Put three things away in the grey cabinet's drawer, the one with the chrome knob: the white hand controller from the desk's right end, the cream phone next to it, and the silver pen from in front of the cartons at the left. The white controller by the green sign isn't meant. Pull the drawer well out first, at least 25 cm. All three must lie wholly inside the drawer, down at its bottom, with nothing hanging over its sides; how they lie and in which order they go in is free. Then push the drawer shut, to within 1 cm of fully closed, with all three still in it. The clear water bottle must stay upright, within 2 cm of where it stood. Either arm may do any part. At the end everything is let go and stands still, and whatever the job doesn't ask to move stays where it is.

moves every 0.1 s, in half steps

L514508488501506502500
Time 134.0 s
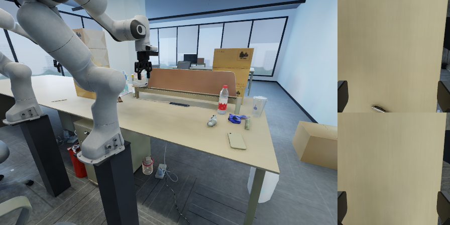C522 R461538483499600498453498412085e408454379 L276538579498600499456498410085e223455475

L530516477504512502500
L564536452508526504500
L591554428510538508500
L614570405513548508500
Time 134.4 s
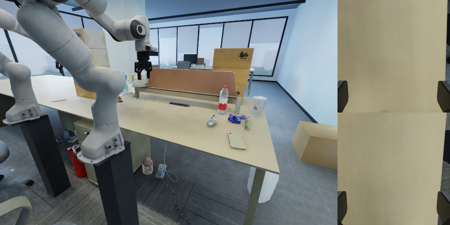C522 R461538483499600498453498412085e408454379 L284542574495600503445500417085e222455475

L624578391513552508500
L628582386514554507500
L627582387514554507500
L624586387513556508500
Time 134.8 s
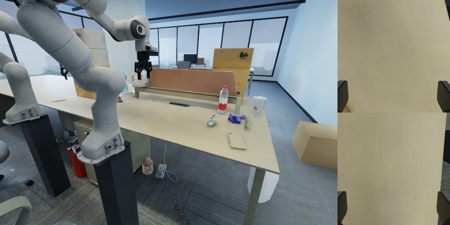C522 R461538483499600498453498412085e408454379 L303552559493599514423504437085e220454477

L621592386512556511500
L614598379511560512500
L608604374510562515500
L594606368517558515500
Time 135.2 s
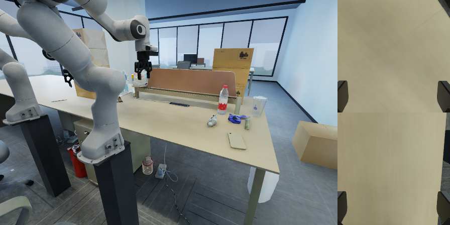C522 R461538483499600498453498412085e408454379 L318562543494597523408504461085e225451482

L582608364525552512500
L562606356533544506500
L546606348537538501500
L519602347539534497500
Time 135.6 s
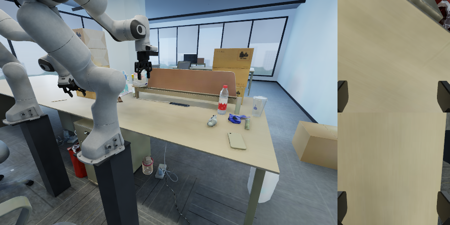C522 R461538483499600498453498412085e408454379 L328577523498591542401504487085e236449484

L500600350540532495500
L484602356540532495500
L475606360543532495500
L474624370547534495500e539598326
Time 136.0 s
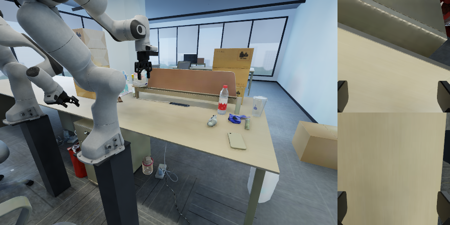C522 R461538483499600498453498412085e408454379 L326592500510580560401508506085e245453476

L472644374557538495500e508650274
L474674394569544492500e484712231
L473708417583548490500e462772206
L474732458586546488500e452816213
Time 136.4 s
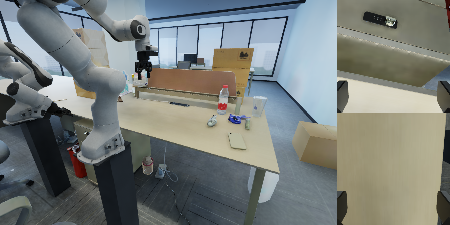C522 R461538483499600498453498412085e408454379 L324605483522569569403509522085e247466457

L481746494586544488500e448844245
L498724526574536488500e453828307
L520682540560528488500
L536620531539518490500
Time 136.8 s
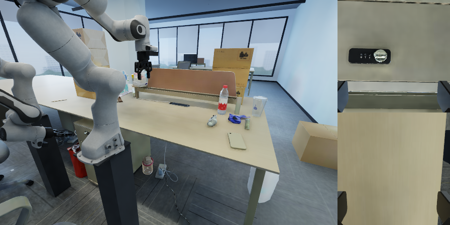C522 R461538483499600498453498412085e408454379 L319637485539541582410500543085e240504429

L537570511523512491500
L524528493510504493500
L508504487
L498496489
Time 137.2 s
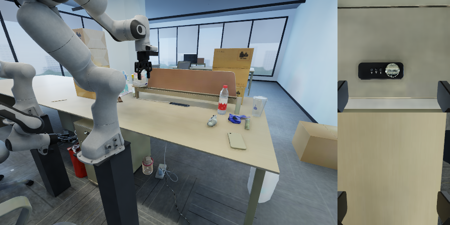C522 R461538483499600498453498412085e408454379 L323643486545534583412499548085e239519426

L495494493
L493494497
L494494499
L493494497
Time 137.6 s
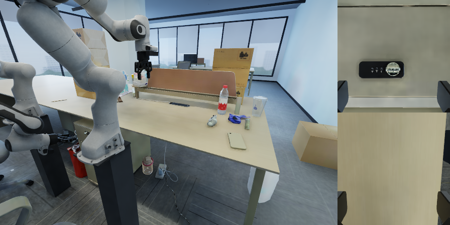C522 R461538483499600498453498412085e408454379 L323643485544534583412499547085e239519426

L493496497
L494498499
L496500498
hold
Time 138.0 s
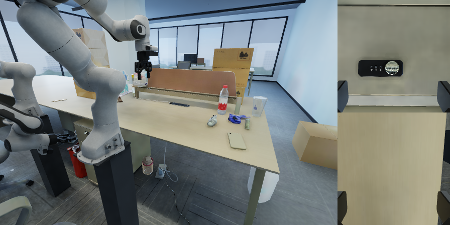C522 R461538483499600498453498412085e408454379 L323643485544534583411500546085e239518426

hold
hold
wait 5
L511502519500500500461
L521506534500500500461
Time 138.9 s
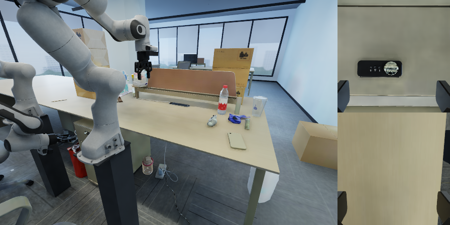C522 R461538483499600498453498412085e408454379 L323643485543534584411500546075e240518426

L537512562500500500464
L556520585500500500479
L564528590500502500495
L562532588
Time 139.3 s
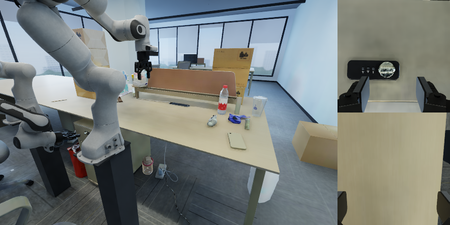C522 R461538483499600498453498412085e408454379 L327644495541534585410501543046e243522426

L554530569501506502500
L545526552501508502500
L540522533501510502500e511548502
L537520526501510502500
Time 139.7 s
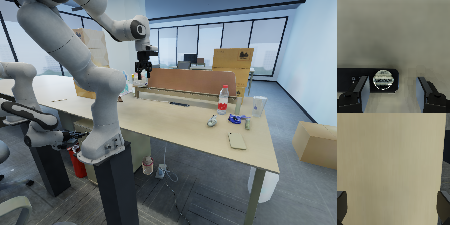C522 R461538483499600498453498412085e408454379 L330647503540534585409501542046e247528426

L533516516501510502500
L530512511501510502500
L526510506501508502500
L526510502501508502500
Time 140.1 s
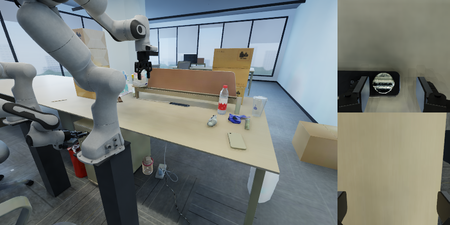C522 R461538483499600498453498412085e408454379 L331647505541534585410501543046e247529426

L526510502501508502500
L526510502501508502500
L522508504501508502500
L516506506
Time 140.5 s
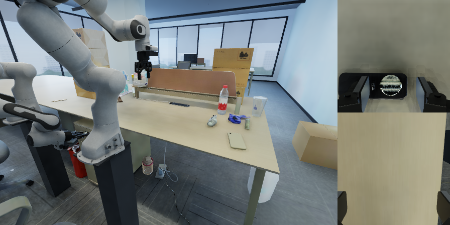C522 R461538483499600498453498412085e408454379 L333648504543534584411500545046e247531426

L508504504
L503502501
hold
L498500497
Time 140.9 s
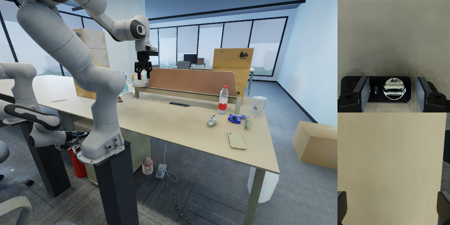C522 R461538483499600498453498412085e408454379 L335649505544534583412500547046e247533426

L498498497
L497498499
L497498499
L497498499
L497498499
L496498498
L496498498
L496498498500498500460
L496498498500498500460
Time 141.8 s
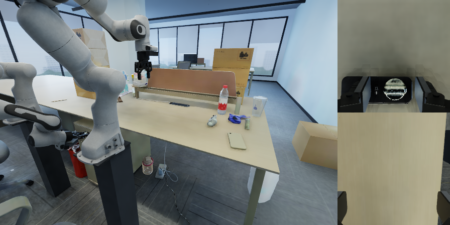C522 R461538483499600498453498412085e408454379 L335649505544534583411500547044e247533426

L496498498500498500460
L496498498501498502472
L498498497500500500477
L498498497500500500477
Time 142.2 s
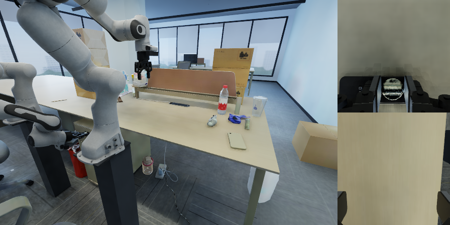C522 R461538483499600498453498412085e408454379 L334649505544534583411500546023e247532426

L498498497500500500477
L499498498
L498498497
L498498497
L499498498
L489496481
L481496465
L465496434
L450496406
L433496374
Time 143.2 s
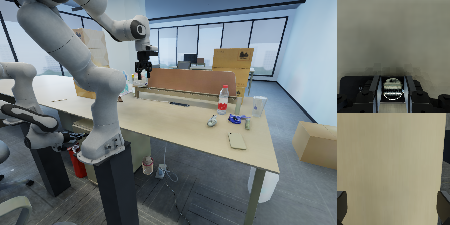C522 R461538483499600498453498412085e408454379 L331649500543533584411500546023e246529426

L423496352
L416496342
L415496340
L418496343e425478503
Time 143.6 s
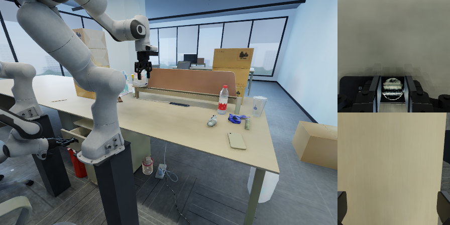C522 R461538483499600498453498412085e408454379 L322649482544533584411500546023e241523426

L422496350e423492504
L423498354
L425498358
L425498362
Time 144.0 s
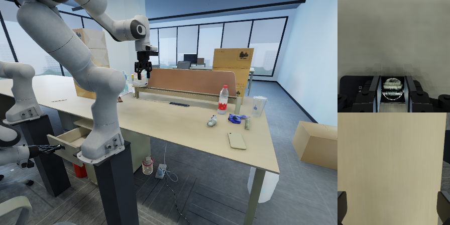C522 R461538483499600498453498412085e408454379 L311649461544534583412501547023e232521427

L428498365e441526506
L435498380e442532508
L442498394
L457498423
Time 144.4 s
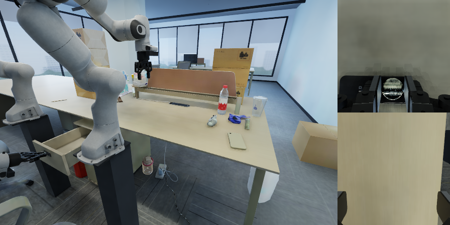C522 R461538483499600498453498412085e408454379 L301649440543537582411501546023e227522427

L468500446507500500490
L482500474509500499490e461542507
L490500490509500499490e465538505
L494500499507500500490
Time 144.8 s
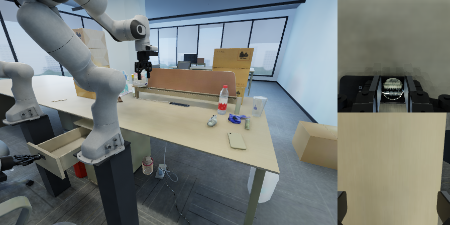C522 R461538483499600498453498412085e408454379 L298649435543536583411501546023e225524427

L497500502507500500490
L497500502506500501490
hold
hold
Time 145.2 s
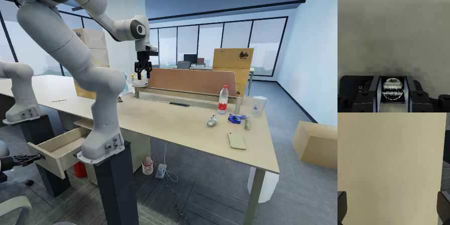C522 R461538483499600498453498412085e408454379 L298649435544535583411501546023e223526428

hold
hold
hold
hold
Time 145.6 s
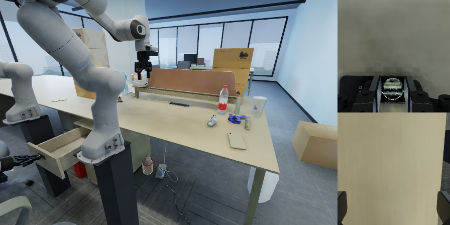C522 R461538483499600498453498412085e408454379 L298649435544534583411501546023e222527428

hold
hold
L497500502501500502521
L497500502500500500521
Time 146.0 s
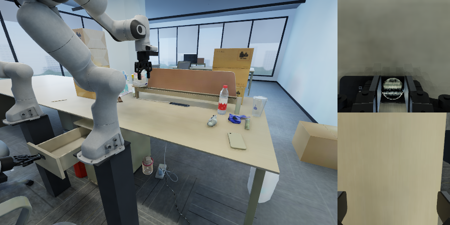C522 R461538483499600498453498412085e408454379 L298648435544533584411499546027e222527428

L497500502500500500521
L497502499499500498513
hold
L502504499
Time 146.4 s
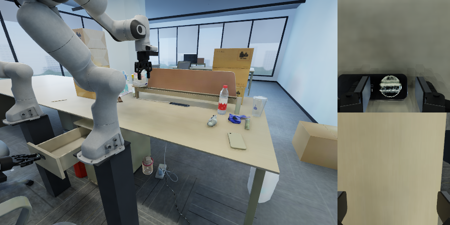C522 R461538483499600498453498412085e408454379 L297648435544533584412499547044e221527428

L503504501
L503504501
L503504501
L503504501
L503504501
L492496481
L482488464
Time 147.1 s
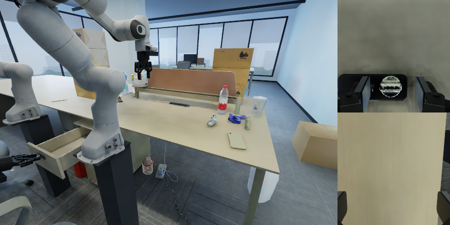C522 R461538483499600498453498412085e408454379 L297648435544533584411500546044e221527428

L476444451489498505500
L474402448482498510500
L483350468472498516500e460334537
L491312494466500521500e457284561
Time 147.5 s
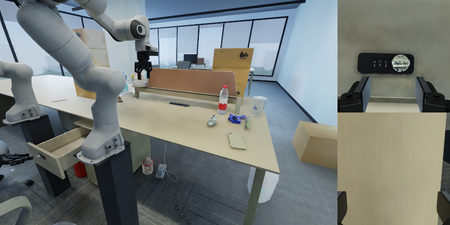C522 R461538483499600498453498412085e408454379 L297637425543542580412503547044e220515430

L500300536459500528500
L499306573455498533500
L502336617450484529500
L511360647444470524500e549270660
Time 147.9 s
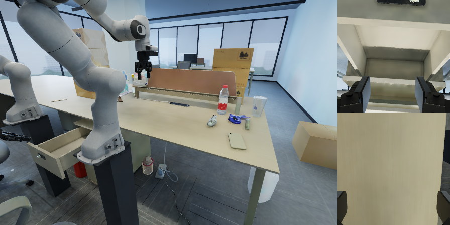C522 R461538483499600498453498412085e408454379 L302608430536563569409507542044e218483443

L521394670444460517500
L527422678444454514500
L528446679446452510500
L526460673448452509500
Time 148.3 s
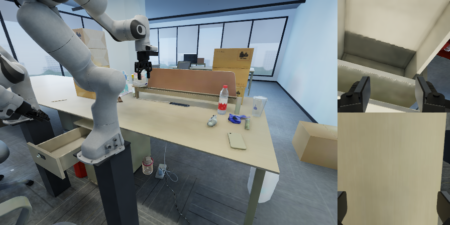C522 R461538483499600498453498412085e408454379 L312593457519581556402513516044e227460464

L523468666447450507500
L527470661446450506500
L533466666443450502500e495462595
L540460673441446499500e488474578
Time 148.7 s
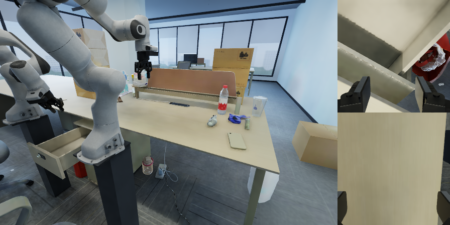C522 R461538483499600498453498412085e408454379 L317589481504593538401510486044e233451481

L539456682439442496500
L537450685439440493500
L523448683450440490500
L512450671461442488500
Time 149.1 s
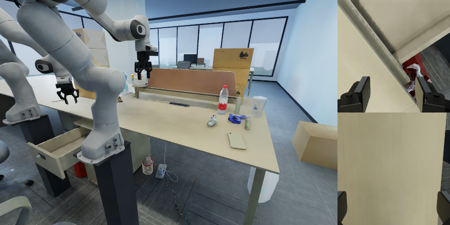C522 R461538483499600498453498412085e408454379 L322584511497600508413501451044e235447491

L492454665477442491500
L477456666488442493500
L459458663497442495500
L446458662499442496500
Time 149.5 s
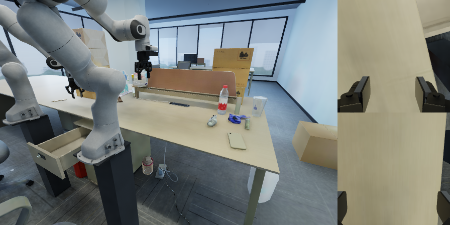C522 R461538483499600498453498412085e408454379 L317581537499600499434499425044e236447495

L425464660501444497500
L408468657502444499500
L391472649503444501500
L381474641504444499500
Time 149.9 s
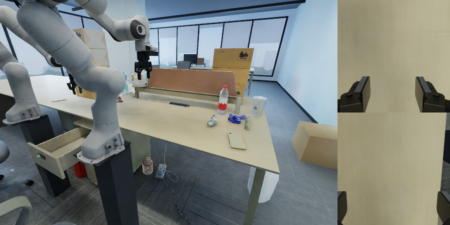C522 R461538483499600498453498412085e408454379 L305579558499600498456498410044e237447495

L370478629504446499500
L362478621504448499500
L354482612503444501508
L349484605504438502508
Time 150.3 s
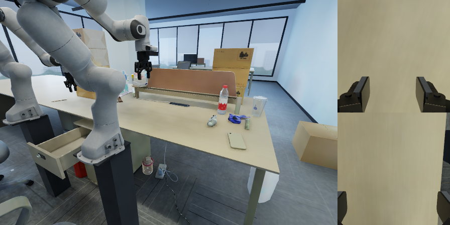C522 R461538483499600498453498412085e408454379 L281578579500600498489498401049e238447496

L345486599504434502507
L343488597504434502500
L341492596503434501500
L338496596501436502500
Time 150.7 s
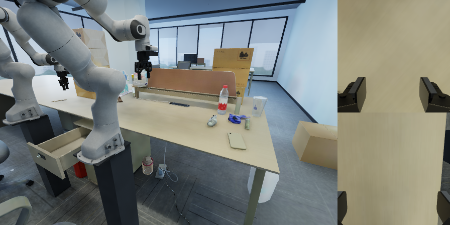C522 R461538483499600498453498412085e408454379 L257577591501600500525500403052e238446498

L342502591499440503500
L348506586499444503500
L369508577499454503500
L386508568499462503500
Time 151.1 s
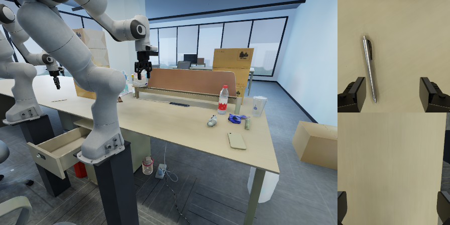C522 R461538483499600498453498412085e408454379 L234578600501600499552499415052e238446506

L415506556499472503500
L435502547501480504500
L463500535501490504500
L480496528502496503500
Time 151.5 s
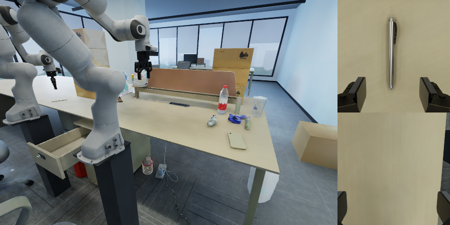C522 R461538483499600498453498412085e408454379 L225579604501600499561498421052e237446512

L491494523
L494494519
L495494518
L495494518
L494494516
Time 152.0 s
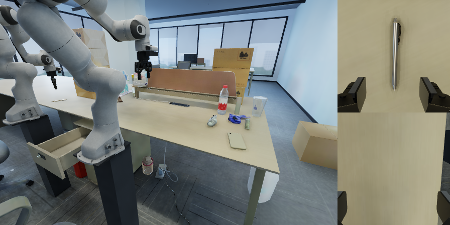C522 R461538483499600498453498412085e408454379 L224578606501600499561499421052e237446513

L496496512
L497500507
hold
hold
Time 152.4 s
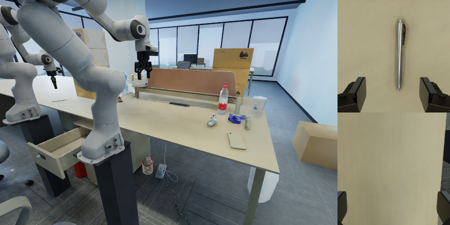C522 R461538483499600498453498412085e408454379 L223578607500600500561500421052e237446514

hold
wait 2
L504498499
hold
hold
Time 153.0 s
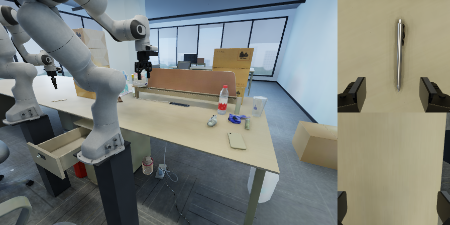C522 R461538483499600498453498412085e408454379 L224578607500600500561500421052e237446515

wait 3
L501516497
L501532494
L505566489
L507596486
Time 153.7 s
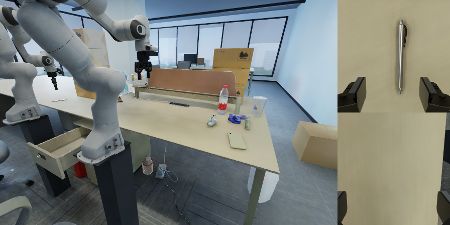C522 R461538483499600498453498412085e408454379 L224582607499600501561501421052e237446517

L508612483497502499500
L509618484
L508606490
L505594494
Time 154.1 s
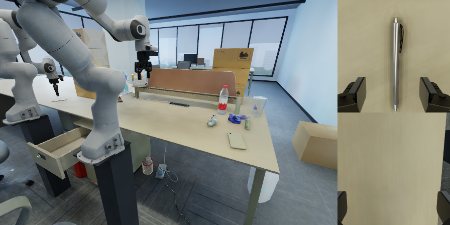C522 R461538483499600498453498412085e408454379 L225597605498600500561501421052e237449530

L503574498
L503556501
L503542505499502496486
L505534507501502497486
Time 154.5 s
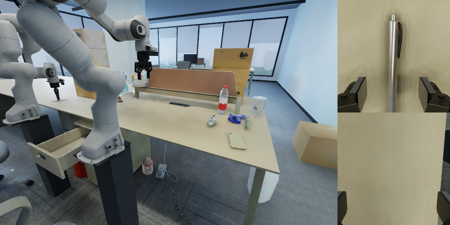C522 R461538483499600498453498412085e408454379 L224606604498600499561501421044e237452539

L506522508501502497487
L506516505
L506510505
L506506505
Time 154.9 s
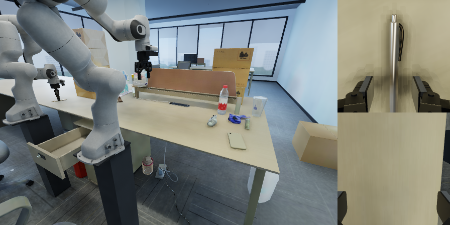C522 R461538483499600498453498412085e408454379 L224607605498600499561501421038e237453541

L505506504
L505506504
L504506502
L501506502
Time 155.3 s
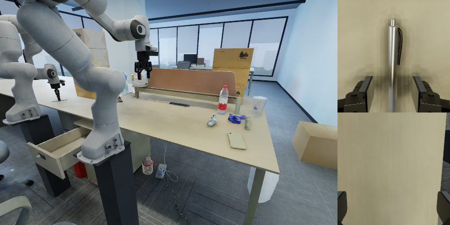C522 R461538483499600498453498412085e408454379 L225607605499600500561500420038e237453542

L498504501
L496502501
L496500501
hold
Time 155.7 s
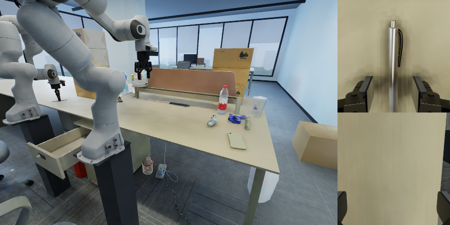C522 R461538483499600498453498412085e408454379 L225608605499600499560500420038e237454543

hold
hold
hold
hold
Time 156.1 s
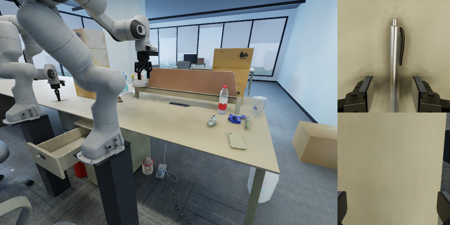C522 R461538483499600498453498412085e408454379 L225608605499600500561500420038e237454543

hold
L502498499500500500462
L502498499500500500462
L502498499500500500465
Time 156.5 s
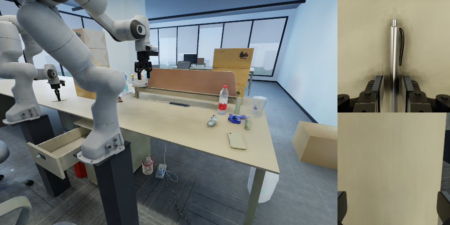C522 R461538483499600498453498412085e408454379 L225608605499600500560500420020e237454543

L500498500500500500481
L501498497500500500491
L501498497500500500491
L501498497500500500491
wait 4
L501480494
L500460490
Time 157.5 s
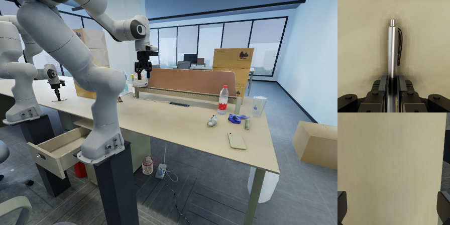C522 R461538483499600498453498412085e408454379 L225608605499600500560500420009e237454543

L499422481
L497390471
L496376466
L499374462
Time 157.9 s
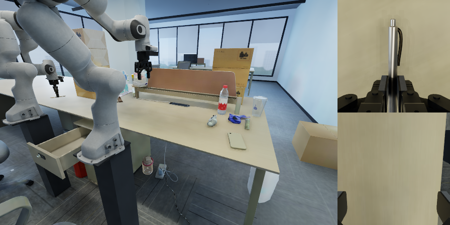C522 R461538483499600498453498412085e408454379 L224596604500600499559499420009e237449530

L501398463
L501424466
L498458472
L495482479
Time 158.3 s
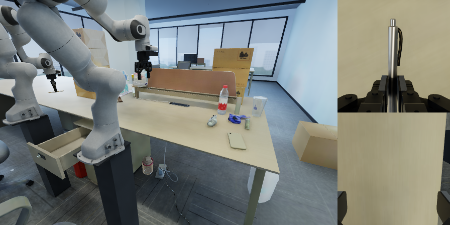C522 R461538483499600498453498412085e408454379 L225585602501600501559500419009e237446515

L493496483
L491500487
L491500487
L493498490
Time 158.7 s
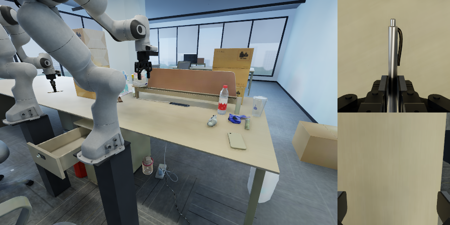C522 R461538483499600498453498412085e408454379 L225585600500600500560500420009e237446513

L497496495
L501496497
L502496499
L502496499
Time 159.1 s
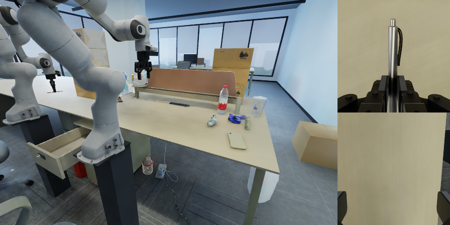C522 R461538483499600498453498412085e408454379 L224585600499600499561500420009e237446513

L502496499
hold
hold
hold
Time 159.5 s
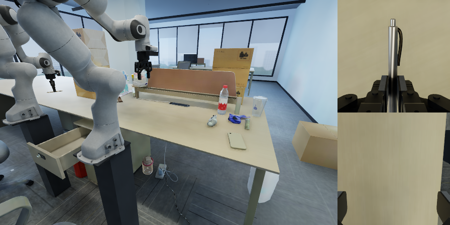C522 R461538483499600498453498412085e408454379 L224584600499600500561500420009e237446512

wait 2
L524500496500510500491
L545498491500518500491
L592494479500538500491
L630490467500554500491
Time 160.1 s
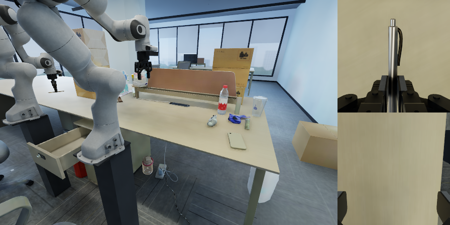C522 R461538483499600498453498412085e408454379 L231584598499600499553500415009e237446510

L660486454501570502491
L676484446501578502491
L679482436501584502491
L676484431501588502491
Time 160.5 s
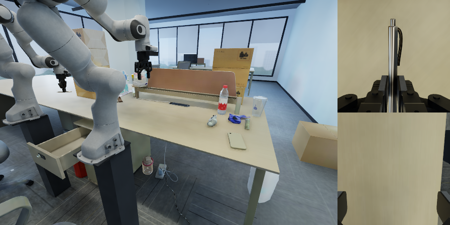C522 R461538483499600498453498412085e408454379 L257583591496600500517501402009e238446503

L672486426501592502491
L671488420500594500491
L668490410497586499491
L665492402494576502491
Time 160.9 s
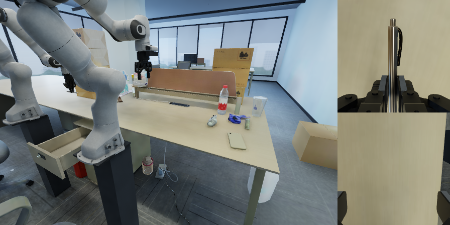C522 R461538483499600498453498412085e408454379 L282581579494600503472501404009e238446498

L659494392493572505491
L656496384495570506491
L649498374492572506491
L642500364490574507491
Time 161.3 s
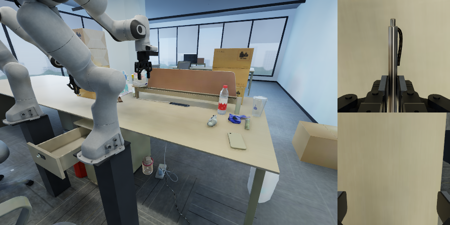C522 R461538483499600498453498412085e408454379 L302580561490599506440499420009e238446497

L629508352488576508491
L619516341488580511491
L606526329486584512491
L595534319485586513491
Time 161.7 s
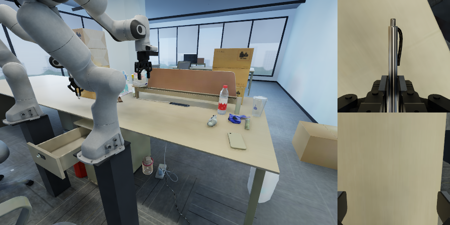C522 R461538483499600498453498412085e408454379 L317580539488599511414495450009e239447496

L575542311481584518491
L557546306480580521491
L530554303478576525491
L510558302478574525491
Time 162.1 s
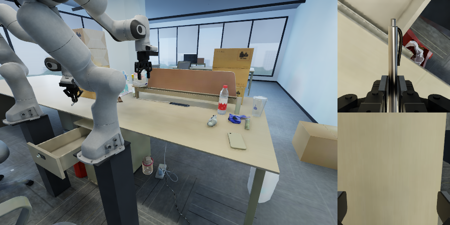C522 R461538483499600498453498412085e408454379 L322584513483598514402485488009e244447497

L488570308478576527491
L473580311478576527491
L462604327479576529491
L462628342479574529491
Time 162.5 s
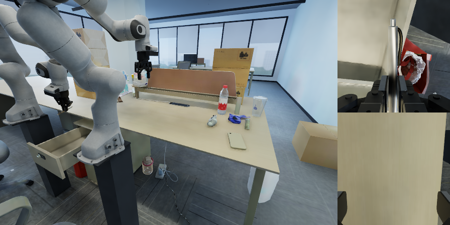C522 R461538483499600498453498412085e408454379 L317594490478596520407473527009e254448499

L466660368479550522491
L467686384478524517491
L468706413479506515491
L469718441481498515491
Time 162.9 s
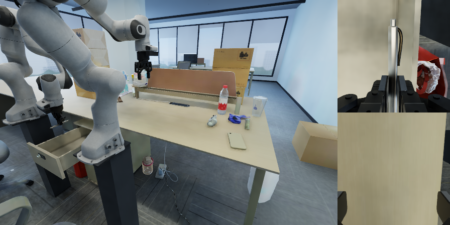C522 R461538483499600498453498412085e408454379 L311616479478595520415471544009e280457505

L474716465486496515491
L480712477491494511491
L486688480493496507491
L492668481493498505491
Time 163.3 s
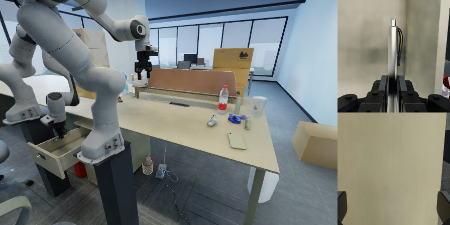C522 R461538483499600498453498412085e408454379 L307640479474595517416469544009e303475503

L495636479
L499612481
L502590482
L503576483
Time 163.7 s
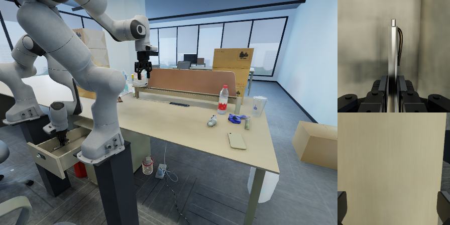C522 R461538483499600498453498412085e408454379 L305656479473595516416468544009e312490497

L503556483
L500542483
L500532483
L500526483
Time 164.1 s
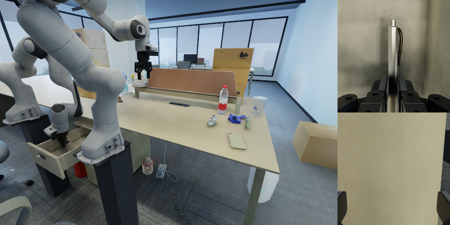C522 R461538483499600498453498412085e408454379 L305659479473595516416468544009e313493496

L500526483
L500526483
L500524486498498501521
L498520489498498501521
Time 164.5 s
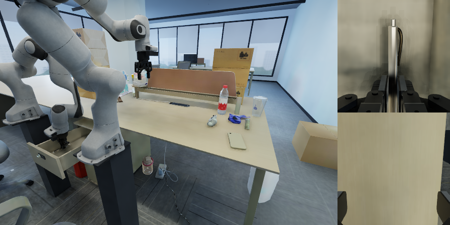C522 R461538483499600498453498412085e408454379 L306661477473595515416469544015e314495496

L498514494498498501521
L499506496500498500510
hold
L501494502
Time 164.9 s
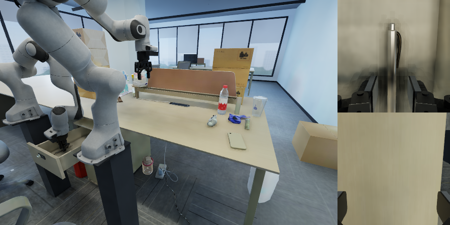C522 R461538483499600498453498412085e408454379 L305663476472595514416469544030e315497495

L502492503
L501492502
L501492502
L501492502
L501492502
L501492502
L501492502
L499494503
L497494502
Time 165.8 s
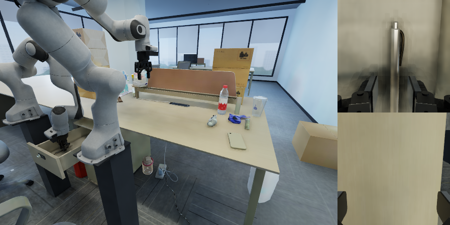C522 R461538483499600498453498412085e408454379 L306662476473595514415469544030e315497495

L495496503
L492496503
L495498503
hold
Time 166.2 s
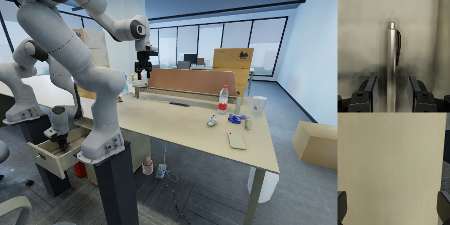C522 R461538483499600498453498412085e408454379 L305662476473595515416469544030e315496495

hold
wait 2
R520506491500492500500 L503480498
R539512483500484500500 L507460495
R582526464500466500500 L512416492
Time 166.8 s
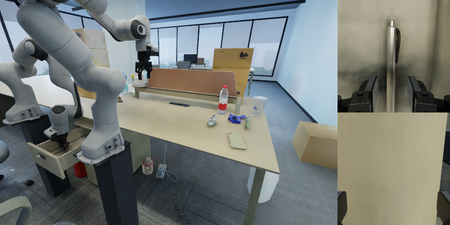C522 R463539482499600499457498410085e408454379 L306660476473595515415469543030e313493495

R620540445500450500500 L514378485
R651552434502440499500 L515340483511506488500
R666560428500434500500 L513318484522510475500
R672564429499430498500 L490320463535512462500
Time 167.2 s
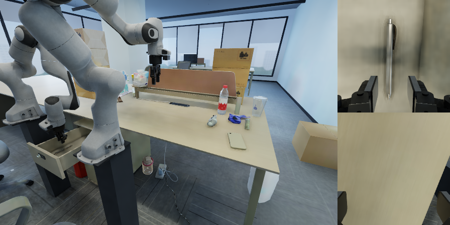C522 R483545472498600500485500401085e413453380 L309641473479595522414472542030e302477495

R673564431499428498500 L468330435545512452500
R674560432498426497500 L436378396547514449500
R680554433495426496500 L418422369546514447500
R684552433495426496500 L407466356543514449500
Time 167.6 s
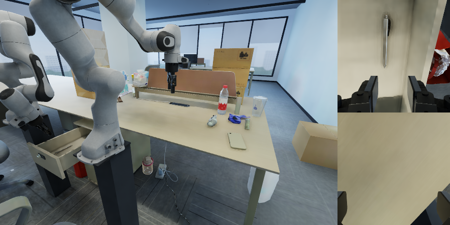C522 R503553462498600502518502402085e420450385 L302622462502591543411482541030e281461483

R687552433494428495500 L407498353540512456500
R688554435494426495500 L417528353541510457500
R686556436492426496500 L420552351544508458500
R681556442493428497500 L436600384548502465500
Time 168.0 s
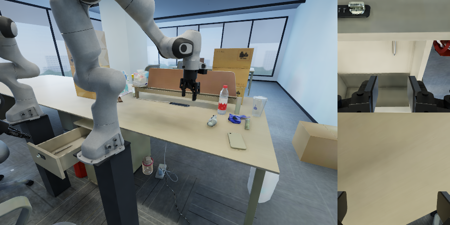C522 R531561448498600503557504418085e434448399 L286617439533572560412500548030e271468462

R639540463492450496500 L458604424535496481500
R639538463491452494500 L472636456539492486500
R603528481492464496500 L496612483527490494500
R621534468495454496500 L509606496526490492500
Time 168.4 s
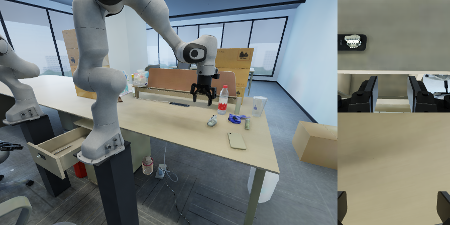C522 R547566442498600502575503434085e446449418 L280630433541557571413501549030e270488443

R645542450495444496500 L510602500523492491500
R664560432495434496500 L509588499520494491500
R672578422492430498500 L505580497517496493500
R652594433491444501500 L500562493512496497500
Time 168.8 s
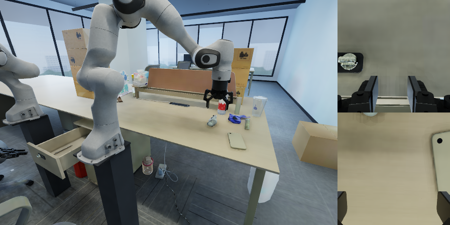C522 R568573432501600502592499460085e459457433 L281640434542548577412500547030e270500437

R632602449493458505500 L499544491506496498500
R612606462495476503500 L500530493
R600604473499486503500 L502520492
R586600478501492502500 L503518493
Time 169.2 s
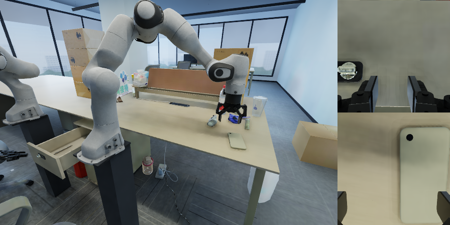C522 R581586425500600499596500472085e475470438 L281642434542547578412501547030e270504435

R576594480 L502518496
R562578484 L499518498
R553562488 L498518501
R541536496 L497514502
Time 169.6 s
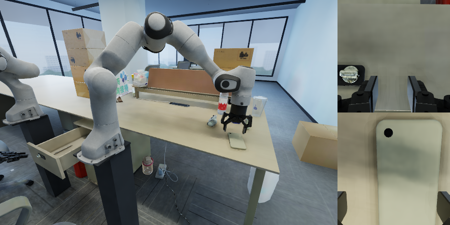C522 R588600421498600498596501473085e485480438 L281644433541547578411501546030e270506435

R531518503 L498508501
R524506508505498497500
R520500508505498497500
R517502508505498497500 L502494499
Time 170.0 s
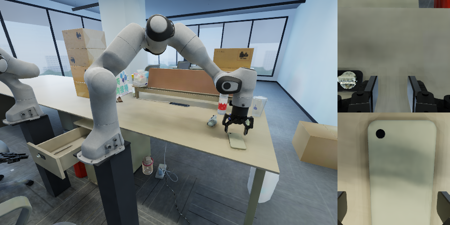C522 R590601421498600498596501473085e487482438 L281645433541546579411500546030e270508434

R515502504 L500494500
R512504504 L501494502
R510506500 L501494502
R507506500 L501494502
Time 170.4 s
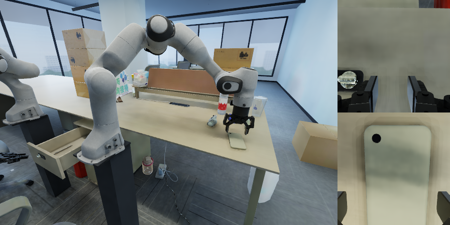C522 R591601422499600500597501474085e487483438 L281645433541546579411500546030e270508434

R504504499 L498494501
L498494501
L498494501
L498494501
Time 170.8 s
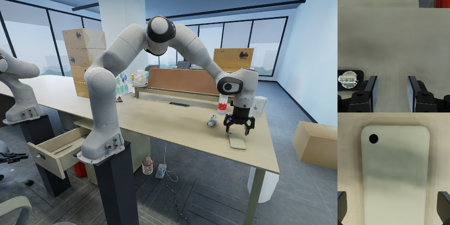C522 R592601421499600500597500474085e488484438 L281645433540547579411500546030e270508434

L498494501
L498496504
L498498504
hold
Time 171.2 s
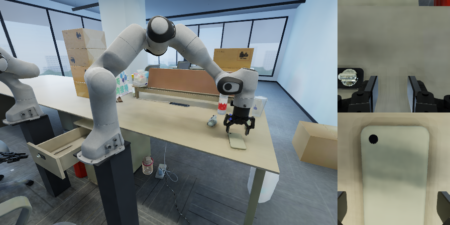C522 R592601422500600500597500474085e488484438 L281644433541547579411500546030e270507435

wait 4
R498512494
R500524490
R501534487
R500540486
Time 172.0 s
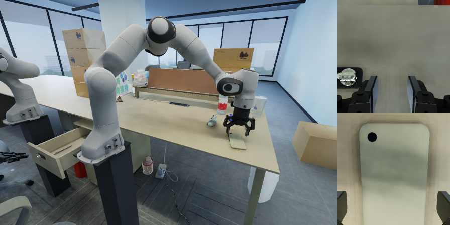C522 R592602421500600500596500474085e488484438 L281644433541547579411500546030e270507435

R500540490
R500536493
R501530497
R500528500
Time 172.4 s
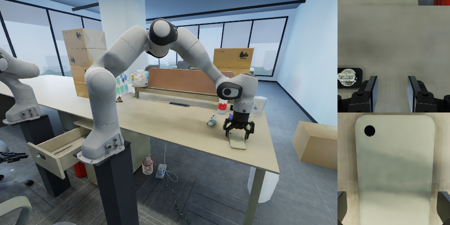C522 R591607419499600500596501473085e490486437 L281644433541547579411500546030e270507435

R501528502
R503528501
R502524499
R503518498
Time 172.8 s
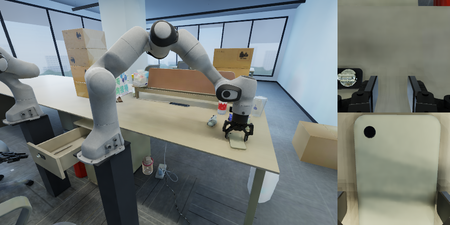C522 R591610420499600500596501474085e490488437 L281644433540547579411500546030e270507435

R503512498
R504508499
R506506501
R506506501
R504506499500500500460
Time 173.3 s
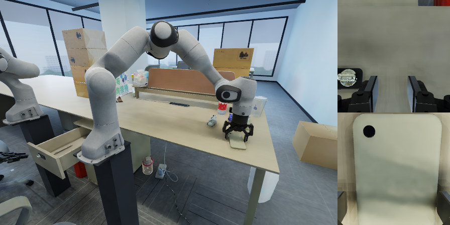C522 R591611420499600500596500474084e490488437 L281644433540547579411500546030e270507435

R504506499500502500460
R504504499500502500460
R500506500500500500460
R500504500500500500460
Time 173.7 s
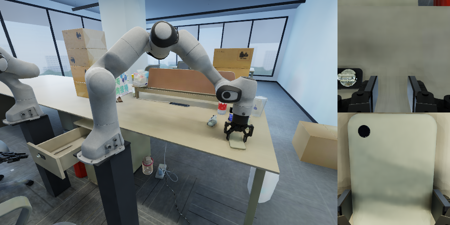C522 R592611420500600500596500474071e491488437 L281644433540547579411500546030e270507435

R500504500500500500460
R500504500
R500504500
R500504500
R500504500
R500484500
R500464500
R500424500
R500386500
R494362499
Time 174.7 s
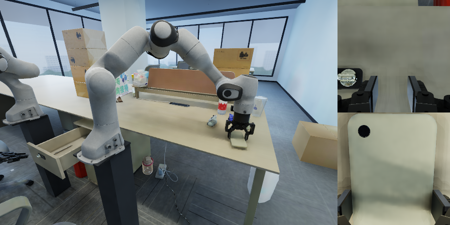C522 R594606420501600501597499474071e490486436 L281644433540547579411500546030e270507435

R486350497
R478366496496502505490
R473390496495504506490
R471428496495504506490
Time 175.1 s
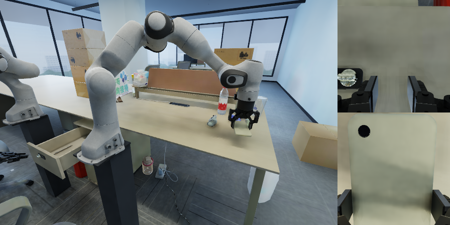C522 R595592420502600503597499474071e486480434 L281644433540547579411500546030e270507435

R469454494492502506490
R470470491492502506490
R470474491492502506490
R470474491492504506490
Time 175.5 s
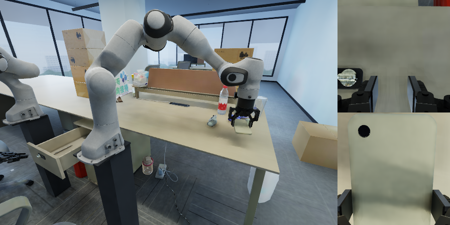C522 R595589421502600503597499475071e485479434 L281644433540547579411500546030e270507435

R472474490492504506490
R473474492493502505490
R478476496
R483482500
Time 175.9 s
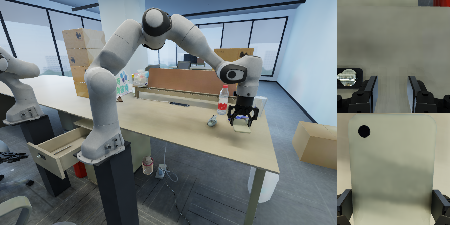C522 R593587420500600499596500474071e484477435 L281644433540547578411500546030e270507435

R490490500
R496498498
R502504499
R504506499
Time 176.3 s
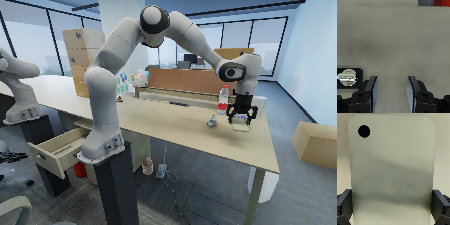C522 R591585420499600500596500473071e482475434 L281644433540547579411500546030e270507435

R507506500
R507506500
R507506500
R507506500
R507506500
R507504500
R508504502
R508502502
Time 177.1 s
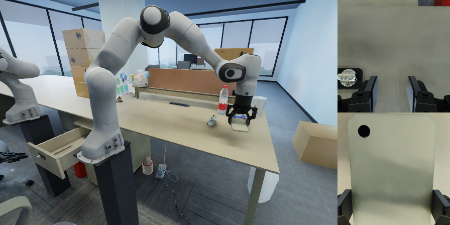C522 R590586420499600500596501473071e482475434 L281644433540547579411500546030e270507435

R510502500
R510500500
R509500499
R506500498
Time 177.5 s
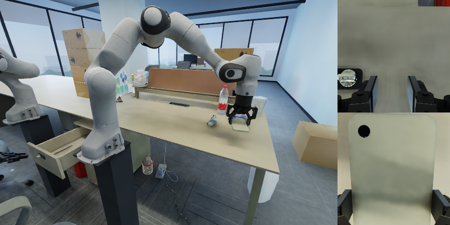C522 R591586420500600499596500474071e483476434 L281644433540547579411500546030e270507435

hold
hold
hold
hold
hold
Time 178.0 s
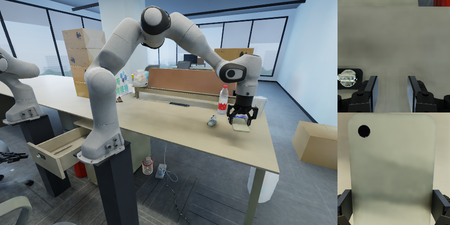C522 R592586419500600499596500473071e483476434 L281644433540547579411500546030e270507435

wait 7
R481498515
R464496529501496502490
R425494561500492500490
R387488587500486500490
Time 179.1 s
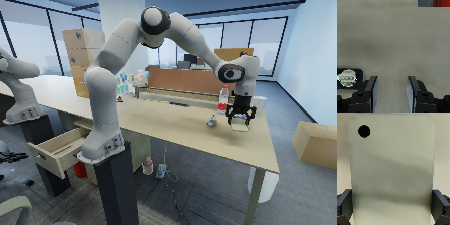C522 R590587423500600499597500476071e481474435 L281644433540547579411500546030e270507435

R348484611500484500490
R320478627503482501490
R307476629506482501490
R304476624506482501490
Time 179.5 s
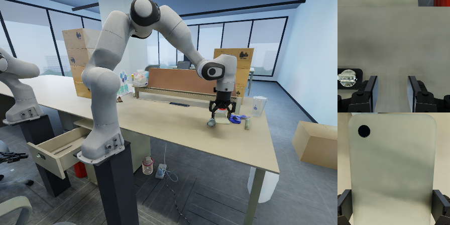C522 R574586439500600497599499485071e470466438 L281644433540547579411500546030e270507435

R304476617506482501490
R307478612506484501490
R312482611506484501490
R315484609506482501490
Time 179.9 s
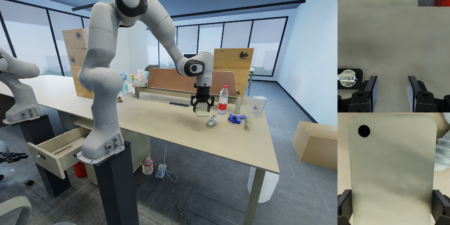C522 R548583461500600498600500496071e454455434 L281644433540547579411500546030e270507435

R317484608506482501490
R319486607503482501490
R318486602503482501490
R318488599503482501490
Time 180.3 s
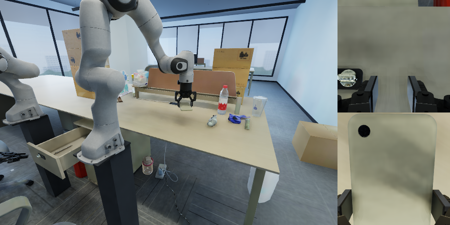C522 R524582480500600498600500506071e444450429 L281644433540547579411500546030e270507435

R317488593504480502490
R315490587504480502490
R313492577503480501490
R313492569503480501490
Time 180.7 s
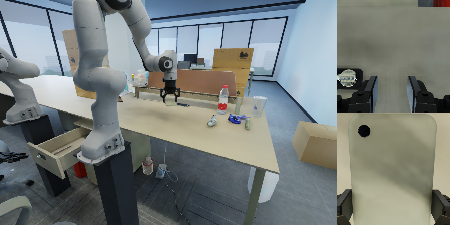C522 R503581494500600498599500516071e438448426 L281644433540547579411500546030e270507435

R309494560503480501490
R309494553503478501490
R306496542503478501490
R306496535503478501490
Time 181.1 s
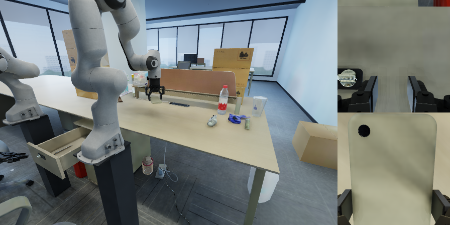C522 R476580507500600499596500527071e432447424 L281644433540547579411500546030e270507435

R306498524502478499490
R306500514501478502490
R305502502501476502490
R306502492501476502490
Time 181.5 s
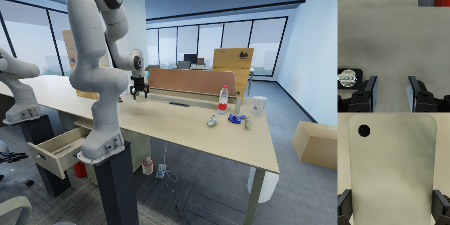C522 R444580515501600499591499542071e426447423 L281644433540547579411500546030e270507435

R303504481501478502490
R304506471502478503490
R304508461501478504490
R308510452501478504490
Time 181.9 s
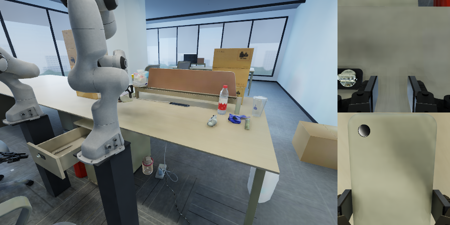C522 R414581515502600499584498554071e422447423 L281644433540547579411500546030e270507435

R314514440501478504490
R316518432501478504490
R322524420499478506490
R327528410499478506490
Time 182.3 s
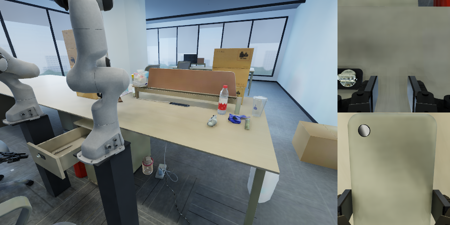C522 R389582509502600501576498565071e418447422 L281644433540547579411500546030e270507435

R335534400496478505490
R341540391496478505490
R349546381495478503490
R356548373495478503490
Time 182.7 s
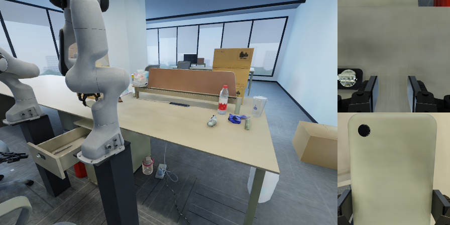C522 R360585494501600502565498576071e413447422 L281644433540547579411500546030e270507435

R361550367495478503490
R367550365496478501490
R373564371496476501490
R378578377497474499490
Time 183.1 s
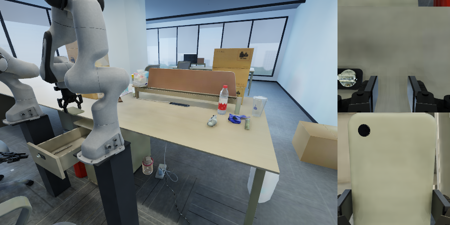C522 R342590477500600502555499583071e408448424 L281644433540547579411500546030e270507435

R392612392496480501490
R405644403493486500490
R434678424492492498490
R459704443491498497490
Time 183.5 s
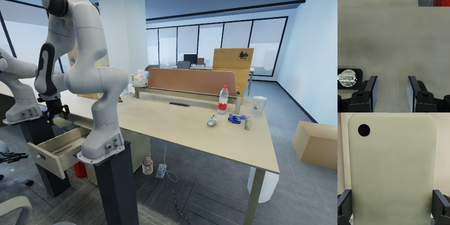C522 R325607461498600503546498589071e394457439 L281644433540547579411500546030e270507435

R482718464492500496490
R495722475494502495490
R500710483
R500698486
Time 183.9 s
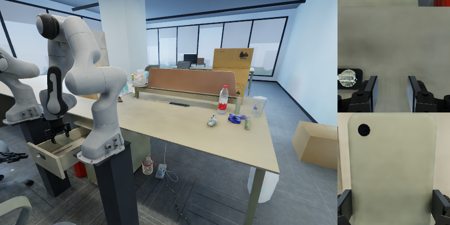C522 R324637456499600498547502588071e374477450 L281644433540547579411500546030e270507435

R498668489
R496644491
R497610495
R498584501
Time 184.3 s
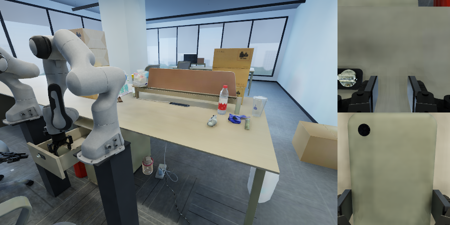C522 R323658454500600498547502588071e360495451 L281644433540547579411500546030e270507435

R502562506
R503550508
R507532507
R509520506
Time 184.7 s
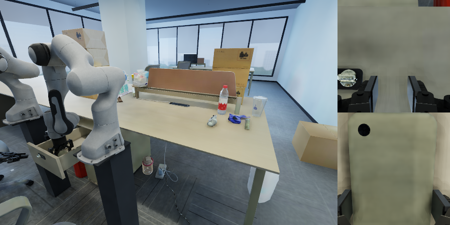C522 R322665454500600498547502588071e357502450 L281644433540547579411500546030e270507435

R509510503
R509506503
R511504502
R511504502
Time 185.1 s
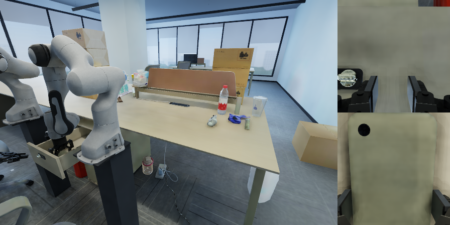C522 R322666455500600499547501588071e357503450 L281644433540547579411500546030e270507435

R512504499503500498514
R509504499502500499514
R508502497500500500514
R506500498500500500508
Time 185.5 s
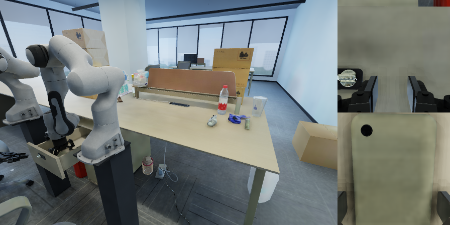C522 R323666455500600500546500589085e355503448 L281644433540547579411500546030e270507435

R506500498
R508500497
R507500495
R505500497
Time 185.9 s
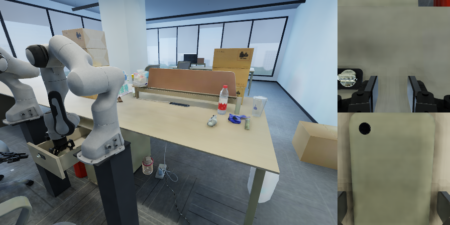C522 R323666455500600500546500589085e355503448 L281644433540547579411500546030e270507435

hold
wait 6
R500476500
R500454500
R500406500
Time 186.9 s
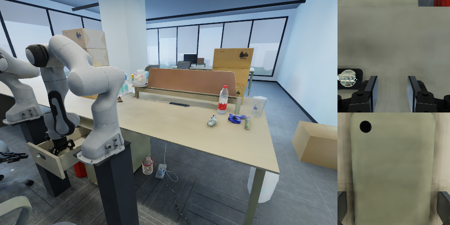C522 R323665455500600500546500589085e357500448 L281644433540547579411500546030e270507435

R500360500
R507316503
R514288507
R525276515
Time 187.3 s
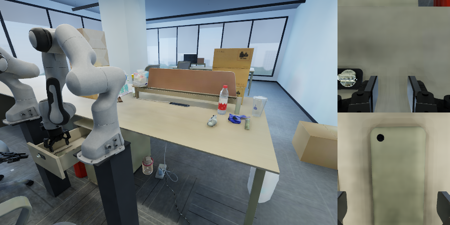C522 R320648454498600500548501588085e364487449 L281644433540547579411500546030e270507435

R534276518499494496500
R550284524499496496500
R561296529501496494500
R588318547501502494485
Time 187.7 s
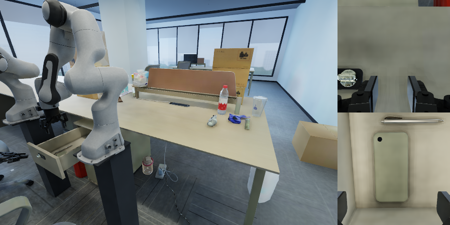C522 R321617458497600499548502588085e388464447 L281644433540547579411500546030e270507435

R610336563502506492485
R637368584502520492487
R653390597503530493500
R663416604503536493500
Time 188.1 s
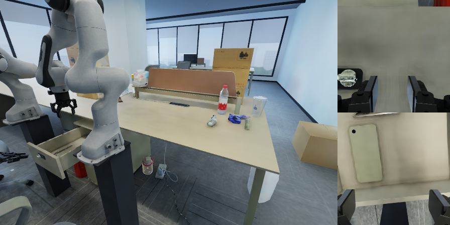C522 R337594472498600499559502581070e406450429 L281644433540547579411500546030e270507435

R665434603501538494500
R662446600499538496500
R657454599499536498500
R658458593497536499500
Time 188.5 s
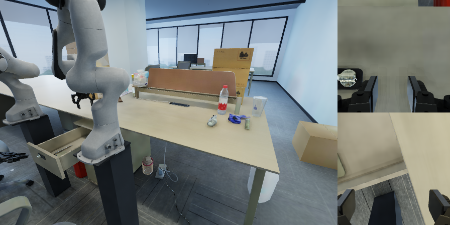C522 R361586490500600502575499566070e412447418 L281644433541547579411500546030e270507435

R658460586496536501500
R660462575494536502500
R663462568494536502500
R665462557495536503500
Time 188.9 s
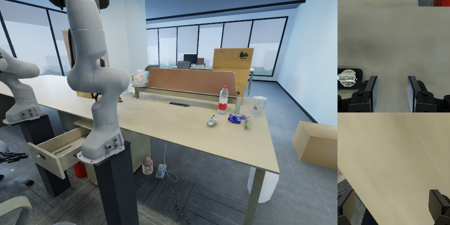C522 R386582504501600502587498549070e416446417 L281644433541547579411500546030e270507435

R666460552497536502500
R669462542497536502500
R672462536496534501500
R677464525496532501500
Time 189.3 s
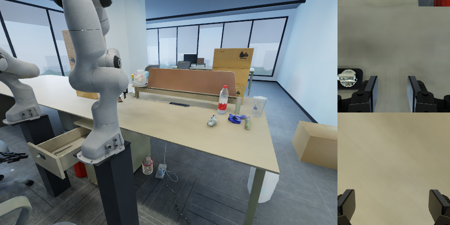C522 R412578512500600502596500528070e419446417 L281644433541547579411500546030e270507435

R679468518496530501500
R681472507496530501500
R683474499496530501500
R682478490496528501500
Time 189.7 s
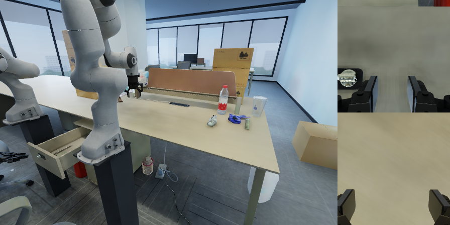C522 R436576514500600502599500511070e422446417 L281644433541547579411500546030e270507435

R681484485494528502500
R681490478494526502500
R681498474494526502500
R680506469492526503500
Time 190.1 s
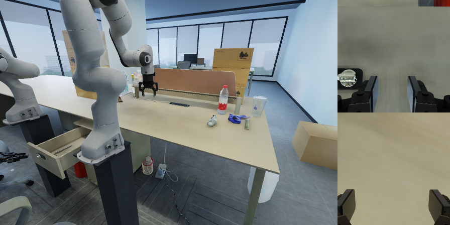C522 R468573510501600503599499490070e427446418 L281644433541547579411500546030e270507435

R679514465492524503500
R679518461492524503500
R679520458493524505500
R679524453493522505500
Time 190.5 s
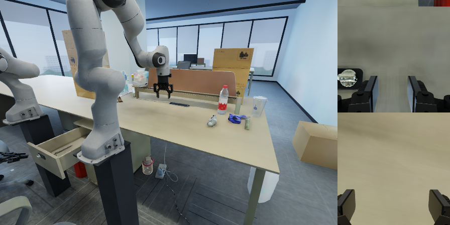C522 R491574503501600502597499475070e433447422 L281644433541547579411500546030e270507435

R679524451493522505500
R677528447493522505500
R673530445496522505500
R669534443497522507500
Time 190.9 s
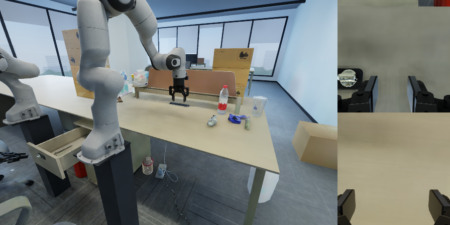C522 R518577493503600500592497461070e442450429 L281644433541547579411500546030e270507435

R666536442498522508500
R666536442501522509500
R666538442502520511500
R658538448502520511500
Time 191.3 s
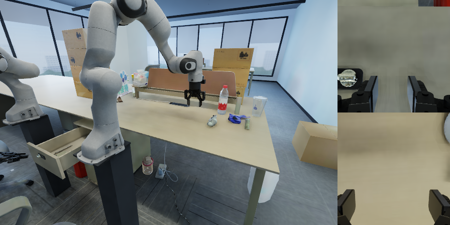C522 R546582480504600499585496447070e455456435 L281644433541547579411500546030e270507435

R650536451502518511500
R631534464504516509500
R613530474504512509500
R583524487506508508500
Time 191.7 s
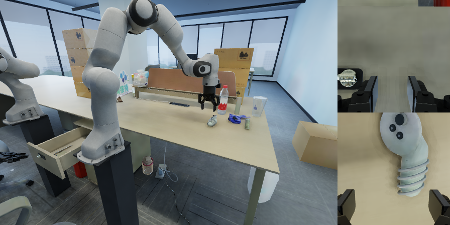C522 R566586470504600497578495438070e466463439 L281644433541547579411500546030e270507435

R561518497506504508500
R533512506507500510500
R515506514507498510500
R504504517508496509500
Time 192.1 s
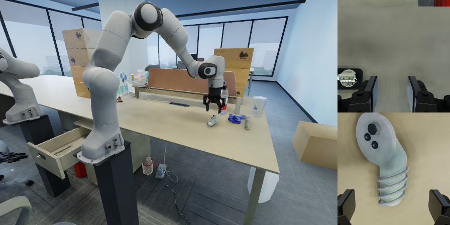C522 R572587469503600496576495436070e471467440 L281644433541547579411500546030e270507435

R498502516508496509500
R497502514508496509500
R497502514508494509500
R499502513507494507500
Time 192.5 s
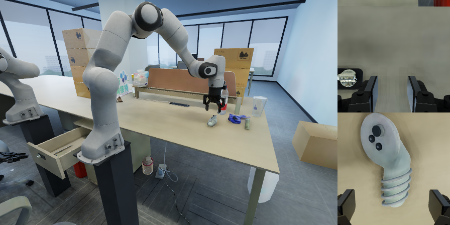C522 R572587470502600498577497436070e471468441 L281644433541547579411500546030e270507435

R501504509503496505500
R501504504
R499504503
hold
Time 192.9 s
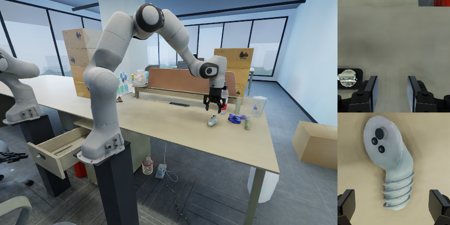C522 R572588471499600499578500437070e472468441 L281644433541547579411500546030e270507435

hold
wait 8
R498512487500508500500
R495528475500514500500
R495556472500514500500
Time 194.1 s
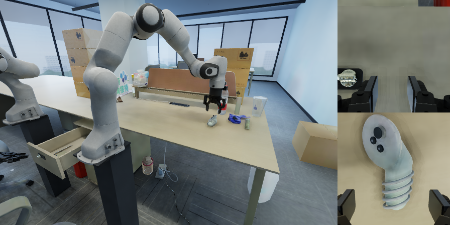C522 R572589469499600500577501436070e473469441 L281644433541547579411500546030e270507435

R495582472499514498500
R499590484499510496500
R502590496499506496500
R505576507
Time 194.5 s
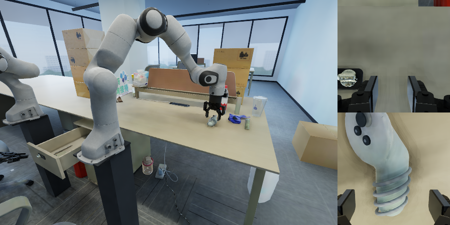C522 R571600466498600500574501433070e476472442 L281644433541547579411500546030e270507435

R508562512
R513548513
R516542513
R520530511
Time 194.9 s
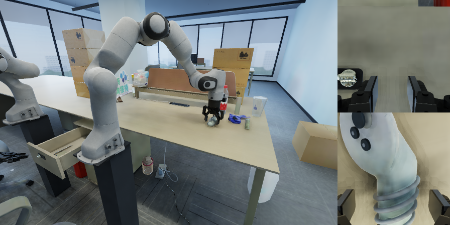C522 R571606467498600499574501433070e479476443 L281644433541547579411500546030e270507435

R517520508
R514514507
R513510505
R512508507
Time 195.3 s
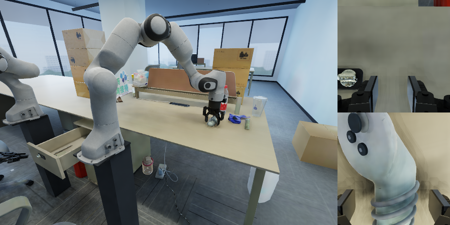C522 R572607467498600499574501433070e480477443 L281644433541547579411500546030e270507435

R511510505
R508510504501504497460
R507510503499502498460
R504506502500502500460
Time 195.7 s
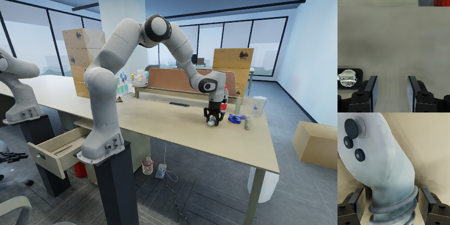C522 R573608468499600500574500433044e480478444 L281644433541547579411500546030e270507435

R503502501500502500460
R501498502500502500464
R500498500500502500465
R498498501500500500465
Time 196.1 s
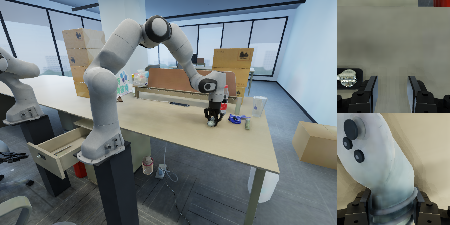C522 R573609468500600500573500432035e480478444 L281644433541547579411500546030e270507435

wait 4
R499478498
R499460498
R499422498
R495388496
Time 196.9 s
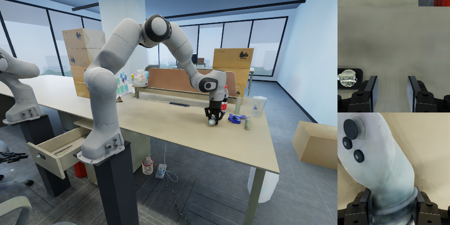C522 R574606469501600501573500432035e479477443 L281644433541547579411500546030e270507435

R490372492
R487370487
R485392481494500502490
R482420481492498503490
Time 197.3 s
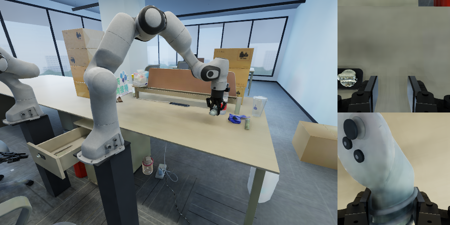C522 R575591471501600504573502432035e475471440 L281644433541547579411500546030e270507435

R481454479492498503490
R481478479489498502490
R484490480489498502490
R484492480489498502490
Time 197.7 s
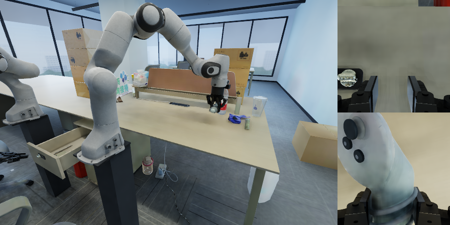C522 R575586471501600504573502432035e473469439 L281644433541547579411500546030e270507435

R484492480491498501490
R484492480491498501490
R484492484494500502490
R486490490
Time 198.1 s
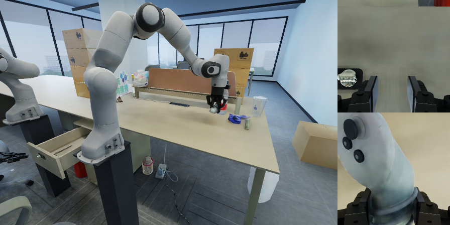C522 R574586469500600500573500432035e473468439 L281644433541547579411500546030e270507435

R487490495
R491492497
R494494499
hold
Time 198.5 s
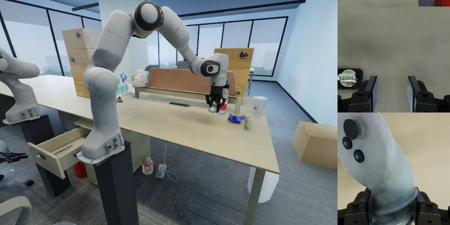C522 R573585468499600500573500432035e472467439 L281644433541547579411500546030e270507435

hold
R503504501
R503504501
R503504501
R504502502
R504502502
R504502502
R504502502
R504502502
R483502511500496500490
R463500520500494500490
R419496541500486500490
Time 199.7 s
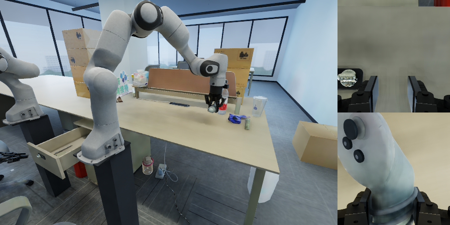C522 R572585469499600500574501432035e471467439 L281644433541547579411500546030e270507435

R378492559499482498490
R341484572501478497490
R318478578503476498490
R309474575503474498490
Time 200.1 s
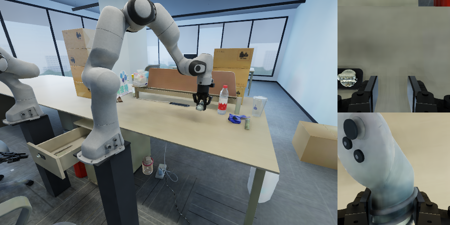C522 R555586479498600498580500440035e463461439 L281644433541547579411500546030e270507435

R310472569505474497490
R313474562505474497490
R316476560505474497490
R316480557503474498490
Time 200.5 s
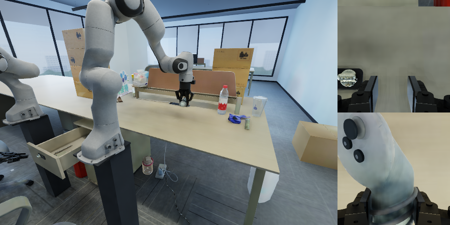C522 R527583491498600498588501452035e450453435 L281644433541547579411500546030e270507435

R318480556503474498490
R320482552503472498490
R321482549504472495490
R322484544504472495490
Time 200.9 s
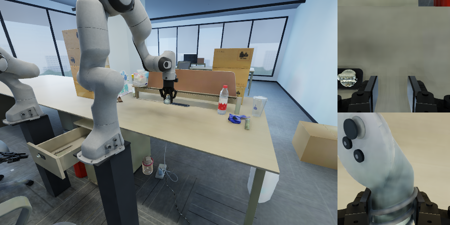C522 R496582502498600498594501466035e438449429 L281644433541547579411500546030e270507435

R321486542505470497490
R319486536505470497490
R319486533505470497490
R319488529505470497490
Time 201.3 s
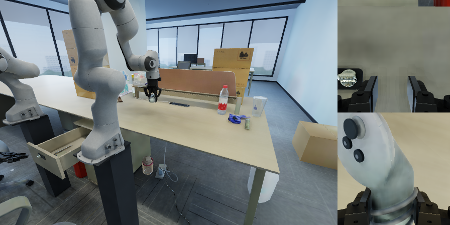C522 R468581509499600497598500482035e430447425 L281644433541547579411500546030e270507435

R318488524506468498490
R318490520506468498490
R316492514506468501490
R314494508507468503490
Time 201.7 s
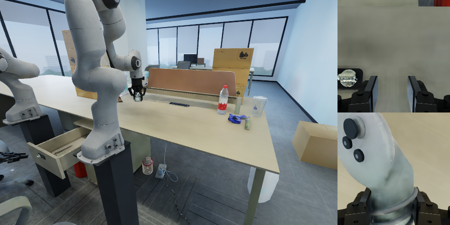C522 R444581512501600497600499498035e424447423 L281644433541547579411500546030e270507435

R314496503505468504490
R312500495505468504490
R311502489505468504490
R311506479506466505490
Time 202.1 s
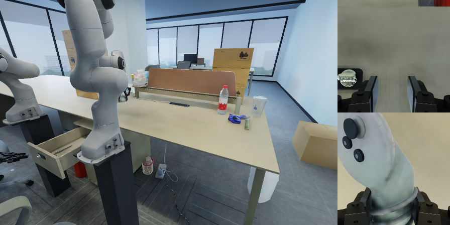C522 R415582512502600497598498517035e420446422 L281644433541547579411500546030e270507435

R313510470505464507490
R317516458505466507490
R320520448502470506490
R324528433502472506490
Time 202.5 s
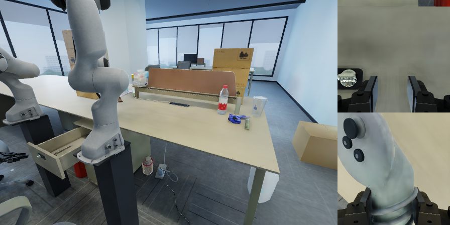C522 R385583505503600500592497538035e415447420 L281644433541547579411500546030e270507435

R329536423500472507490
R338542407498472508490
R345548397497472507490
R355560390497470507490
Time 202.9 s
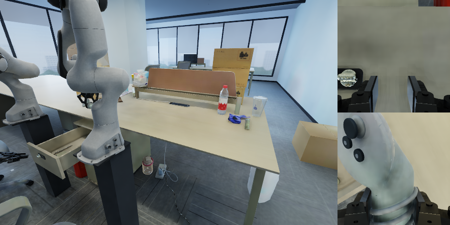C522 R361588490502600500585498553035e411448422 L281644433541547579411500546030e270507435

R360570390499468506490
R378600402499470506490
R389628411496474505490
R416664434493484507490
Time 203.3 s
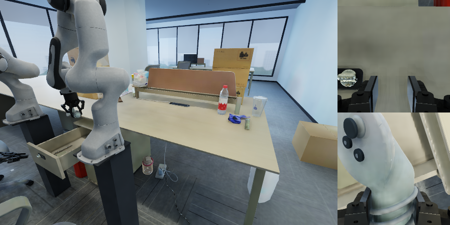C522 R345600475503600505575494566035e405451433 L281644433541547579411500546030e270507435

R436688456488494508490
R462708487487500506490
R478716507489502502490
R485710520493502500490
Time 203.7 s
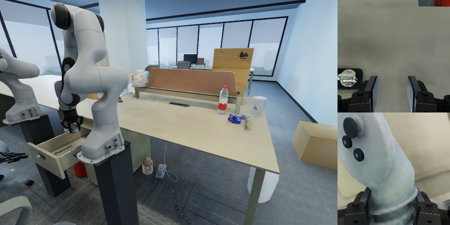C522 R342626469501600500574499567035e391467454 L281644433541547579411500546030e270507435

R487700523
R483672521
R482648520
R481614518
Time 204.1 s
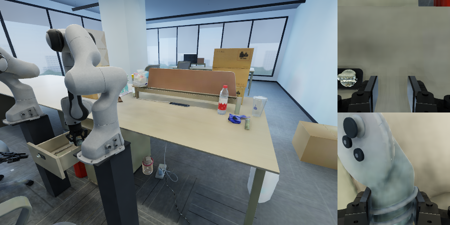C522 R343649470502600498574500567035e375485461 L281644433541547579411500546030e270507435

R481588518
R481566518
R482554517
R484538516
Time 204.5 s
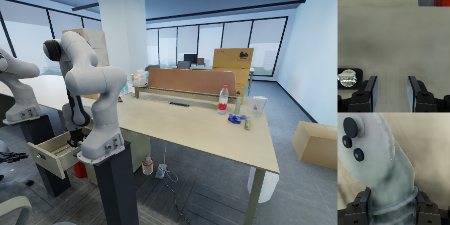C522 R342660471502600499574499567035e368496461 L281644433541547579411500546030e270507435

R485526513
R486516512
R487510509
R487508509
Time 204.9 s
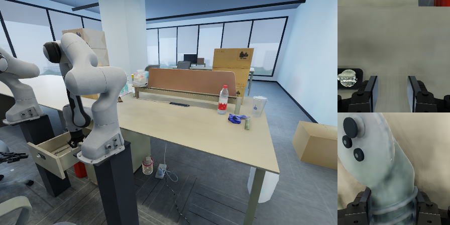C522 R342662471502600499574499567035e367498462 L281644433541547579411500546030e270507435

R488508508
R491510508502500503525
R493510505501500502525
R498508501501500502525
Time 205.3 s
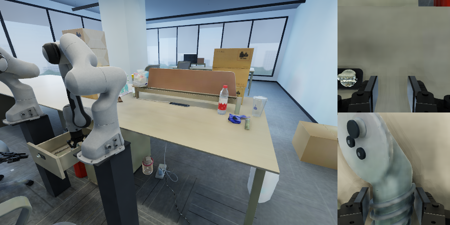C522 R341662472500600500574500567050e366499461 L281644433541547579411500546030e270507435

R500506500500500500517
hold
hold
hold
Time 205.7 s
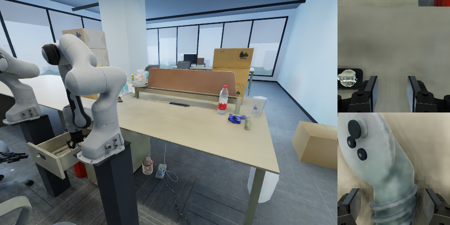C522 R340663472500600500574500567060e365500461 L281644433541547579411500546030e270507435

hold
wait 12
R501478497
R501456497
R501412497
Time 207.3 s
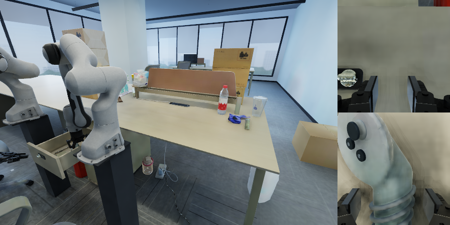C522 R340663473500600500574500567060e366500461 L281644433541547579411500546030e270507435

R502368496
R507326493500498500525
R513298491500496500525
R521286485499496498523
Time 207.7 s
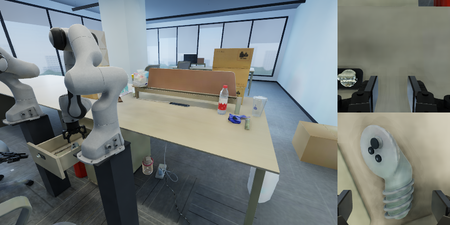C522 R336642474499600500575501567080e380482462 L281644433541547579411500546030e270507435

R528286481499498496510
R539294479
R544304480
R572324502
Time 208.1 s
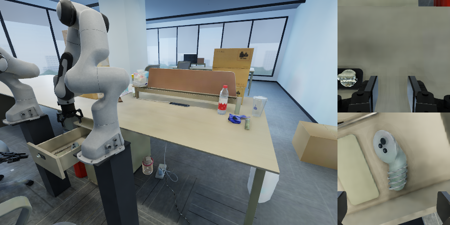C522 R336612474498600499575502566085e401460451 L281644433541547579411500546030e270507435

R596342527
R629376558
R647404581505498497500
R649434587505498497500
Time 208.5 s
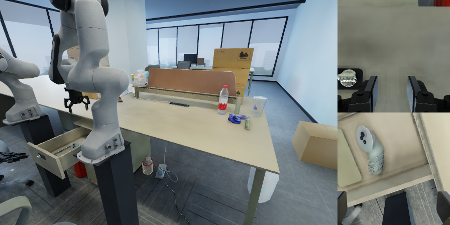C522 R351593485499600499574501567085e410449429 L281644433541547579411500546030e270507435

R638454582
R613470566
R589480553
R562488535
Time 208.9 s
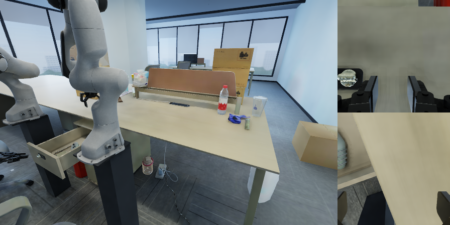C522 R368588498501600501574498567085e411447422 L281644433541547579411500546030e270507435

R543490521
R520490508
R506490498
R498490494
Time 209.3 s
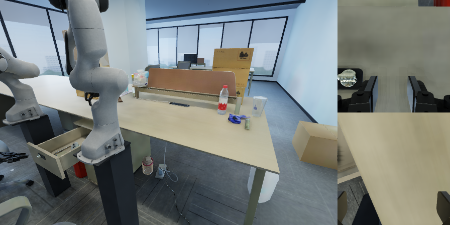C522 R373587500501600500574499567085e412447423 L281644433541547579411500546030e270507435

R497492492
R497492492
R497492492
R498492494
R497492495
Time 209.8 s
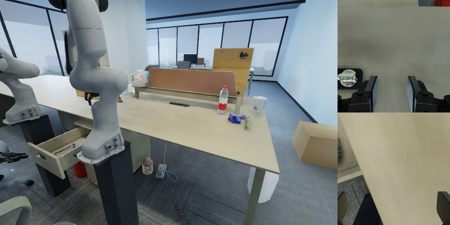C522 R373587500500600499574500568085e412447422 L281644433541547579411500546030e270507435

R498496497
R498498497
R499502496
R502504496
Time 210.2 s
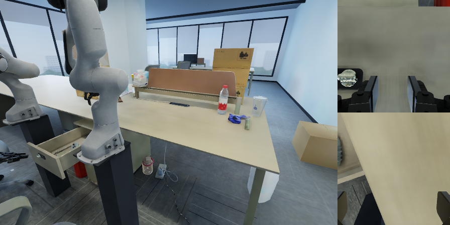C522 R372586500500600500574500568085e412447421 L281644433541547579411500546030e270507435

R503504498
R503504498
R503504498
R501504497
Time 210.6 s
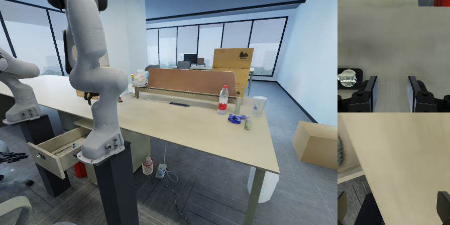C522 R372586500500600499574500567085e412447421 L281644433541547579411500546030e270507435

hold
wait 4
L508502516
L517504532
L522504543
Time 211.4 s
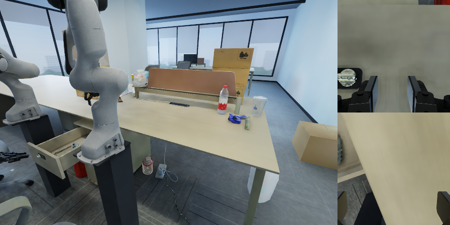C522 R372586499500600499574501568085e412447421 L281644434541546579411500546030e270507435

L525506548
L525506544
L521502539
L520498533
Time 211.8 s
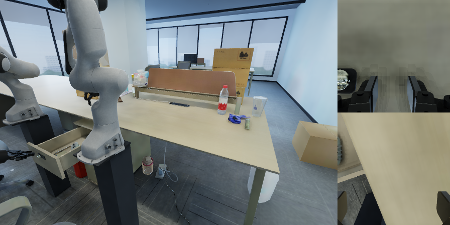C522 R372586499500600499574500568085e412447421 L285646441540545580411499545030e273507436

L517496529
L524492539
L530492552
L550492592
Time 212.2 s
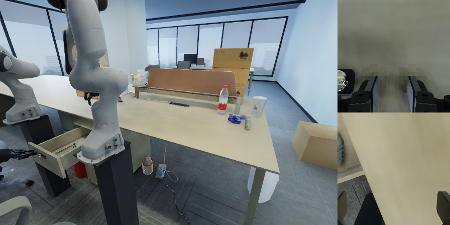C522 R372586500500600500574500568085e412447421 L286646444540546579411499546030e275505437

L568492625
L584492656
L592492670
L595492675
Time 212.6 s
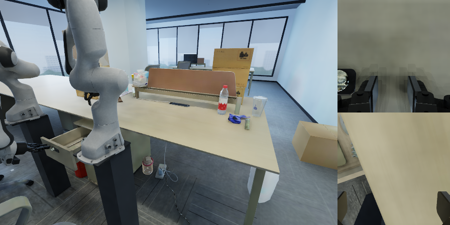C522 R372586500500600500574500568085e412447421 L294646459541545579411500546030e279502440

L590492671
L585490664
L582490660
L577490648
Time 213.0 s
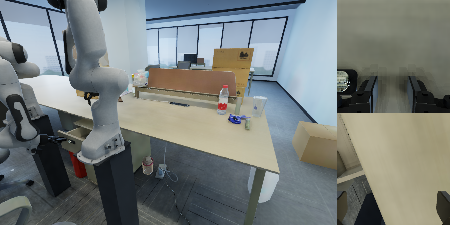C522 R372586500500600500574500568085e412447421 L308646486541545579411499546030e288499448

L571490640
L561490618
L551490600
L540490577
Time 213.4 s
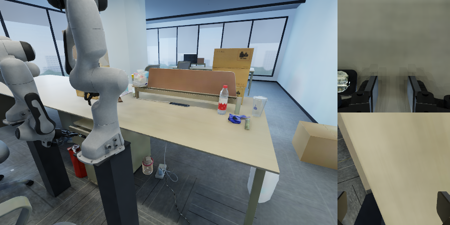C522 R372586500500600500574500568085e412447421 L317646503540546579411499546030e294499453

L532490561
L524490546
L521490539
L519490535
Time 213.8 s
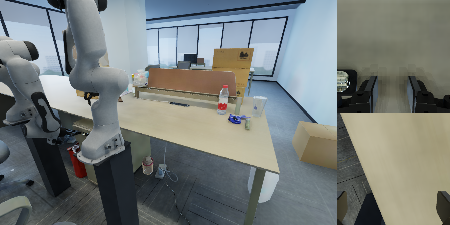C522 R372586500500600500574500568085e412447421 L320646509540547579411499546030e296499456

L519490535
L516490530
L514490524
L512490521
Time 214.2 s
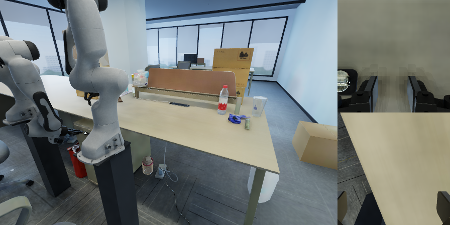C522 R372586499500600499574501568085e412447421 L321646511540547579411499546030e297499457

L510490518
L510490518
L510490518
L508490516
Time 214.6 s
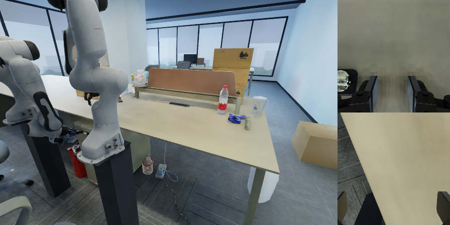C522 R372586499500600499574501568085e412447421 L322646512541547578411500546030e297499457

L506490513
L506492508
L504492509
L504492509
L504492509
L504492509
L504492509
L504492509
L504492509
L504492509
L504492509
L497488495
L488486479
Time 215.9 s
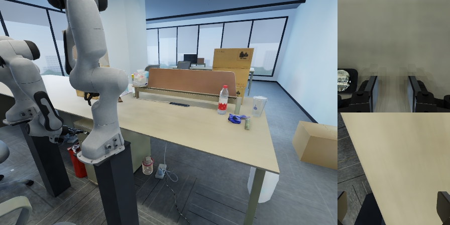C522 R372586499500600499574501568085e412447421 L322646512541548578411500546030e297498457

L476478451502500499540
L464470423503500501540
L453466406503498501540
L447466401502500503540
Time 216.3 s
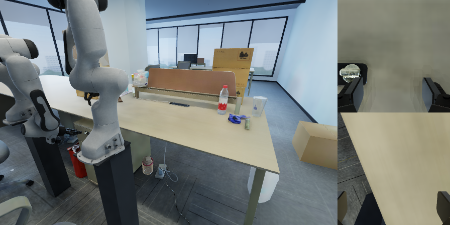C522 R372586499500600499574501568085e412447421 L321644506541547578411502546057e296496457

L453470416502500503528
L456476436503500505515
L463484460503500505500
L469490475503498505500
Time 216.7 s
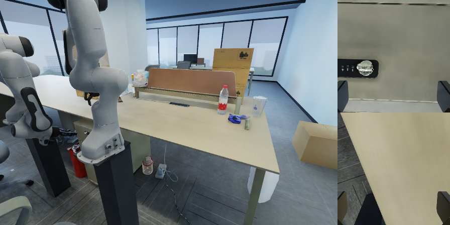C522 R372586499500600499574501567085e412447421 L318641497543547577412503547085e292492455

L470494484503498505500
L471496486503496505500
L471496486502496506500
L473496485502496506500
L477496484
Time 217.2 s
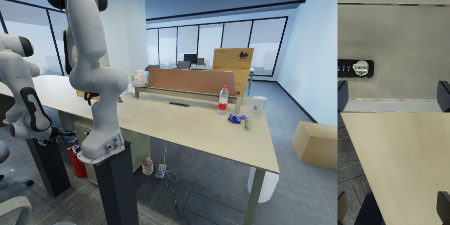C522 R372586499500600499574500567085e412447421 L317640497541547578411501546085e292492455

L484496487
L492496491
L496498498
hold
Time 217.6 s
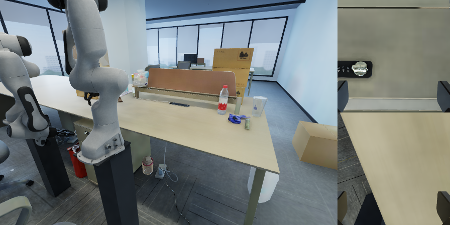C522 R372586500500600500574500568085e412447421 L314640494541547578411500546085e290491454

L502500503
L502500503
L502502503
hold
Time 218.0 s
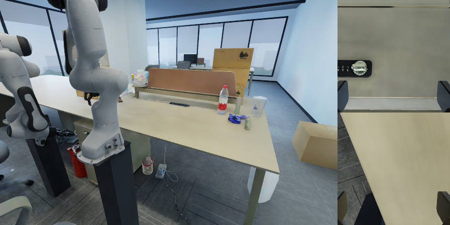C522 R372586500500600500574500568085e412447421 L314640495541547579411500546085e290491454

hold
hold
hold
hold
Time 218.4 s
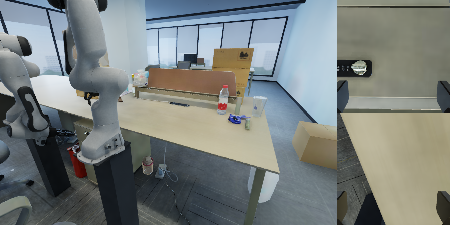C522 R372586500500600500574500567085e412447421 L314640495541547579411500546085e290491454

hold
hold
hold
hold
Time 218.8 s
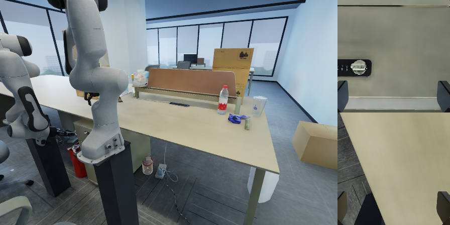C522 R372586500500600500574500567085e412447421 L314640495540547579411500546085e290491454

hold
hold
hold
hold
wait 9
done
